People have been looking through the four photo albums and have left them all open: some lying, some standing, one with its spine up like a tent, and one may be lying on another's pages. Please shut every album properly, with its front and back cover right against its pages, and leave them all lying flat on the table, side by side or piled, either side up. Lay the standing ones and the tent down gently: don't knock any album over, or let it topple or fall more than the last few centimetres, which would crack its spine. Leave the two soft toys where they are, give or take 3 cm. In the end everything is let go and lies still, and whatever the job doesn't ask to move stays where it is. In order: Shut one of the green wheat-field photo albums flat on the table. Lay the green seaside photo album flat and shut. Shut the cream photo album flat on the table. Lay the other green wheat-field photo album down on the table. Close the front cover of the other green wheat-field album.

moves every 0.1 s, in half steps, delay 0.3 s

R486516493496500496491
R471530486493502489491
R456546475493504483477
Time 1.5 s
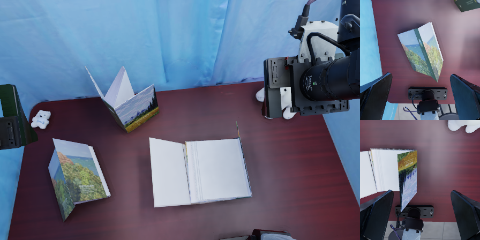C566 R553601303494589545599501511087 L418600287496589545599499512087

R453544464500506476482
R463534463506510474489
R473532464514514473482
R480534470516516473482
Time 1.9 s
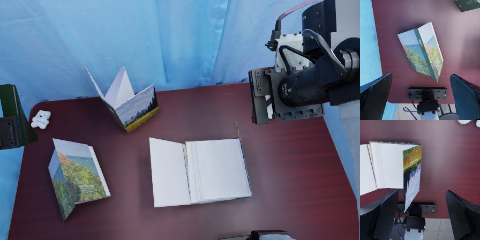C566 R543612298499593536599496516061 L418600287496589545599499512087

R486534471516516473489
R493522481518514477500
R499514488521514482500
R503510488521512484500
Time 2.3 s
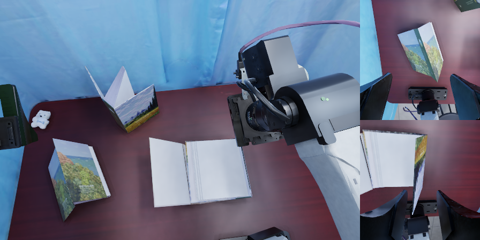C566 R537619292509593537598484516044 L418600287496589545599499512087

R505506488521510486500
R507502490519510487500
R507500492517508489500
R506498494515508491500
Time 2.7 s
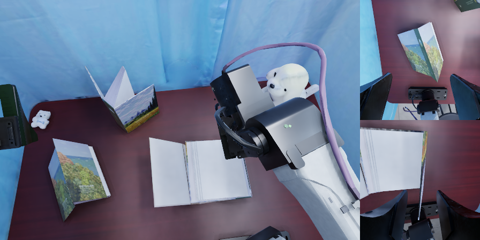C566 R535624289517589541596476513044 L418600287496589545599499512087

R507498492515506491500
R507498492515506491500
R509498491513506491500
R510494495513506493500
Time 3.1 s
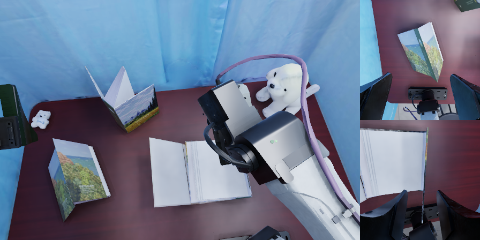C566 R534627288521587545595472511044 L418600287496589545599499512087

R512490499510506495500
R512488499508504497500
R512486499508504497500
R512486497508504497500
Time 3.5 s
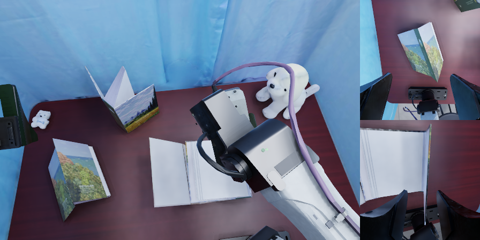C566 R534628287523586546595469510044 L418600287496589545599499512087

R512486497508504497500
R510488497506502496500
R508494497
R504500496
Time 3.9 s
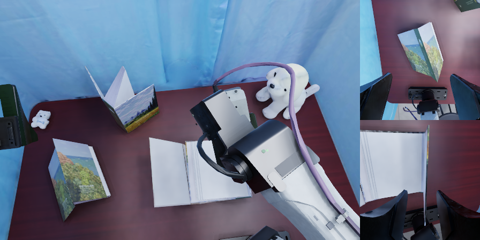C566 R534627288524584548595469508044 L418600287496589545599499512087

R502502496
R502502496
R502502496
R502502496
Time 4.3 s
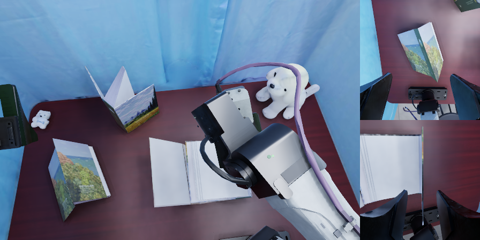C566 R535626288525583550594468507044 L418600287496589545599499512087

R502502496
R502502496
hold
R506516500
R512530503498502498500
R516544503
R513546511
R511542517508500505500
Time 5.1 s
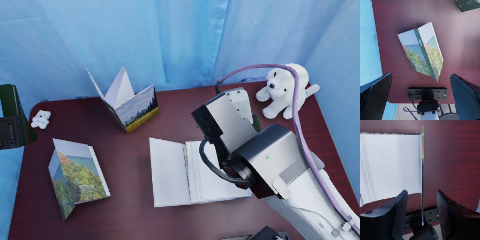C566 R536630286527584547594466507044 L418600287496589545599499512087

R508538521510498507500
R502530524510496507500
R498524524510496507500
R492514523510494507500
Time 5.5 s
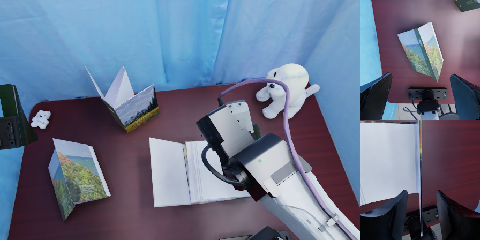C566 R540638284530584545593464506044 L418600287496589545599499512087

R492510521507496509500
R493506519507496509500
R493504518505496508500
R489502515505496508460
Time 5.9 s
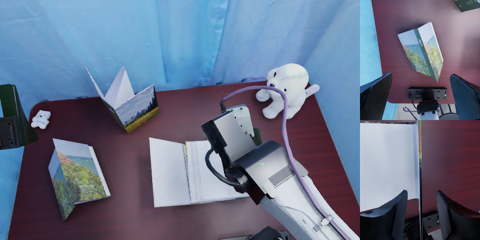C566 R542642285530583546593464506044 L418600287496589545599499512087

R487498515505496508460
R487498513505496508473
R489498513504496506500
R489496513506496506500
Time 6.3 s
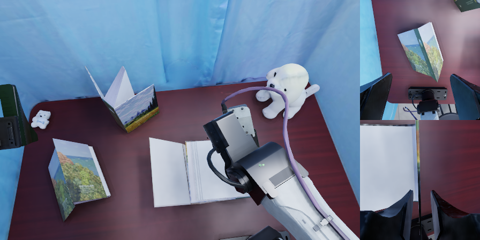C566 R542643286529583547593464506002 L418600287496589545599499512087

R489496513506496506500
R491492511504498506498
R493488510504500504498
R493478510
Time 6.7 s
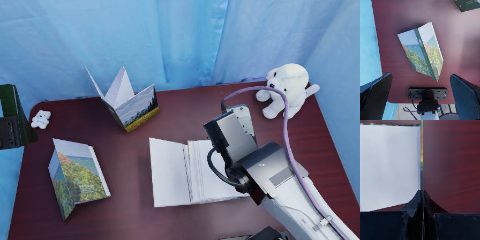C566 R541643286528584547593465507002 L418600287496589545599499512087

R493468508
R493458508504500504498
R496454506
R498464502
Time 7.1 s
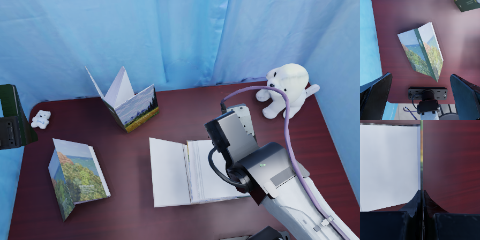C566 R541641287527583548594466507002 L418600287496589545599499512087

R500476498
R500484496
R500486496
R500486496
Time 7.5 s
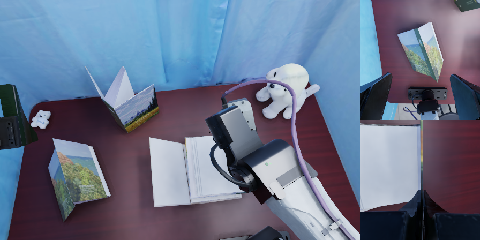C566 R540638288525583550594467507002 L418600287496589545599499512087

R500490498
R500496498
hold
hold
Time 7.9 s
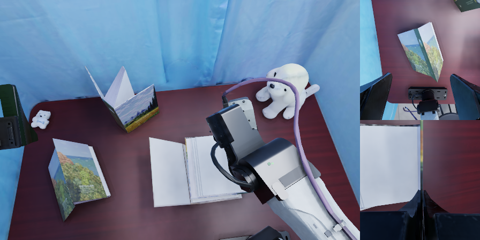C566 R540636288525583550594467507002 L418600287496589545599499512087

hold
hold
hold
hold
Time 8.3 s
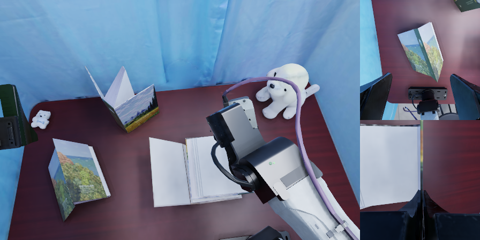C566 R540636287526583549594467507002 L418600287496589545599499512087

hold
R524502500
R546502499
R572504499
R583506496504494498498
R560506501504488498498
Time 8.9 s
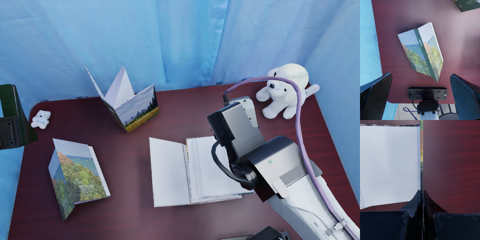C566 R545636287527584546595468504002 L418600287496589545599499512087

R556508506504484498498
R559512512506484498498
R549512514506484498498
R555510512508484499498
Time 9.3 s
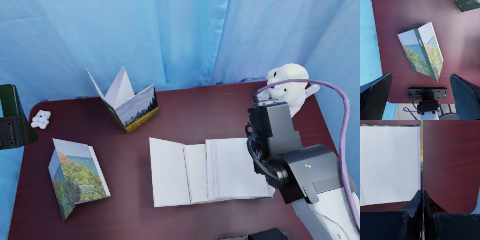C566 R556636286528585545595467501002 L418600287496589545599499512087

R561510519508482499498
R551510516508484499498
R555510516508482497498
R557512520508480497498
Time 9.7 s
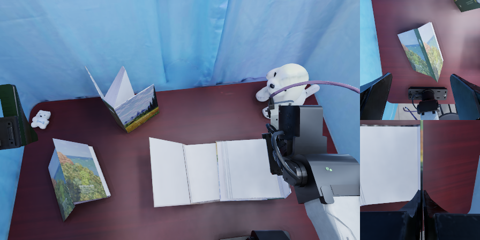C566 R568639285528586543595469499002 L418600287496589545599499512087

R551512518508482497498
R551514520508482497498
R542516525508480497498
R540518525508482499498
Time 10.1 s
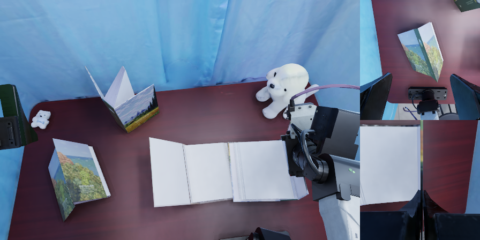C566 R578640284529585543595469499002 L418600287496589545599499512087

R538518523508484497498
R526512522508486495498
R522512522508486495498
R523512520506488494498
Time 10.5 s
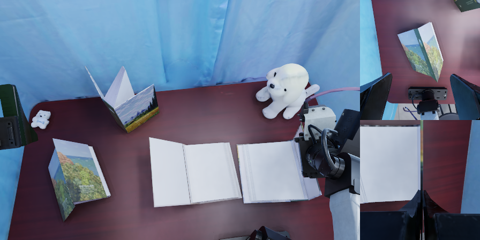C566 R583642284525586545596471502002 L418600287496589545599499512087

R525516518506490494498
R523516516506492494498
R523514516507492492498
R525514514507492492498
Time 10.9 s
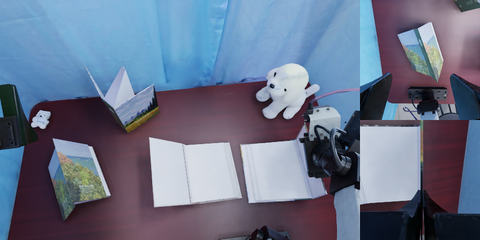C566 R586643285525586545596471504002 L418600287496589545599499512087

R523512514507492492498
R517510515506492494498
R511510515506492494498
R507510515506492494498
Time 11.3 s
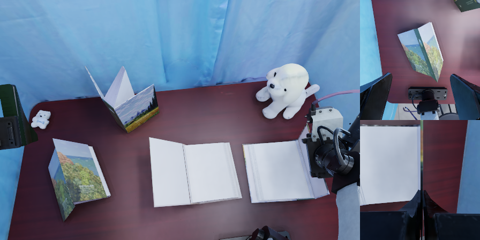C566 R589644285525585546595470504002 L418600287496589545599499512087

R507510513506492496498
R505508512506494496498
R503506510504494496498
R501504510504494498498
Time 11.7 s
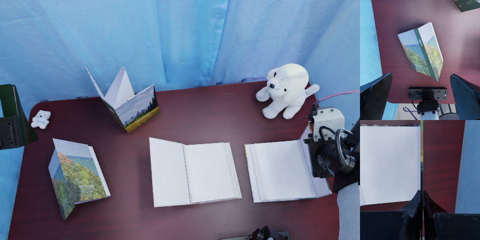C566 R590645286526585547595469504002 L418600287496589545599499512087

R499502508
R499500508
R498498506
R498496506
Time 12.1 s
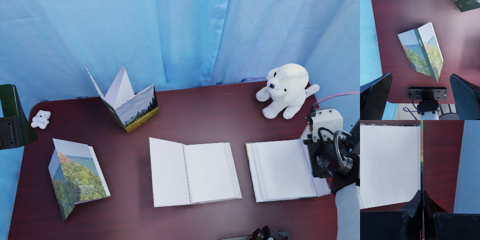C566 R590646286526584547594468506002 L418600287496589545599499512087

R498496504
R498496504
R500496504
R500498504
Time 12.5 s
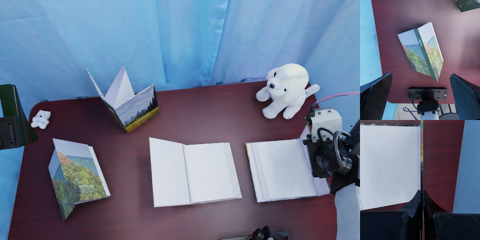C566 R590646286525584548594467507002 L418600287496589545599499512087

R500496504
R500496504
R500496504
R500496504
R500498502
hold
R488504501501502484498
R476508500502502470498
R464520495502504470519
R463528485500508480519
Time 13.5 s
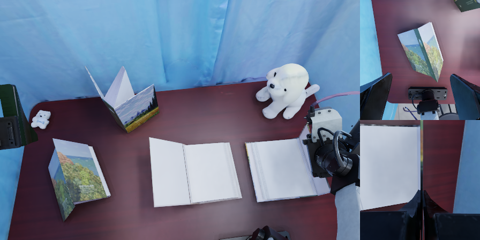C566 R589646287527583550593465508002 L418600287496589545599499512087

R470538478496514496530
R476540470492518503516
R470542468489516515527
R464546467486514523518
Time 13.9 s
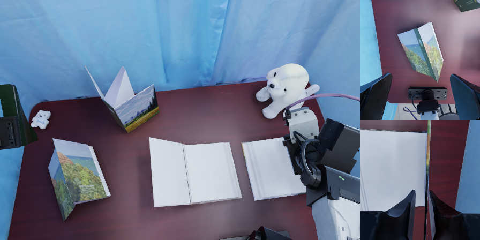C566 R581649290529579555591459511026 L418600287496589545599499512087

R459552465485510535527
R453558464483506543517
R449562462480504549527
R447562460478504553517
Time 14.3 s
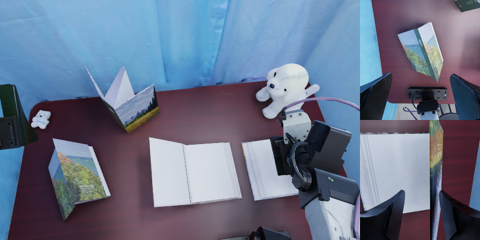C566 R576652290523580555595468506059 L418600287496589545599499512087

R453562458476502554512
R459564457476500554500
R465552455477500540500
R469544460480498529500
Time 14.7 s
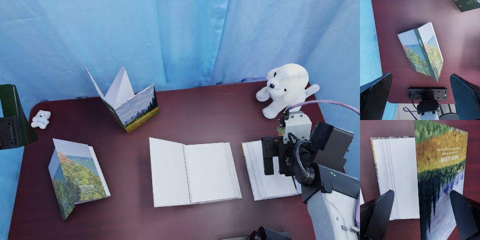C566 R571659290502584554600494506086 L418600287496589545599499512087

R473540460483496519500
R479544458481496515500
R483546459481498513500
R487544463481498511500
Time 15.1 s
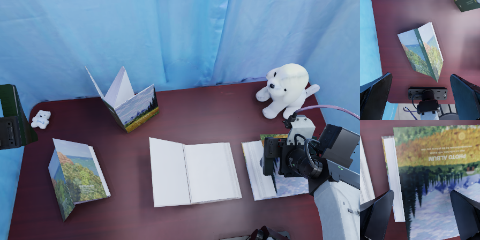C566 R569662290491584553600507506086 L418600287496589545599499512087

R489542465483498509500
R491540465483498507500
R491534463484498505500
R491528465484498503500
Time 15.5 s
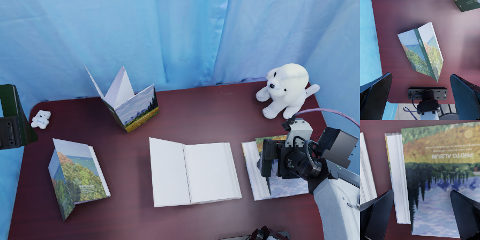C566 R568666289486584552599513506086 L418600287496589545599499512087

R491524465484498503500
R491524465484498503500
R491524463484498503500
R491524463484498503500
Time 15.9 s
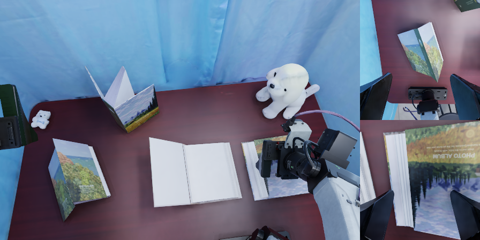C566 R568666289485584552599514506086 L418600287496589545599499512087

R491522465484498503500
R491522465484500501500
R492520467484500501500
R492520469484502501500
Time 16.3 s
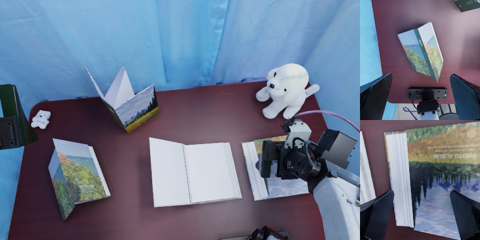C566 R568667289485584552599514507086 L418600287496589545599499512087

R492520469484502501500
R492520469484502501500
R494520469484502501500
R494520467484502501500
R494520467484502501500
R492520469484502503500
R492520469484502503500
R492520469484502501500
R492504469484502501500 L506522500490494497500
R492486469484502503500 L512544503481486493500
R502468474484506499500 L518572501469476490494
R509452483484510497500 L524586500461470491494
R524426502491514489500 L522582496460468495492
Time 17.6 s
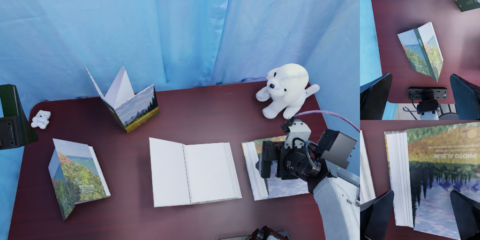C566 R567667288483585550599515508086 L418604287496591541599497514086

R535406515497518484500 L521572492464468499500
R535406515497520484500 L515560487470470502500
R530404506497522486500 L515556483472472504500
R524408500495522488500 L515552483471474506500
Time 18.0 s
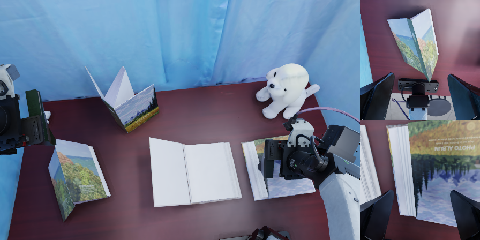C566 R570660289486587547599513504086 L422615287497597524597497525077

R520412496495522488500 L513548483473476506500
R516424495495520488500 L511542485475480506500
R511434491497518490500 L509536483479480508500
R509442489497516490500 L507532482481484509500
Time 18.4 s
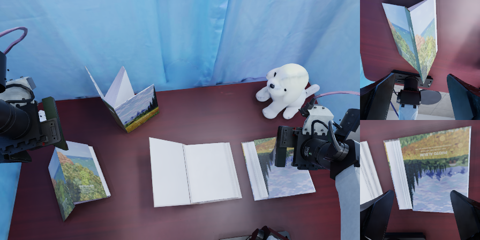C566 R575646292496587549600507496086 L425624285494599509593502536077

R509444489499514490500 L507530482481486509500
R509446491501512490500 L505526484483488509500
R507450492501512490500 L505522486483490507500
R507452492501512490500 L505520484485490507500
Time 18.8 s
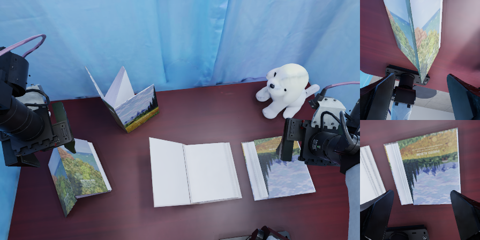C566 R575641292499588547599506492086 L426628284492600503591507541077

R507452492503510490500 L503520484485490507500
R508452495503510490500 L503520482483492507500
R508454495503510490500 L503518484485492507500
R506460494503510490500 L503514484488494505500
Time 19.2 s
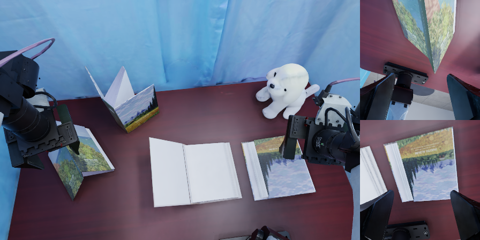C566 R576638292501588547599504489086 L427631284490599498589510545077

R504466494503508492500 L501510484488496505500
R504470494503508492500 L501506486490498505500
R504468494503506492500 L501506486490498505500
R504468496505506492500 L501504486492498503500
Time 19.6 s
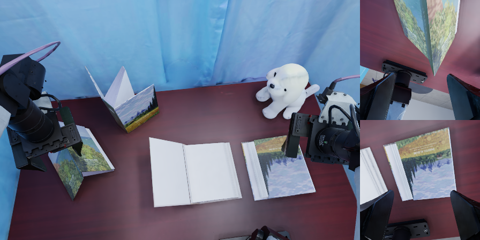C566 R576636292502588547599504488086 L427632283489599496588512546077

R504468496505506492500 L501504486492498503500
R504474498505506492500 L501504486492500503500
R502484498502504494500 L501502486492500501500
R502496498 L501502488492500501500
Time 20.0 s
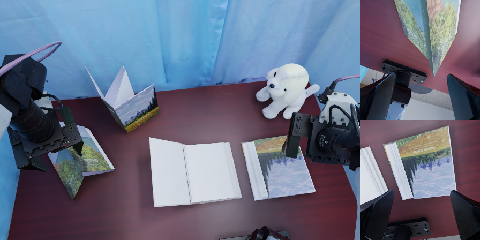C566 R576634291504588547599502487086 L427633283488599495587513547077

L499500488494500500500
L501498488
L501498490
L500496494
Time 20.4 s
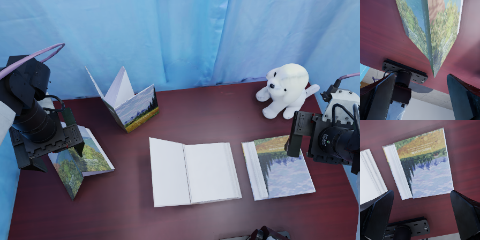C566 R577632291507587548599500485086 L427633283487599493587515547077

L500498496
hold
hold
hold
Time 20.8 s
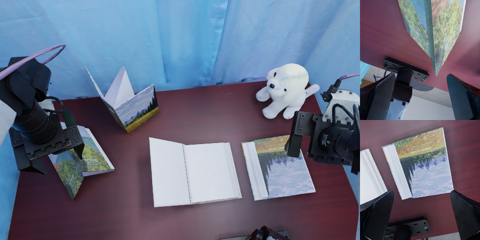C566 R577632291507588548599500485086 L427633282487599491587516546077

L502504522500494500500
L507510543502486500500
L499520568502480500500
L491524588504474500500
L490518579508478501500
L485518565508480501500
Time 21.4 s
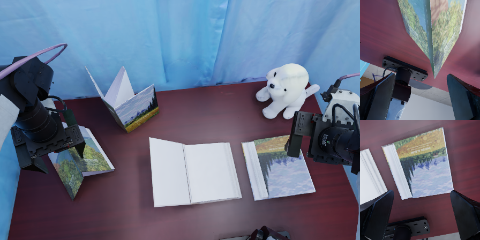C566 R577632291507588548599500485086 L427635285488598488585517549077

L482516553510482501500
L481532543510486499500
L481552533510490499500
L488546527512492499500
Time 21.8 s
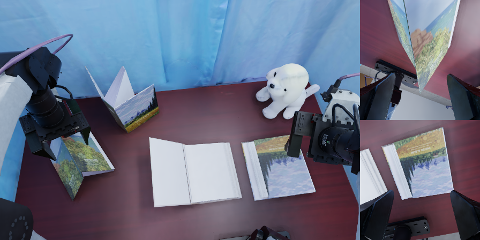C566 R577632291507588548599500485086 L426640293488598485581518555077

L490552523510494499500
L490548529514496499500
L490548527514496499500
L490542527514496501500
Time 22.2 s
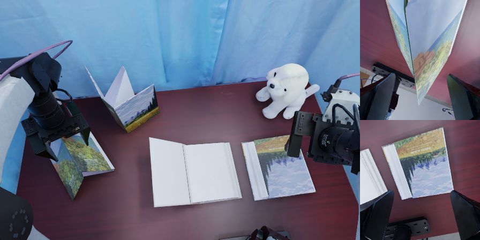C566 R577632291507588548599500485086 L425646293488598483580519557077

L490534529514496501500
L490528529514496499500
L490526525514496499500
L490526523512498499500
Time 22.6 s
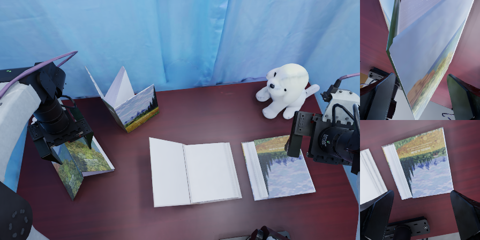C566 R577632291507588548599500485086 L424653293488598484579519558077

L490524523512498499500
L492522523512498499500
L492518523512498499500
L492512521510498499500
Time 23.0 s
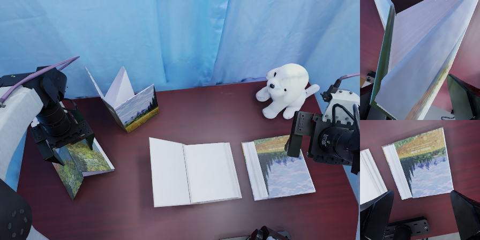C566 R577632291507588548599500485086 L424656293488598484579519559077

L492508523512498499500
L492506521510498499500
L494506522510498499500
L495506520510500499500
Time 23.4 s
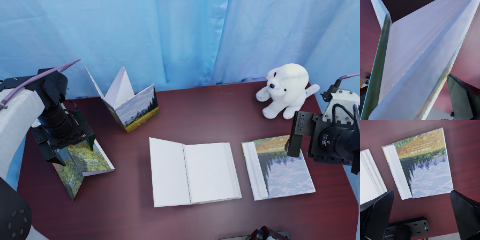C566 R577632291508587548599500485086 L424657293488598485579518559077

L495504518508500499500
L499504512
L501502508
L502500504
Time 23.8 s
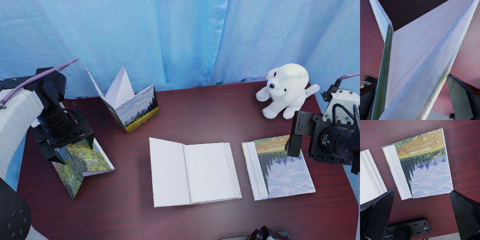C566 R577632291508587548599500485086 L423658295488599488578517560077

hold
hold
hold
L500500498500500500460
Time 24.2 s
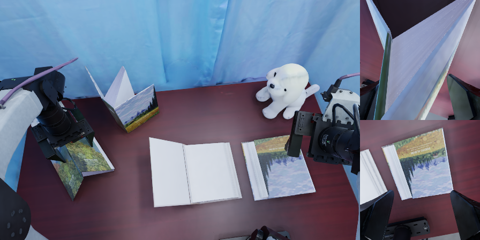C566 R577632291508587548599500485086 L423658296489599490578515560077

L500500500500500500460
L500500500500500500460
L504506504500500500460
L504504504500500498460
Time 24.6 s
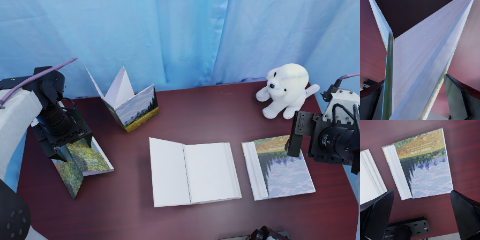C566 R577632291508587548599500485086 L422657295488599489578516560064

L504502504500498498460
L504498506500498498460
L506496506500498498460
L507496509502498496460
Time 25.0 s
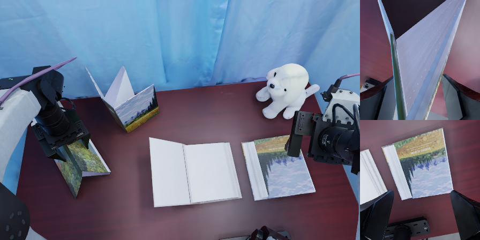C566 R577632291508587548599500485086 L422656295487599489578517560059

L509496511502498496460
L517496519507498490467
L526494528511496487470
L528490530513496485471
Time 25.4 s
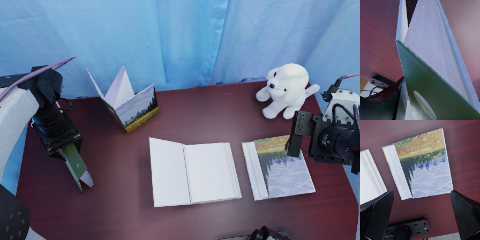C566 R577632291508587548599500485086 L419654292482597484578524558031

L528484532513498485471
L528476530513498487490
L524468528511498489490
L517456519508498495490
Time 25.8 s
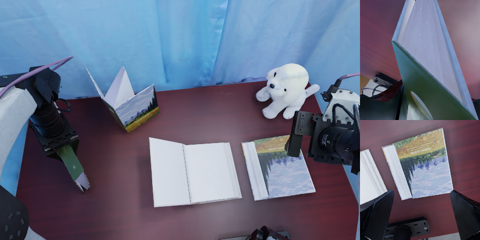C566 R577632291508587548599500485086 L419654292483597484578523558029

L509446511
L508454499
L509464489
L509474485492498499490
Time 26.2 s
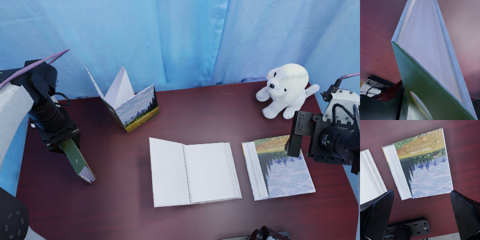C566 R577632291508587548599500485086 L421651297489599492578514560029

L507478486494498500490
L507478488
L507484490
L507488490
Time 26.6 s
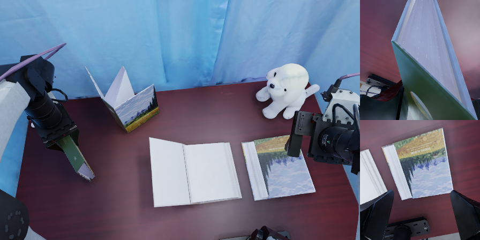C566 R577632291508587548599500485086 L421648297489599491578514560029

L504492494
L502496498
hold
hold
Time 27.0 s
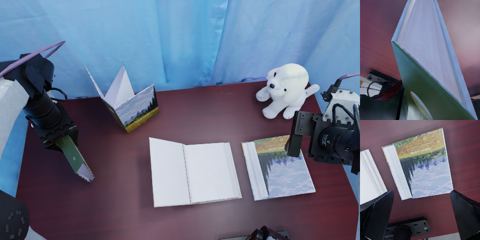C566 R577632291508587548599500485086 L422646296489599489578515561029

hold
hold
hold
hold
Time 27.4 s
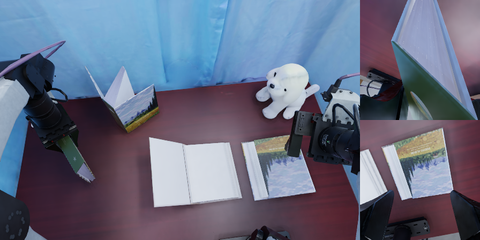C566 R577632291508587548599500485086 L423646295490599489578515561029

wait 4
L497496508509494491490
L495494514518488479490
L499496518526482470490
L501496518535478466490
L509500515539478465490
L519504517541480461490
L522508524543480461490
L520510530545480461490
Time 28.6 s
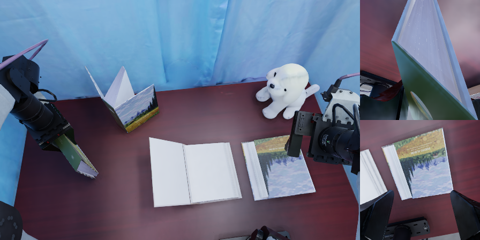C566 R577632291508587548599500485086 L422646296505600500571496570029

L520512534549482462490
L517510535551482462490
L515512537553484460490
L513510539555486462490
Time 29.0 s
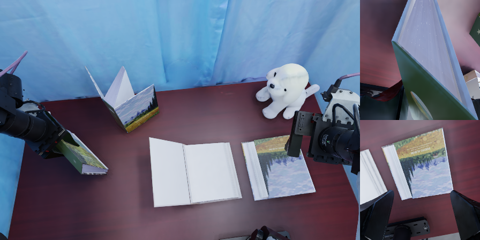C566 R577632291508587548599500485086 L425648295519597514563477574029

L511512537559488462490
L511510535561490462490
L508512533563492465490
L506518529563494465490
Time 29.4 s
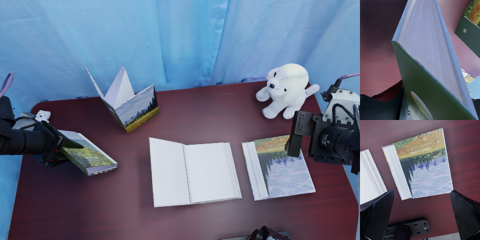C566 R577632291508587548599500485086 L426653295533589532550455574029

L503522518565496467490
L499526508562496471490
L500518506550498482490
L498516504541500487490
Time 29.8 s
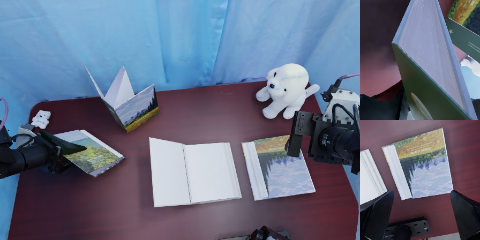C566 R577632291508587548599500485086 L427658296544572554535431563029

L496516502537500491490
L498516498535502489490
L498514494531502488490
L500510496527502490490
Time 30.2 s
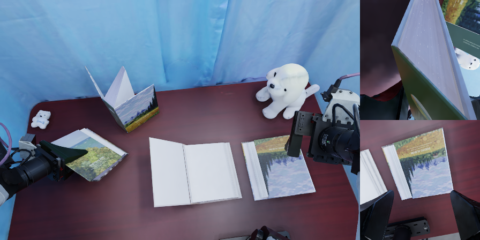C566 R577632291508587548599500485086 L427662295547558566528419551029

L502512496521502494490
L502514498516502495490
L502518498514502495490
L502520496512502495490
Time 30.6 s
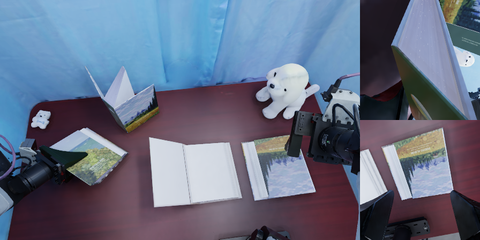C566 R577632291508587548599500485086 L427664294548551571525414544029

L502518494510502497490
L503516492508500499490
L503514490506500498490
L503514490
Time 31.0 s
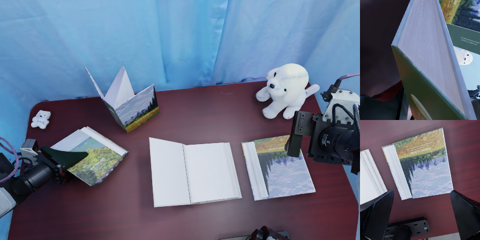C566 R577632291508587548599500485086 L427664295550547573524412541029

L503514490
L503514490
L503512492
L502510494
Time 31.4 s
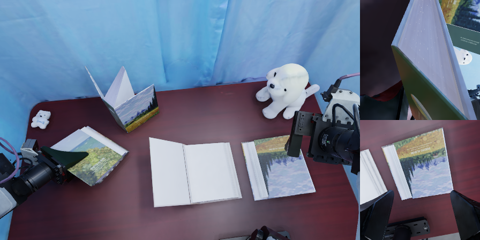C566 R577632291508587548599500485086 L427665294550546573523411540029

L502508496
L500508498
L500506498
L500506498
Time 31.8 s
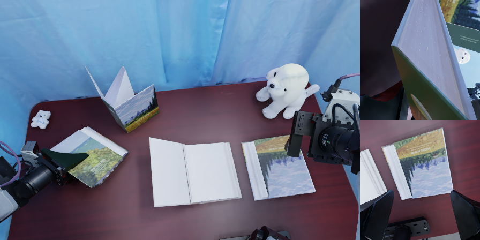C566 R577632291508587548599500485086 L427665294550544574522410538029

L498506498
L498506498
L498506498
L500506498
L500506498
L500504498
L500504498
L500504498
L500504498
L500504498
L500504498
L500504498
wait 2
L498504500500500502528
L498504500500500502528
L500500500500500500525
L501476508505500492500
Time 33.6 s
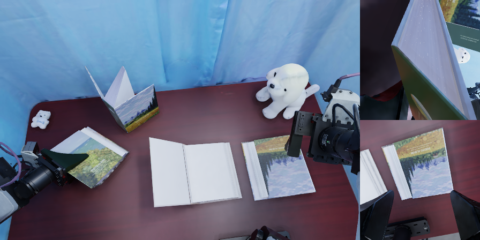C566 R577632291508587548599500485086 L427666293550544574523410538031

L501474510507500492500
L501474510507500492500
L501474510507500492500
L488478493500500498500
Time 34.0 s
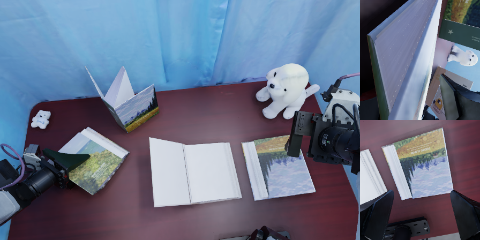C566 R577632291508587548599500485086 L427669292548548573526412541056

L476480474494502502500
L465482457487502509500
L464486449487504513500
L474494446483506513500
L489500457485506509500
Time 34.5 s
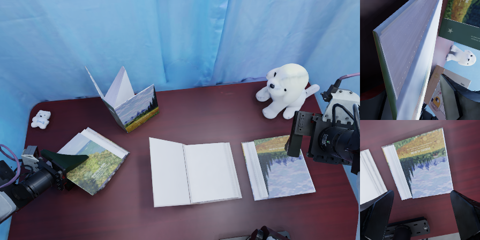C566 R577632291508587548599500485086 L423668290547550572525414544056

L491502463487506509500
L488498467489504509500
L482496473491504509500
L480498474491504511500
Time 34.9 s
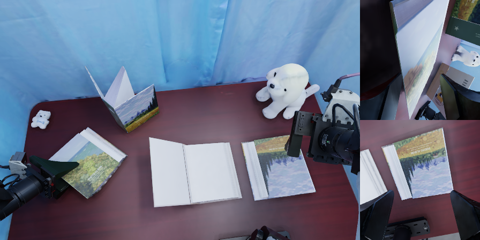C566 R577632291508587548599500485086 L420668284546557568529418549057

L484500475491504509500
L486500475489502509500
L486500475489502509500
L486500477489502509500
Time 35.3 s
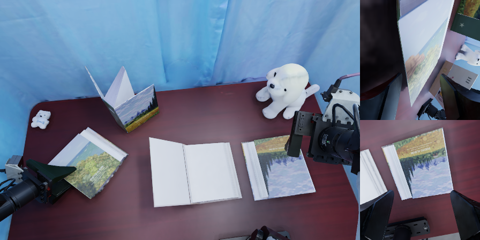C566 R577632291508587548599500485086 L418667281545560566531420551057

L487498483493502508500
L491498487493502508500
L495498492496502506500
L494496494496502506500
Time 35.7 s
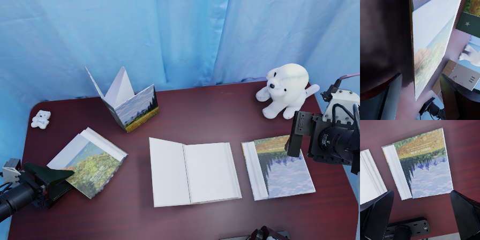C566 R577632291508587548599500485086 L417668278544563564532422554057

L494496494498502506500
L494496494498502506500
L494498496
L494498498
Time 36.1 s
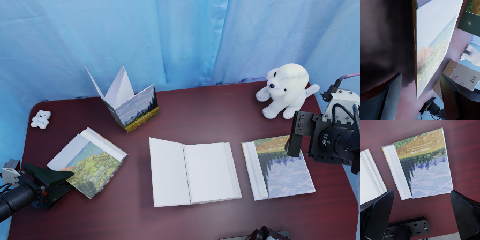C566 R577632291508587548599500485086 L417668277544563564533423554057

hold
hold
hold
hold
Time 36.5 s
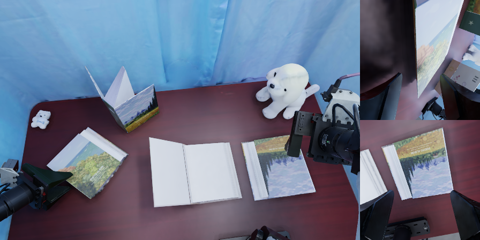C566 R577632291508587548599500485086 L416667277543565563535424555057

hold
L505482488498502502500
L508462475498504506500
L528442470495514516494
L548432470490522521494
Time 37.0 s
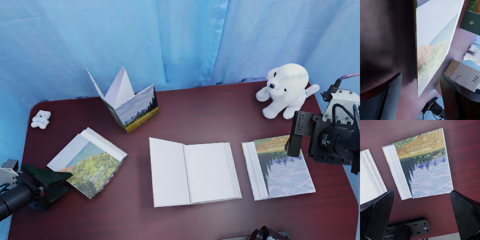C566 R577632291508587548599500485086 L416666276543565562536424555057

L572444479486528527494
L587458490484530531500
L588474503488524531500
L581482512492516531500
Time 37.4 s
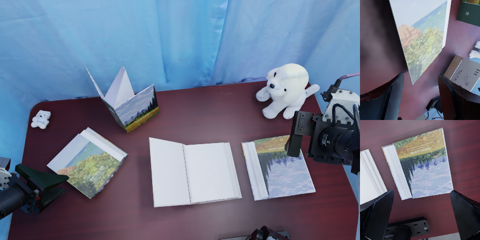C566 R577632291508587548599500485086 L422655274539572558554432549050

L557494514494504524500
L553498520500498520495
L552498528509494519495
L562494535517498519500
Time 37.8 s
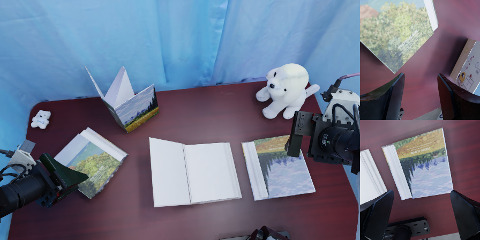C566 R577632291508587548599500485086 L436649274536578551571442539049

L565488539525496514500
L563484543529492508500
L567480545532490502500
L543484543526486500500
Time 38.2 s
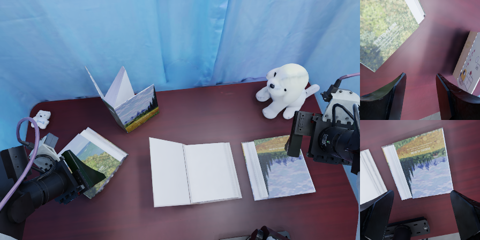C566 R577632291508587548599500485086 L447647275532579553579447531044

L545478541527486494500
L549474538529486490500
L564470531531492486500
L556470532531490486500
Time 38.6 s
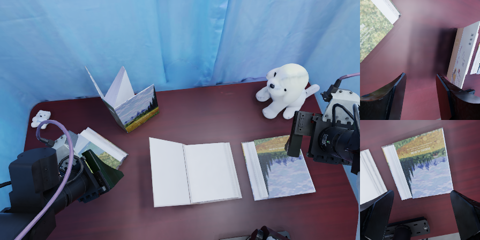C566 R577632291508587548599500485086 L457644277531574560581446524044

L544472531527488484500
L536474531523488484500
L532474528523490484500
L530476526521490486500
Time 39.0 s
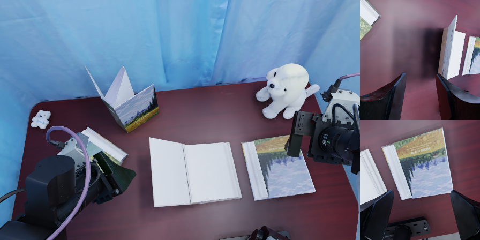C566 R577632291508587548599500485086 L467641277536566566579441517044

L528478524519492485500
L524478524517492487500
L522480524517492487500
L524480522517494487500
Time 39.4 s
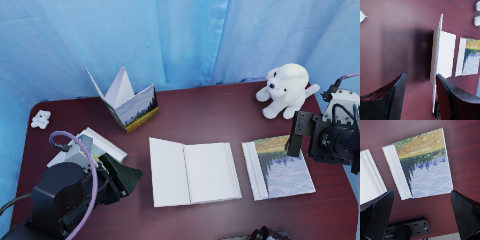C566 R577632291508587548599500485086 L470639277538562569577437514044

L525482520517494487500
L518484521517494487500
L514484523515492489500
L510486525513492491500
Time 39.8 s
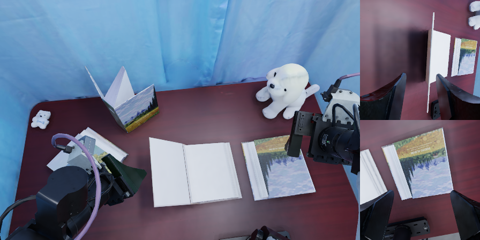C566 R577632291508587548599500485086 L473638277539559571575435513044

L510486523513494491500
L510486523513494491500
L510486523513494491500
L510486521513496493500
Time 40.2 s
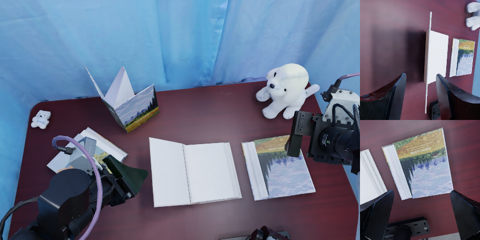C566 R577632291508587548599500485086 L473638277539558571575435513044

L509484519511498493500
L507484517508498495500
L505488510506500496500
L504494506
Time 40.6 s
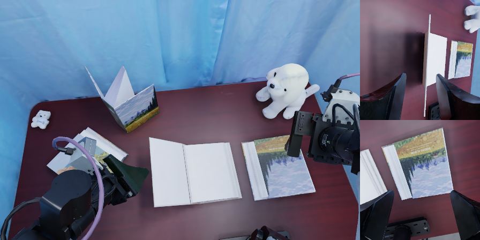C566 R577632291508587548599500485086 L474638278539555574573433512044

hold
hold
hold
L498504498
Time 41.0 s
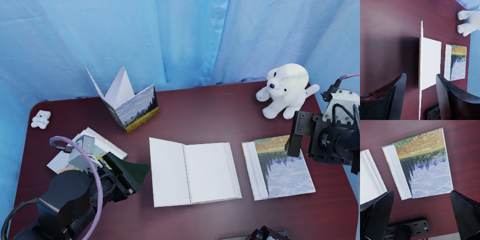C566 R577632291508587548599500485086 L475635280539552576571431510044

L498504498
L500504498
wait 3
L510514501500500498500
L520526501500500496500
L534536505
L537530511502498494500
L529510516506494494500
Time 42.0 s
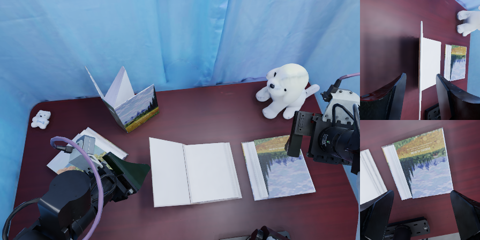C566 R577632291508587548599500485086 L476639279541553574572431510044

L523502520509492493500
L521496520509492493500
L521502516506494494500
L515500513504494496500
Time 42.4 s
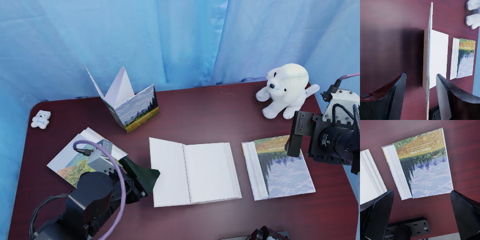C566 R577632291508587548599500485086 L481645279541555573572432510044

L513498511506494496500
L513498513506494494500
L513502511504494496500
L511504511502494496500
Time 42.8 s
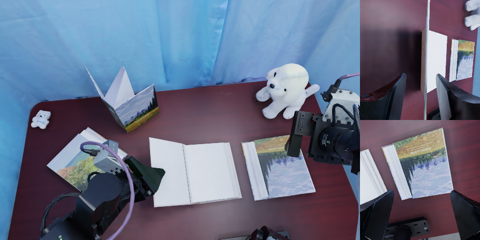C566 R577632291508587548599500485086 L483647280541554574572431510044

L511500509504496496500
L509498509504496496500
L508498507504496496500
L505496508502496496460
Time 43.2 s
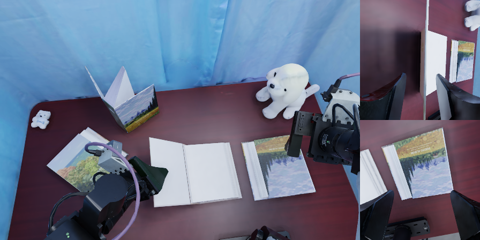C566 R577632291508587548599500485086 L485649280541553574572431510044

L502494506502496498460
L502494506502496498474
L498498504
L496500504
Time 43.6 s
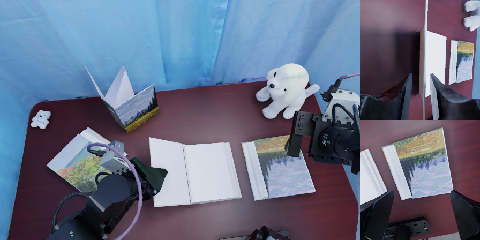C566 R577632291508587548599500485086 L487648281542552575570429509002

L496500504
L496502504
L496502504
L496502504
L496502504
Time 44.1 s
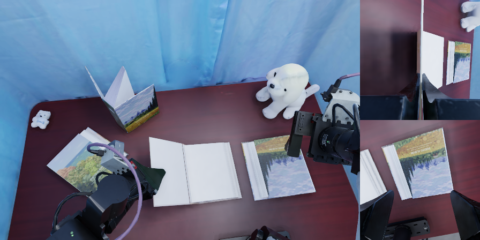C566 R577632291508587548599500485086 L487648281542551575570429509002

L496502504
L496502502
hold
hold
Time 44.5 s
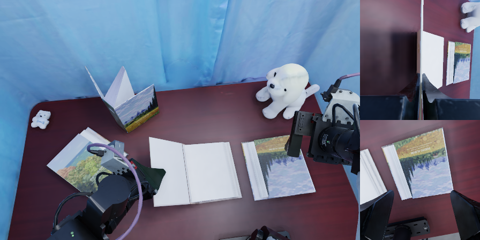C566 R577632291508587548599500485086 L487648281541551575570429510002

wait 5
L508492503497498518498
L520482503495498534498
L528474506494500548499
L530474502494500552498
L528480498492502554498
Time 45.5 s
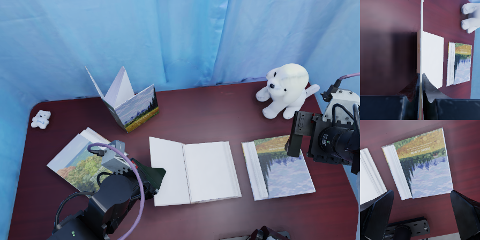C566 R577632291508587548599500485086 L489647282535556575576436511002

L528482498492502554498
L530484498492502556498
L530486498492502556498
L530490498490502555498
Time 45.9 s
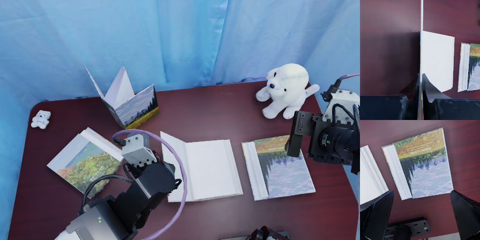C566 R577632291508587548599500485086 L496643284518566573591461513002

L528494496490500555498
L529498494490500555498
L529500492490500555498
L525504492488498553498
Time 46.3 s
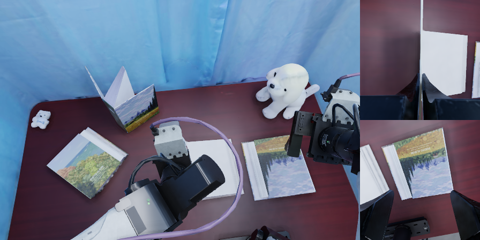C566 R577632291508587548599500485086 L504641285499571571599489513002

L525508492488496553498
L523512490488494547514
L525514488491494541508
L527520486492494525521
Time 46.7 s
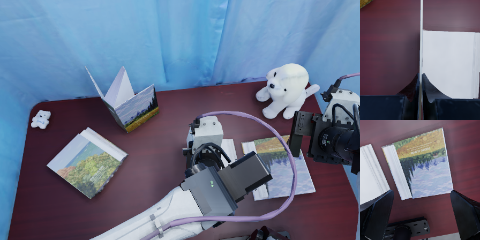C566 R577632291508587548599500485086 L512642287480570569598517511003

L527524484491496513513
L531530484492496501523
L537534487492498493514
L547542487493498483523
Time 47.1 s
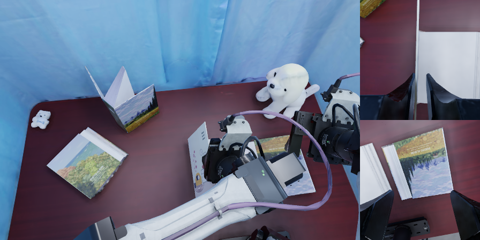C566 R577632291508587548599500485086 L518644288471566569595529512025

L555546488494498477515
L565552491494498467525
L571558489495500462516
L573568489493500457526
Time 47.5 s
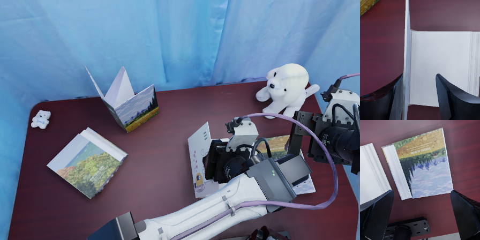C566 R577632291508587548599500485086 L522647289472566569595527513053

L573568487491500453517
L569564485494502449512
L559558484494502449500
L554544482492504451500
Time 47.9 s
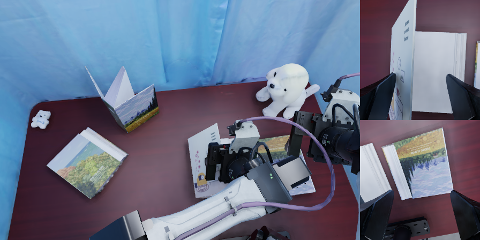C566 R577632291508587548599500485086 L528654290479567571598515514085

L551522486493504455500
L547508485493504461500
L541504487492502467500
L535508485490502471500
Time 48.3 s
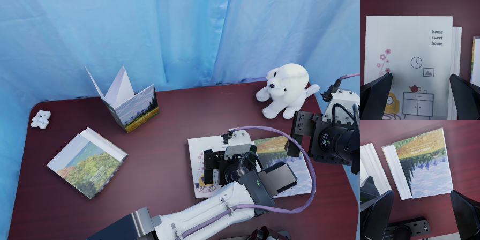C566 R577632291508587548599500485086 L530665290487568572599504514087

L529514482490502475500
L525520482488504477500
L523526482488504477500
L523526482488504479500
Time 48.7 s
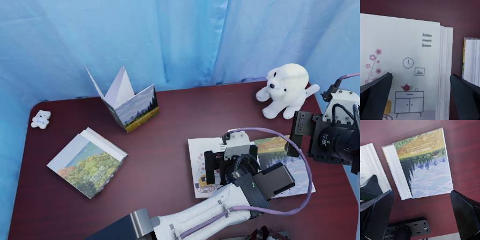C566 R577632291508587548599500485086 L533665291492567574599497514087

L524528480485504481500
L524528480485504483500
L522528480483504485500
L522528480483504485500
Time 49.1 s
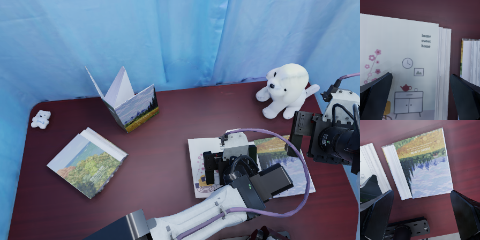C566 R577632291508587548599500485086 L533664291493566575599494514087

L520528479483504487500
L520528477483504487500
L518526479485504487500
L518528479485504487500
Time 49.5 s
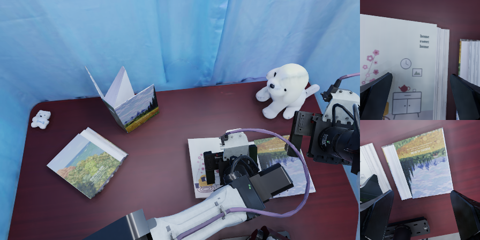C566 R577632291508587548599500485086 L533664291494566575599493514087

L518528479485504489500
L518528479483504489500
L518528479483504491500
L518528479483504491500
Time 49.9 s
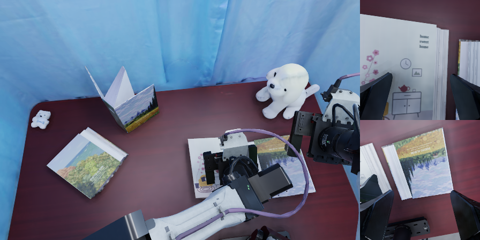C566 R577632291508587548599500485086 L533664291495566575599492514087

L518528479483504491500
L518528479483504491500
L518528479483504489500
L518510479483504491500
L518494479483504491500
L505480488483502491500
L492468497481502493500
L467444516478500496500
L443420532476500500500
L420396550478498504500
L414380556479502506500
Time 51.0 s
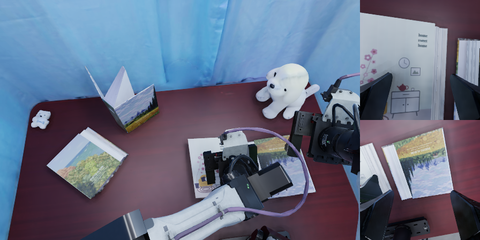C566 R577632291508587548599500485086 L533664291496569572598490515087

L410380551479504508500
L407388543479508510500
L409406531477510510500
L416416522477510510500
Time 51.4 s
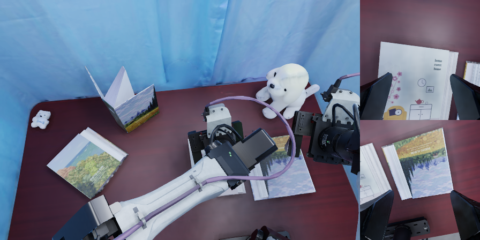C566 R577632291508587548599500485086 L519650305490575566597493523087

L427422515479510508500
L429424513481512507500
L427430513482512505500
L423434512482510505500
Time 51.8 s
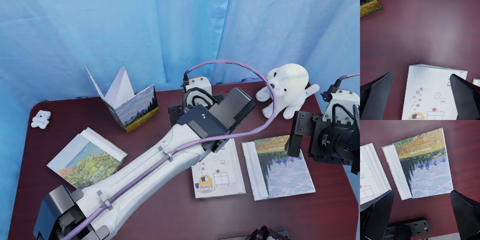C566 R577632291508587548599500485086 L508642313486578561597498525087

L421432514482510503500
L423436512482510503500
L423444508482510503500
L421454506480510502500
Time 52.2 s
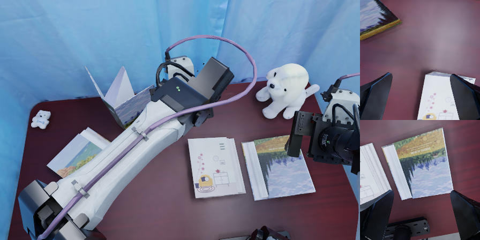C566 R577632291508587548599500485086 L495634321484581556596501526087

L421464504480512502500
L423470506478512502500
L423480506478512500500
L425486508480512500500
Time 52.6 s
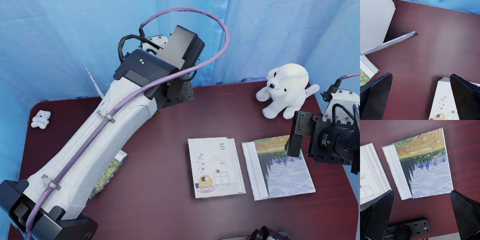C566 R577632291508587548599500485086 L481626326483583553596502528087

L425490504480512499500
L425492506482514499500
L431494507486514497500
L439498505486514495500
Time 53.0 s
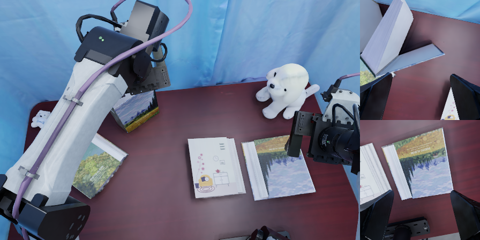C566 R577632291508587548599500485086 L469623330482585550596503529087

L456498503488514495500
L470500502492514495500
L478504500492514495500
L484506501494514494500
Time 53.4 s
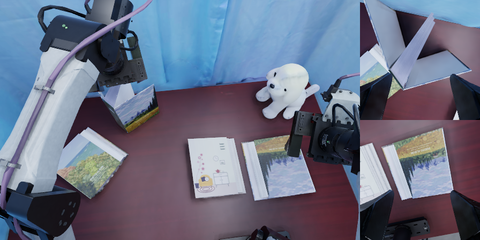C566 R577632291508587548599500485086 L456623334482586547595503530087

L486506503496512494500
L488506503496510494500
L492500503498510494500
L494498506500510494500
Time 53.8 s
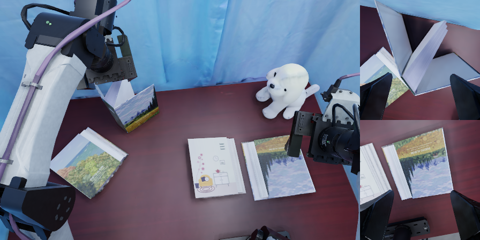C566 R577632291508587548599500485086 L451624335483587545596504528087

L494500506500510494500
L496500506500510494500
L500496504500510494500
L504492500500510494500
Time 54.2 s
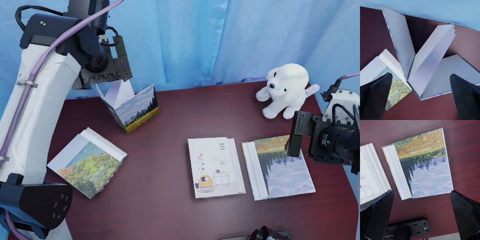C566 R577632291508587548599500485086 L449625335483588545596504528087

L506494498500510494500
L508494499500508494500
L508494499500508494500
L506490498500508494500
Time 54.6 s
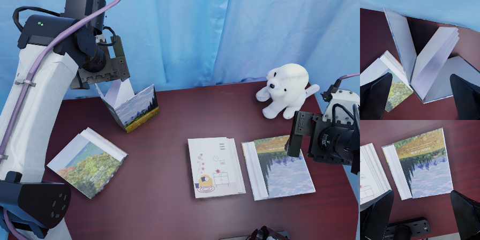C566 R577632291508587548599500485086 L448625336484588546596504527087

L506490498500508494500
L504490498502506496500
L502490498
L502488500
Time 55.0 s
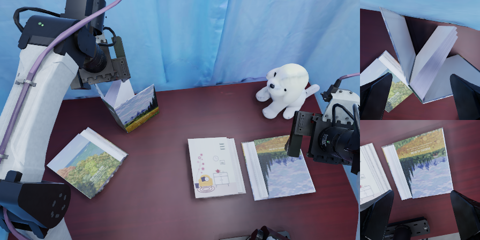C566 R577632291508587548599500485086 L449626336486588545597502525087

L500490498
L500490498
L498490498
L500506496
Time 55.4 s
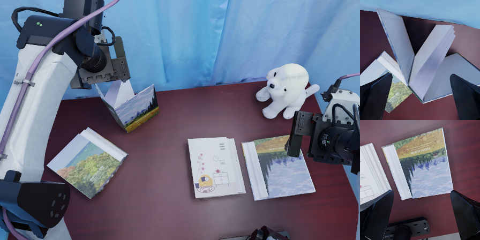C566 R577632291508587548599500485086 L449626336488588545597501523087

L500522496
L500542498
L502548506
L501536510
L503528512
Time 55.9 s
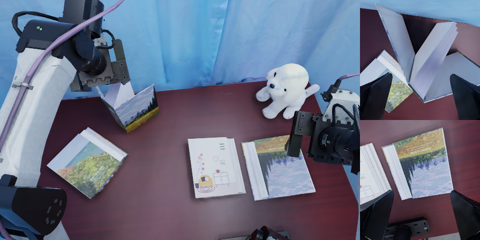C566 R577632291508587548599500485086 L449630334488589545597502523087

L503520512506498498500
L501522508
L502516506
L502514506
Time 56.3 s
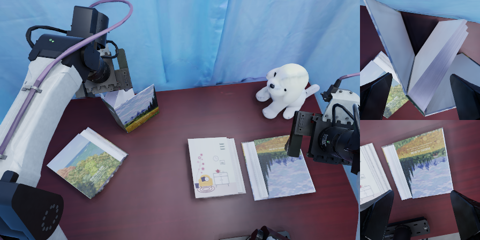C566 R577632291508587548599500485086 L449635334488589545597502523087

L502512506
L502514504
L500516500
L500516500
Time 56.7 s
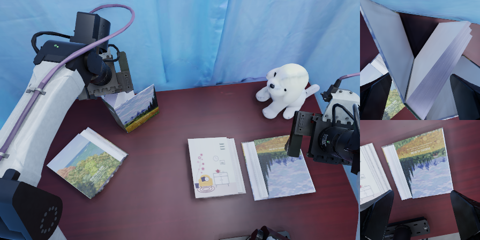C566 R577632291508587548599500485086 L449638335488588546597501523087

L500512500
L502508502
L502504502502498500460
L500502502502498500460
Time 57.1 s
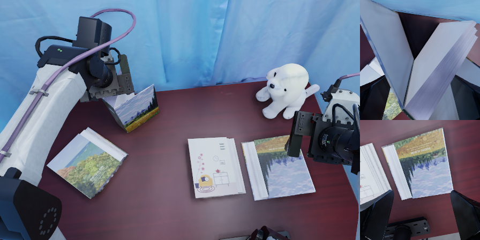C566 R577632291508587548599500485086 L449640335488588545597501523087

L500502500500498500460
L502506498500498500460
L502506498500498498460
L500508498498498500465
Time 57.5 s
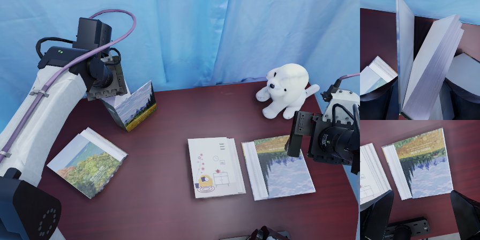C566 R577632291508587548599500485086 L449640335488588547597501523040

L500508498498498500465
L500508498498498500465
L500508498
L498508498
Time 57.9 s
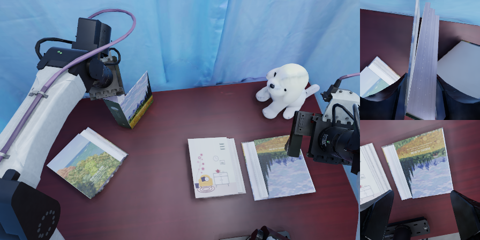C566 R577632291508587548599500485086 L449640335489587547597500523036

L498506498
L498506498
L500506500
L498506500
L498506500
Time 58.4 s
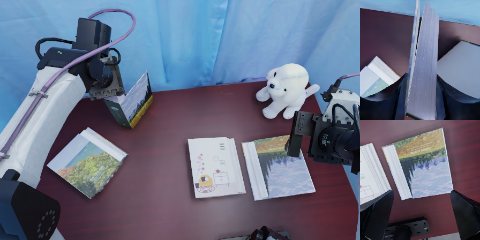C566 R577632291508587548599500485086 L449640335489587547597500524036

L498506500
L500506500
L500506500
L500506500
L498506500
L498506500
L497490488503498492490
L496472478505496484490
L506462468512492471490
L519452463517492461490
L541452467522492453490
L559450482526494448490
L576454502530494442490
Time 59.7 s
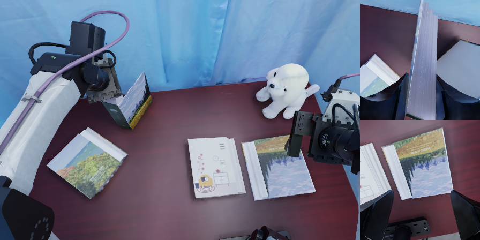C566 R577632291508587548599500485086 L447640331492587549596493528035

L585458514533496438490
L593466523533498434490
L598472527531500432490
L602482530527504432490
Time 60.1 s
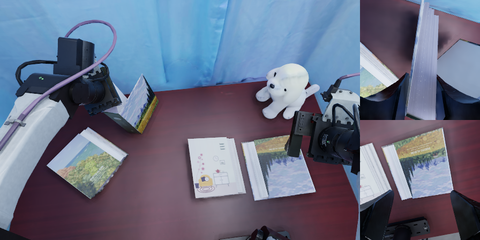C566 R577632291508587548599500485086 L453640327507583556590470533035

L606488530525508432490
L608496526521512431490
L608500526519514433490
L606504528519516433490
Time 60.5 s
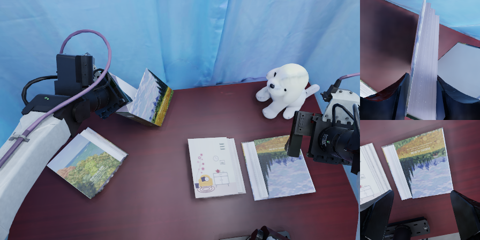C566 R577632291508587548599500485086 L461642330522573564579447532035

L602508530519518435490
L598510527519522437490
L595514523517524439490
L587522515514526441490
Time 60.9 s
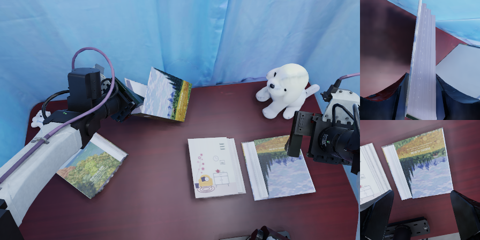C566 R577632291508587548599500485086 L473650333545559567558424528035

L578524506512526447490
L562516499511524457490
L551514492509524467490
L545512485508522473490
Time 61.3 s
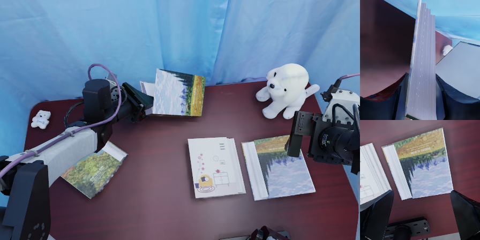C566 R577632291508587548599500485086 L481657336560544567540411522035

L541512485506522476490
L535512483505520480490
L533510482505520484490
L529506482505518488490
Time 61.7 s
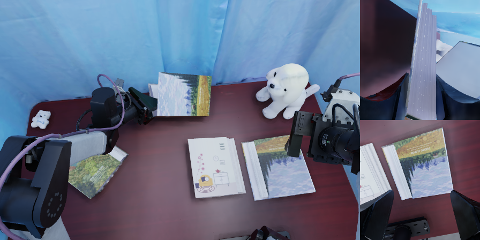C566 R577632291508587548599500485086 L486661337569532564527405519035

L525508482505516492490
L523512484504516494490
L523514484504516496490
L521518484504516496490
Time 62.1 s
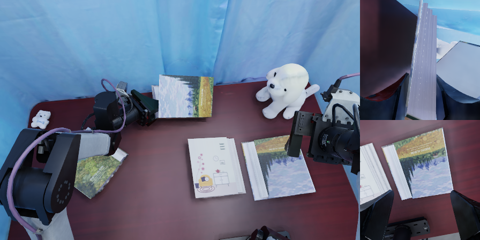C566 R577632291508587548599500485086 L487663337572528563522404518035

L521516484504514498490
L519514485502514500490
L519512485502514502490
L517512485502514502490
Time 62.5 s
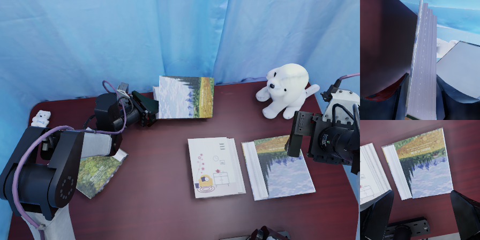C566 R577632291508587548599500485086 L487664337573526563520403517035

L517512485502512502490
L519512485502514502490
L517512485502512502490
L517510487502512502490
L513510489500508502490
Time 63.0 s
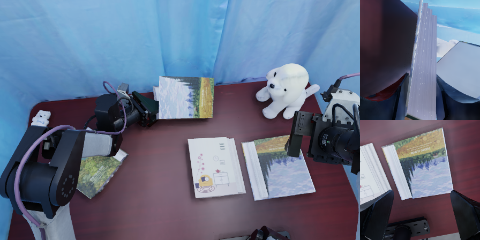C566 R577632291508587548599500485086 L488664336574526562520403516035

L511510491500506504490
L507508492
L502506496
L498506498
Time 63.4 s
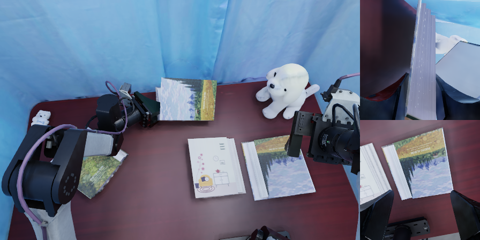C566 R577632291508587548599500485086 L489664335577525559520403514035

L498506498
L498504500
L498506500
L498504500
L498504498
L498504498
L498504498
L498504498
L498504498
L498504498498500500522
L498504498498500500522
L500502500498498500520
L497476514507496492500
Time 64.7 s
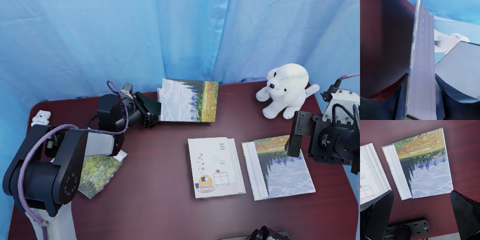C566 R577632291508587548599500485086 L490665335577525559522403513036

L495474516507494492500
L495474516507494492500
L475474514506496500500
L455476511505496508500
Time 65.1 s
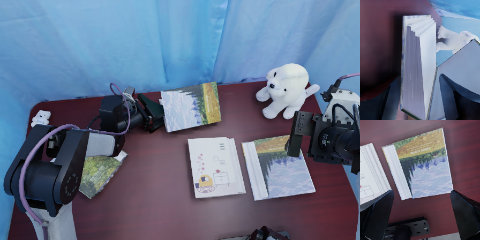C566 R577632291508587548599500485086 L490669333577530556525405517055

L435476507505496516500
L423478504504496522500
L426478502504498522500
L448476500507500517500
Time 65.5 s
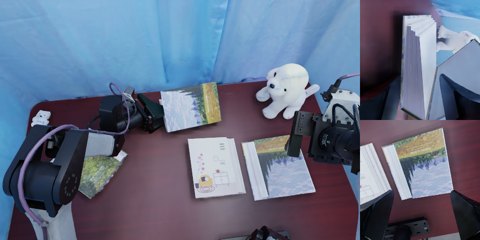C566 R577632291508587548599500485086 L486669333576534556528406518055

L460476499507502515500
L464476499507502513500
L462476501507500513500
L462476505507500511500
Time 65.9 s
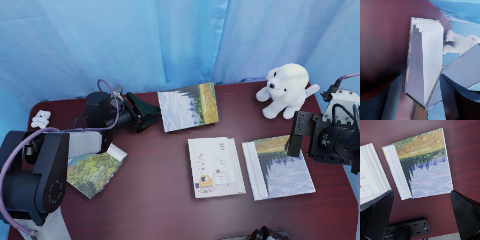C566 R577632291508587548599500485086 L480669332573540556535408519055

L463476507507500511500
L465476507507498511500
L465476509507498511500
L465476511507498511500
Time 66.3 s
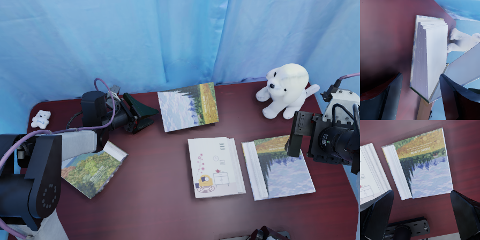C566 R577632291508587548599500485086 L476669331572543555539410519055

L471476514507496509500
L475474516507496509500
L479474518508496507500
L479474518508496507500
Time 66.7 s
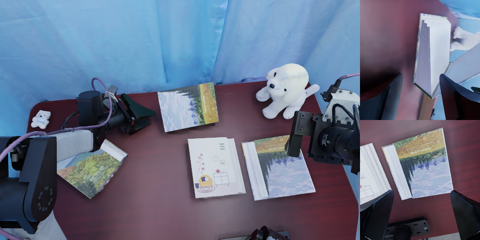C566 R577632291508587548599500485086 L474669330571545554542411519055

L479474518508496505500
L479474518508496505500
L483474519510496505500
L491474517510496503500
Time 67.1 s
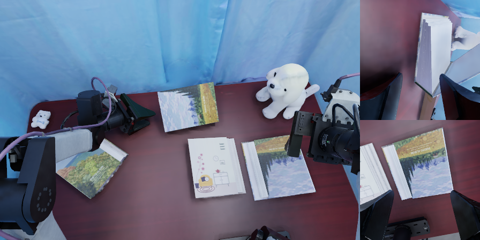C566 R577632291508587548599500485086 L474669330571546553543412520055

L499474514510498501500
L503478512508500499500
L503484508506502498500
L504490506
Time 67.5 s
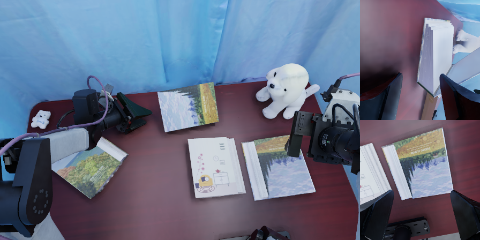C566 R577632291508587548599500485086 L471668331568548556545413520055

L504494502
L504496500
L504496500
L502498500
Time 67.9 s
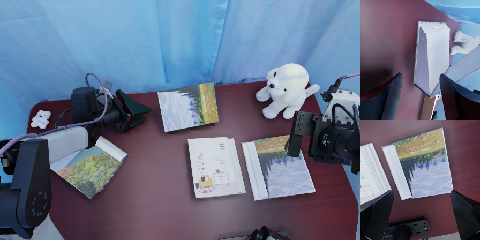C566 R577632291508587548599500485086 L471666332568547557545413518055

hold
hold
L504498500
hold
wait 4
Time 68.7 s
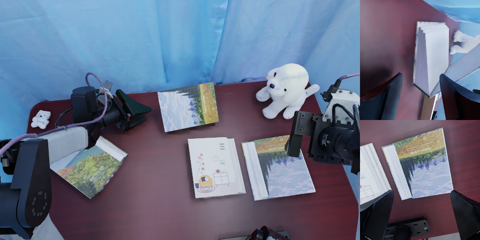C566 R577632291508587548599500485086 L471666332569546557545412517055

hold
L506480494498498502488
L515458491496498504488
L530428478491494513466
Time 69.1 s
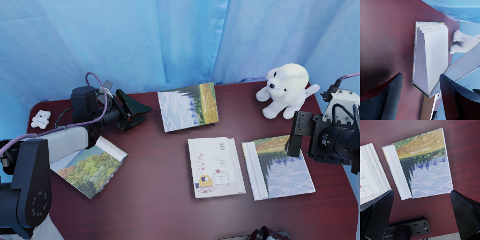C566 R577632291508587548599500485086 L471666332569546557545412517053

L547410465484490521473
L565424469480488527466
L568456479474486528482
L562502499470482526493
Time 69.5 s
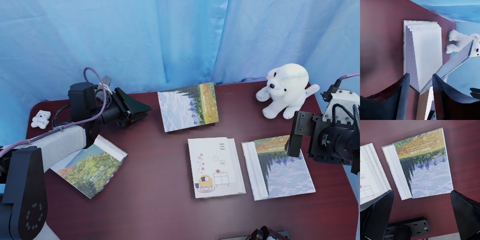C566 R577632291508587548599500485086 L475654331567546558548413514018

L558532508468480526500
L541542513470482522500
L529558516473484518500
L515574515473484514500
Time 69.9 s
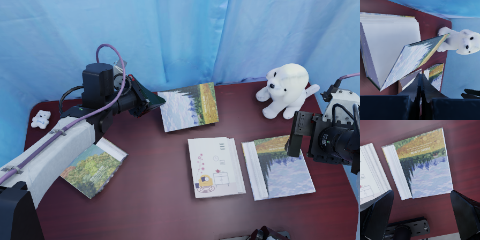C566 R577632291508587548599500485086 L491640332562552558556418514000

L501592516475486512500
L495598518479488510500
L493606518483490509500
L491606517487492507500
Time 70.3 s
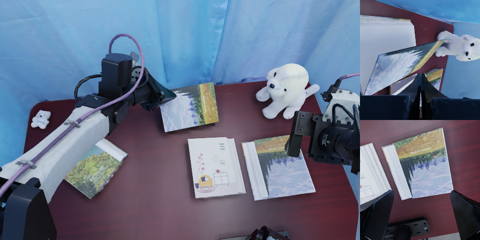C566 R577632291508587548599500485086 L495643336558558557558421520000

L491602519492492505500
L489596515492492505500
L489596511492492505500
L488586503490492505500
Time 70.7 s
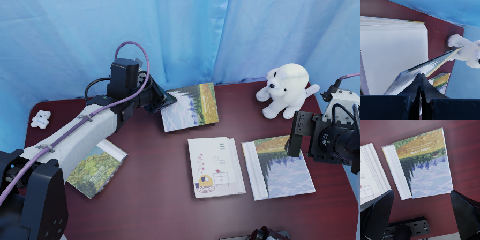C566 R577632291508587548599500485086 L495652338557560556559423522000

L488584497489494507500
L486584493487494507500
L485586489487492507500
L485588487485492507500
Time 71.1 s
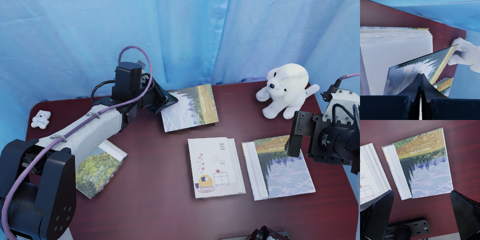C566 R577632291508587548599500485086 L496657341558558557559422521000

L483588485485492507500
L485588485485492507500
L485588485485492507500
L485584485483492509500
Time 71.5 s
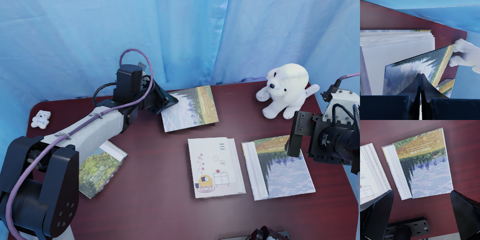C566 R577632291508587548599500485086 L496659341558558558559421520000

L483578483483492509500
L483572483483494507500
L483570483485494507500
L485570483485494507500
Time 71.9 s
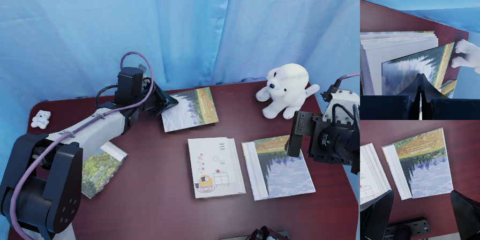C566 R577632291508587548599500485086 L496661341558558558559421520000

L483570483485492509500
L485562483485494507500
L489542489488494505500
L492520493494496504500
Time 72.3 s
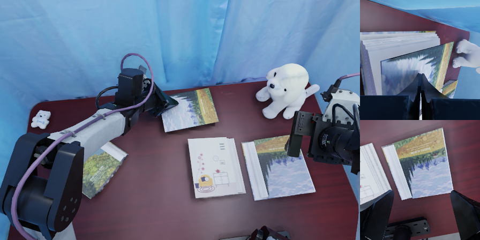C566 R577632291508587548599500485086 L495665340557559557559422522000

L492520493494498504500
L492520493494498504500
L494520494494498504500
L494520494494498504500
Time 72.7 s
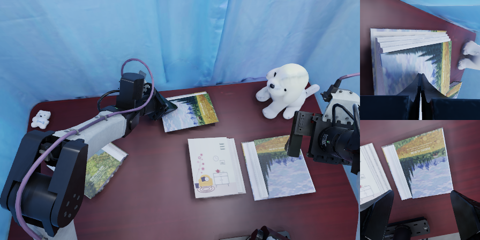C566 R577632291508587548599500485086 L495667340556561557559423524000

L494520494494498504500
L494518494494498506500
L494518494494498506500
L494518494496500506500
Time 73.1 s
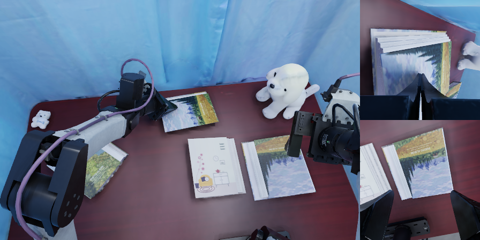C566 R577632291508587548599500485086 L495667340556561557559423525000

L494516494496500504500
L494516494496500504500
L494516494496500504500
L494516494496500504500
L494516494496500504500
L494516494496500504500
L494516494496500504500
L494516494496500504500
L494516494496500504500
L494516494496500504500
L494498494496500504500
L494482494496500504500
L478470494499500512514
L464456493501500518509
L433434489506502531522
L405416481509506541514
L388394474513510547527
L388374468515516547517
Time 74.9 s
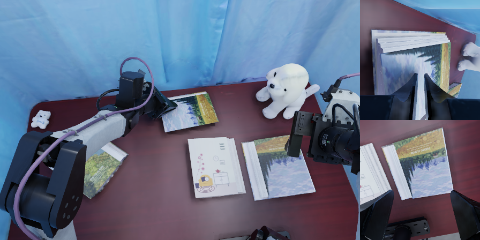C566 R577632291508587548599500485086 L490666339550565557564428526018

L433378479520518532526
L445354482526522528516
L441338482530524528510
L459348491531520518516
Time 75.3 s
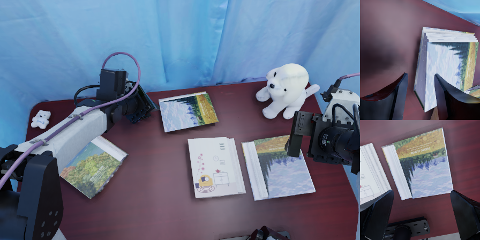C566 R577632291508587548599500485086 L471663332533579551580448529050

L449338486533520520516
L442340474530522524509
L459356481529520518515
L463356479529520516515
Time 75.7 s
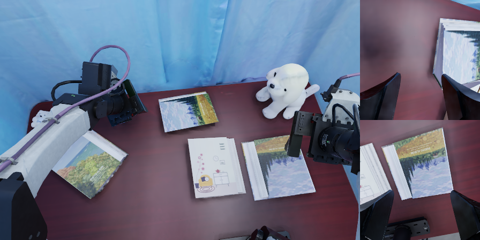C566 R577632291508587548599500485086 L463656327526583550588459523070

L466362475527520516509
L460364467527522516500
L455358463527520518500
L457356457527522518500
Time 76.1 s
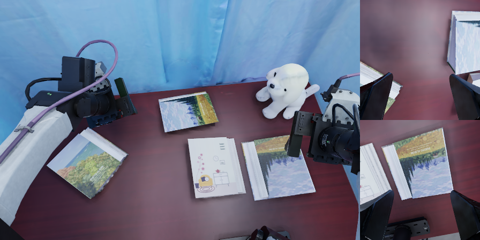C566 R577632291508587548599500485086 L454648321518586547594471516085

L459360455527522518500
L462368449525522518500
L466376447523522518500
L472382452523520516500
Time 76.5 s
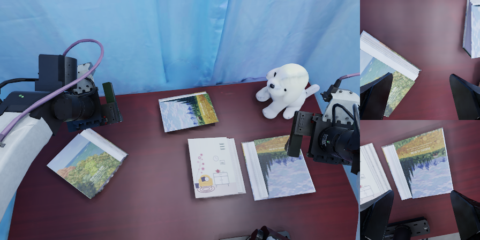C566 R577632291508587548599500485086 L445640312511588546598482510085

L479390460523518512500
L484398467523516510500
L490402475526516506500
L496406480526514504500
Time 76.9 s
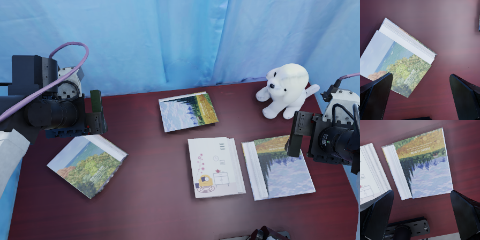C566 R577632291508587548599500485086 L438633303505590542600493503085

L499408486528512502500
L501408490528510500500
L502410494530510500500
L502410494530510500500
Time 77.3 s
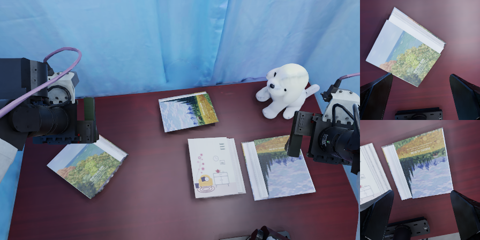C566 R577632291508587548599500485086 L435631298502592540600498499085

L504412494530510500500
L504412496530508498500
L506416502530508496500
L508418507532506496500
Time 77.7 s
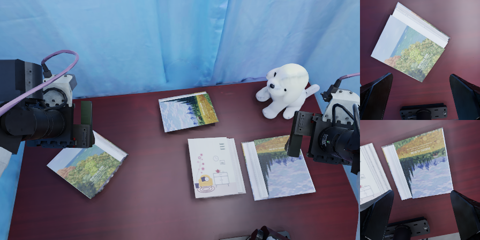C566 R577632291508587548599500485086 L434630296501592539600500497085

L511420509533506494500
L513420509533506494500
L513420509533506494500
L513422509533506494500
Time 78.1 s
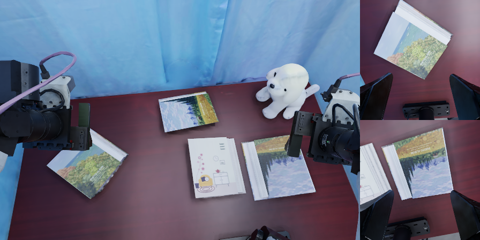C566 R577632291508587548599500485086 L433629295500592538600502496085

L513428509529506494500
L512448507520504496500
L510474507510504495500
L508496503
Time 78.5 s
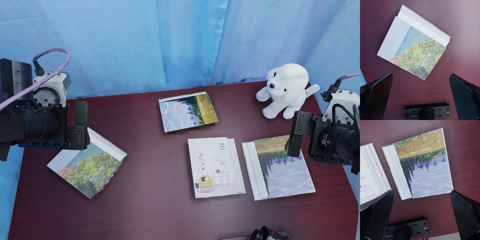C566 R577632291508587548599500485086 L433622295500588547600502495085

L506502502
L502504502
hold
hold
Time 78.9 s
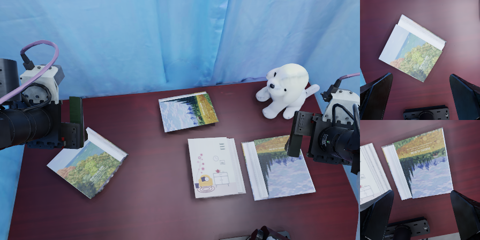C566 R577632291508587548599500485086 L434619296503586551600500494085

hold
hold
hold
hold
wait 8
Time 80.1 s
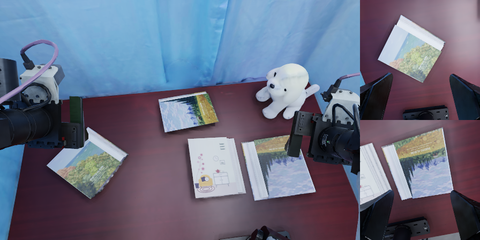C566 R577632291508587548599500485086 L434619296503586551600500494085

hold
hold
hold
hold
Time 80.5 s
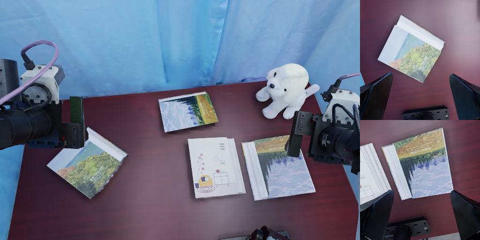C566 R577632291508587548599500485086 L434619296503586551600500494085

hold
hold
hold
hold
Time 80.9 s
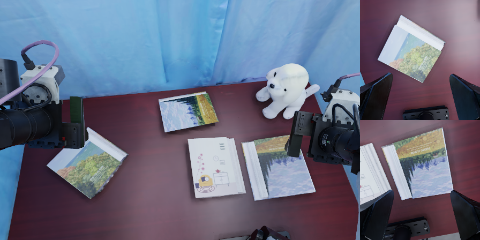C566 R577632291508587548599500485086 L434619296503586551600500494085

done
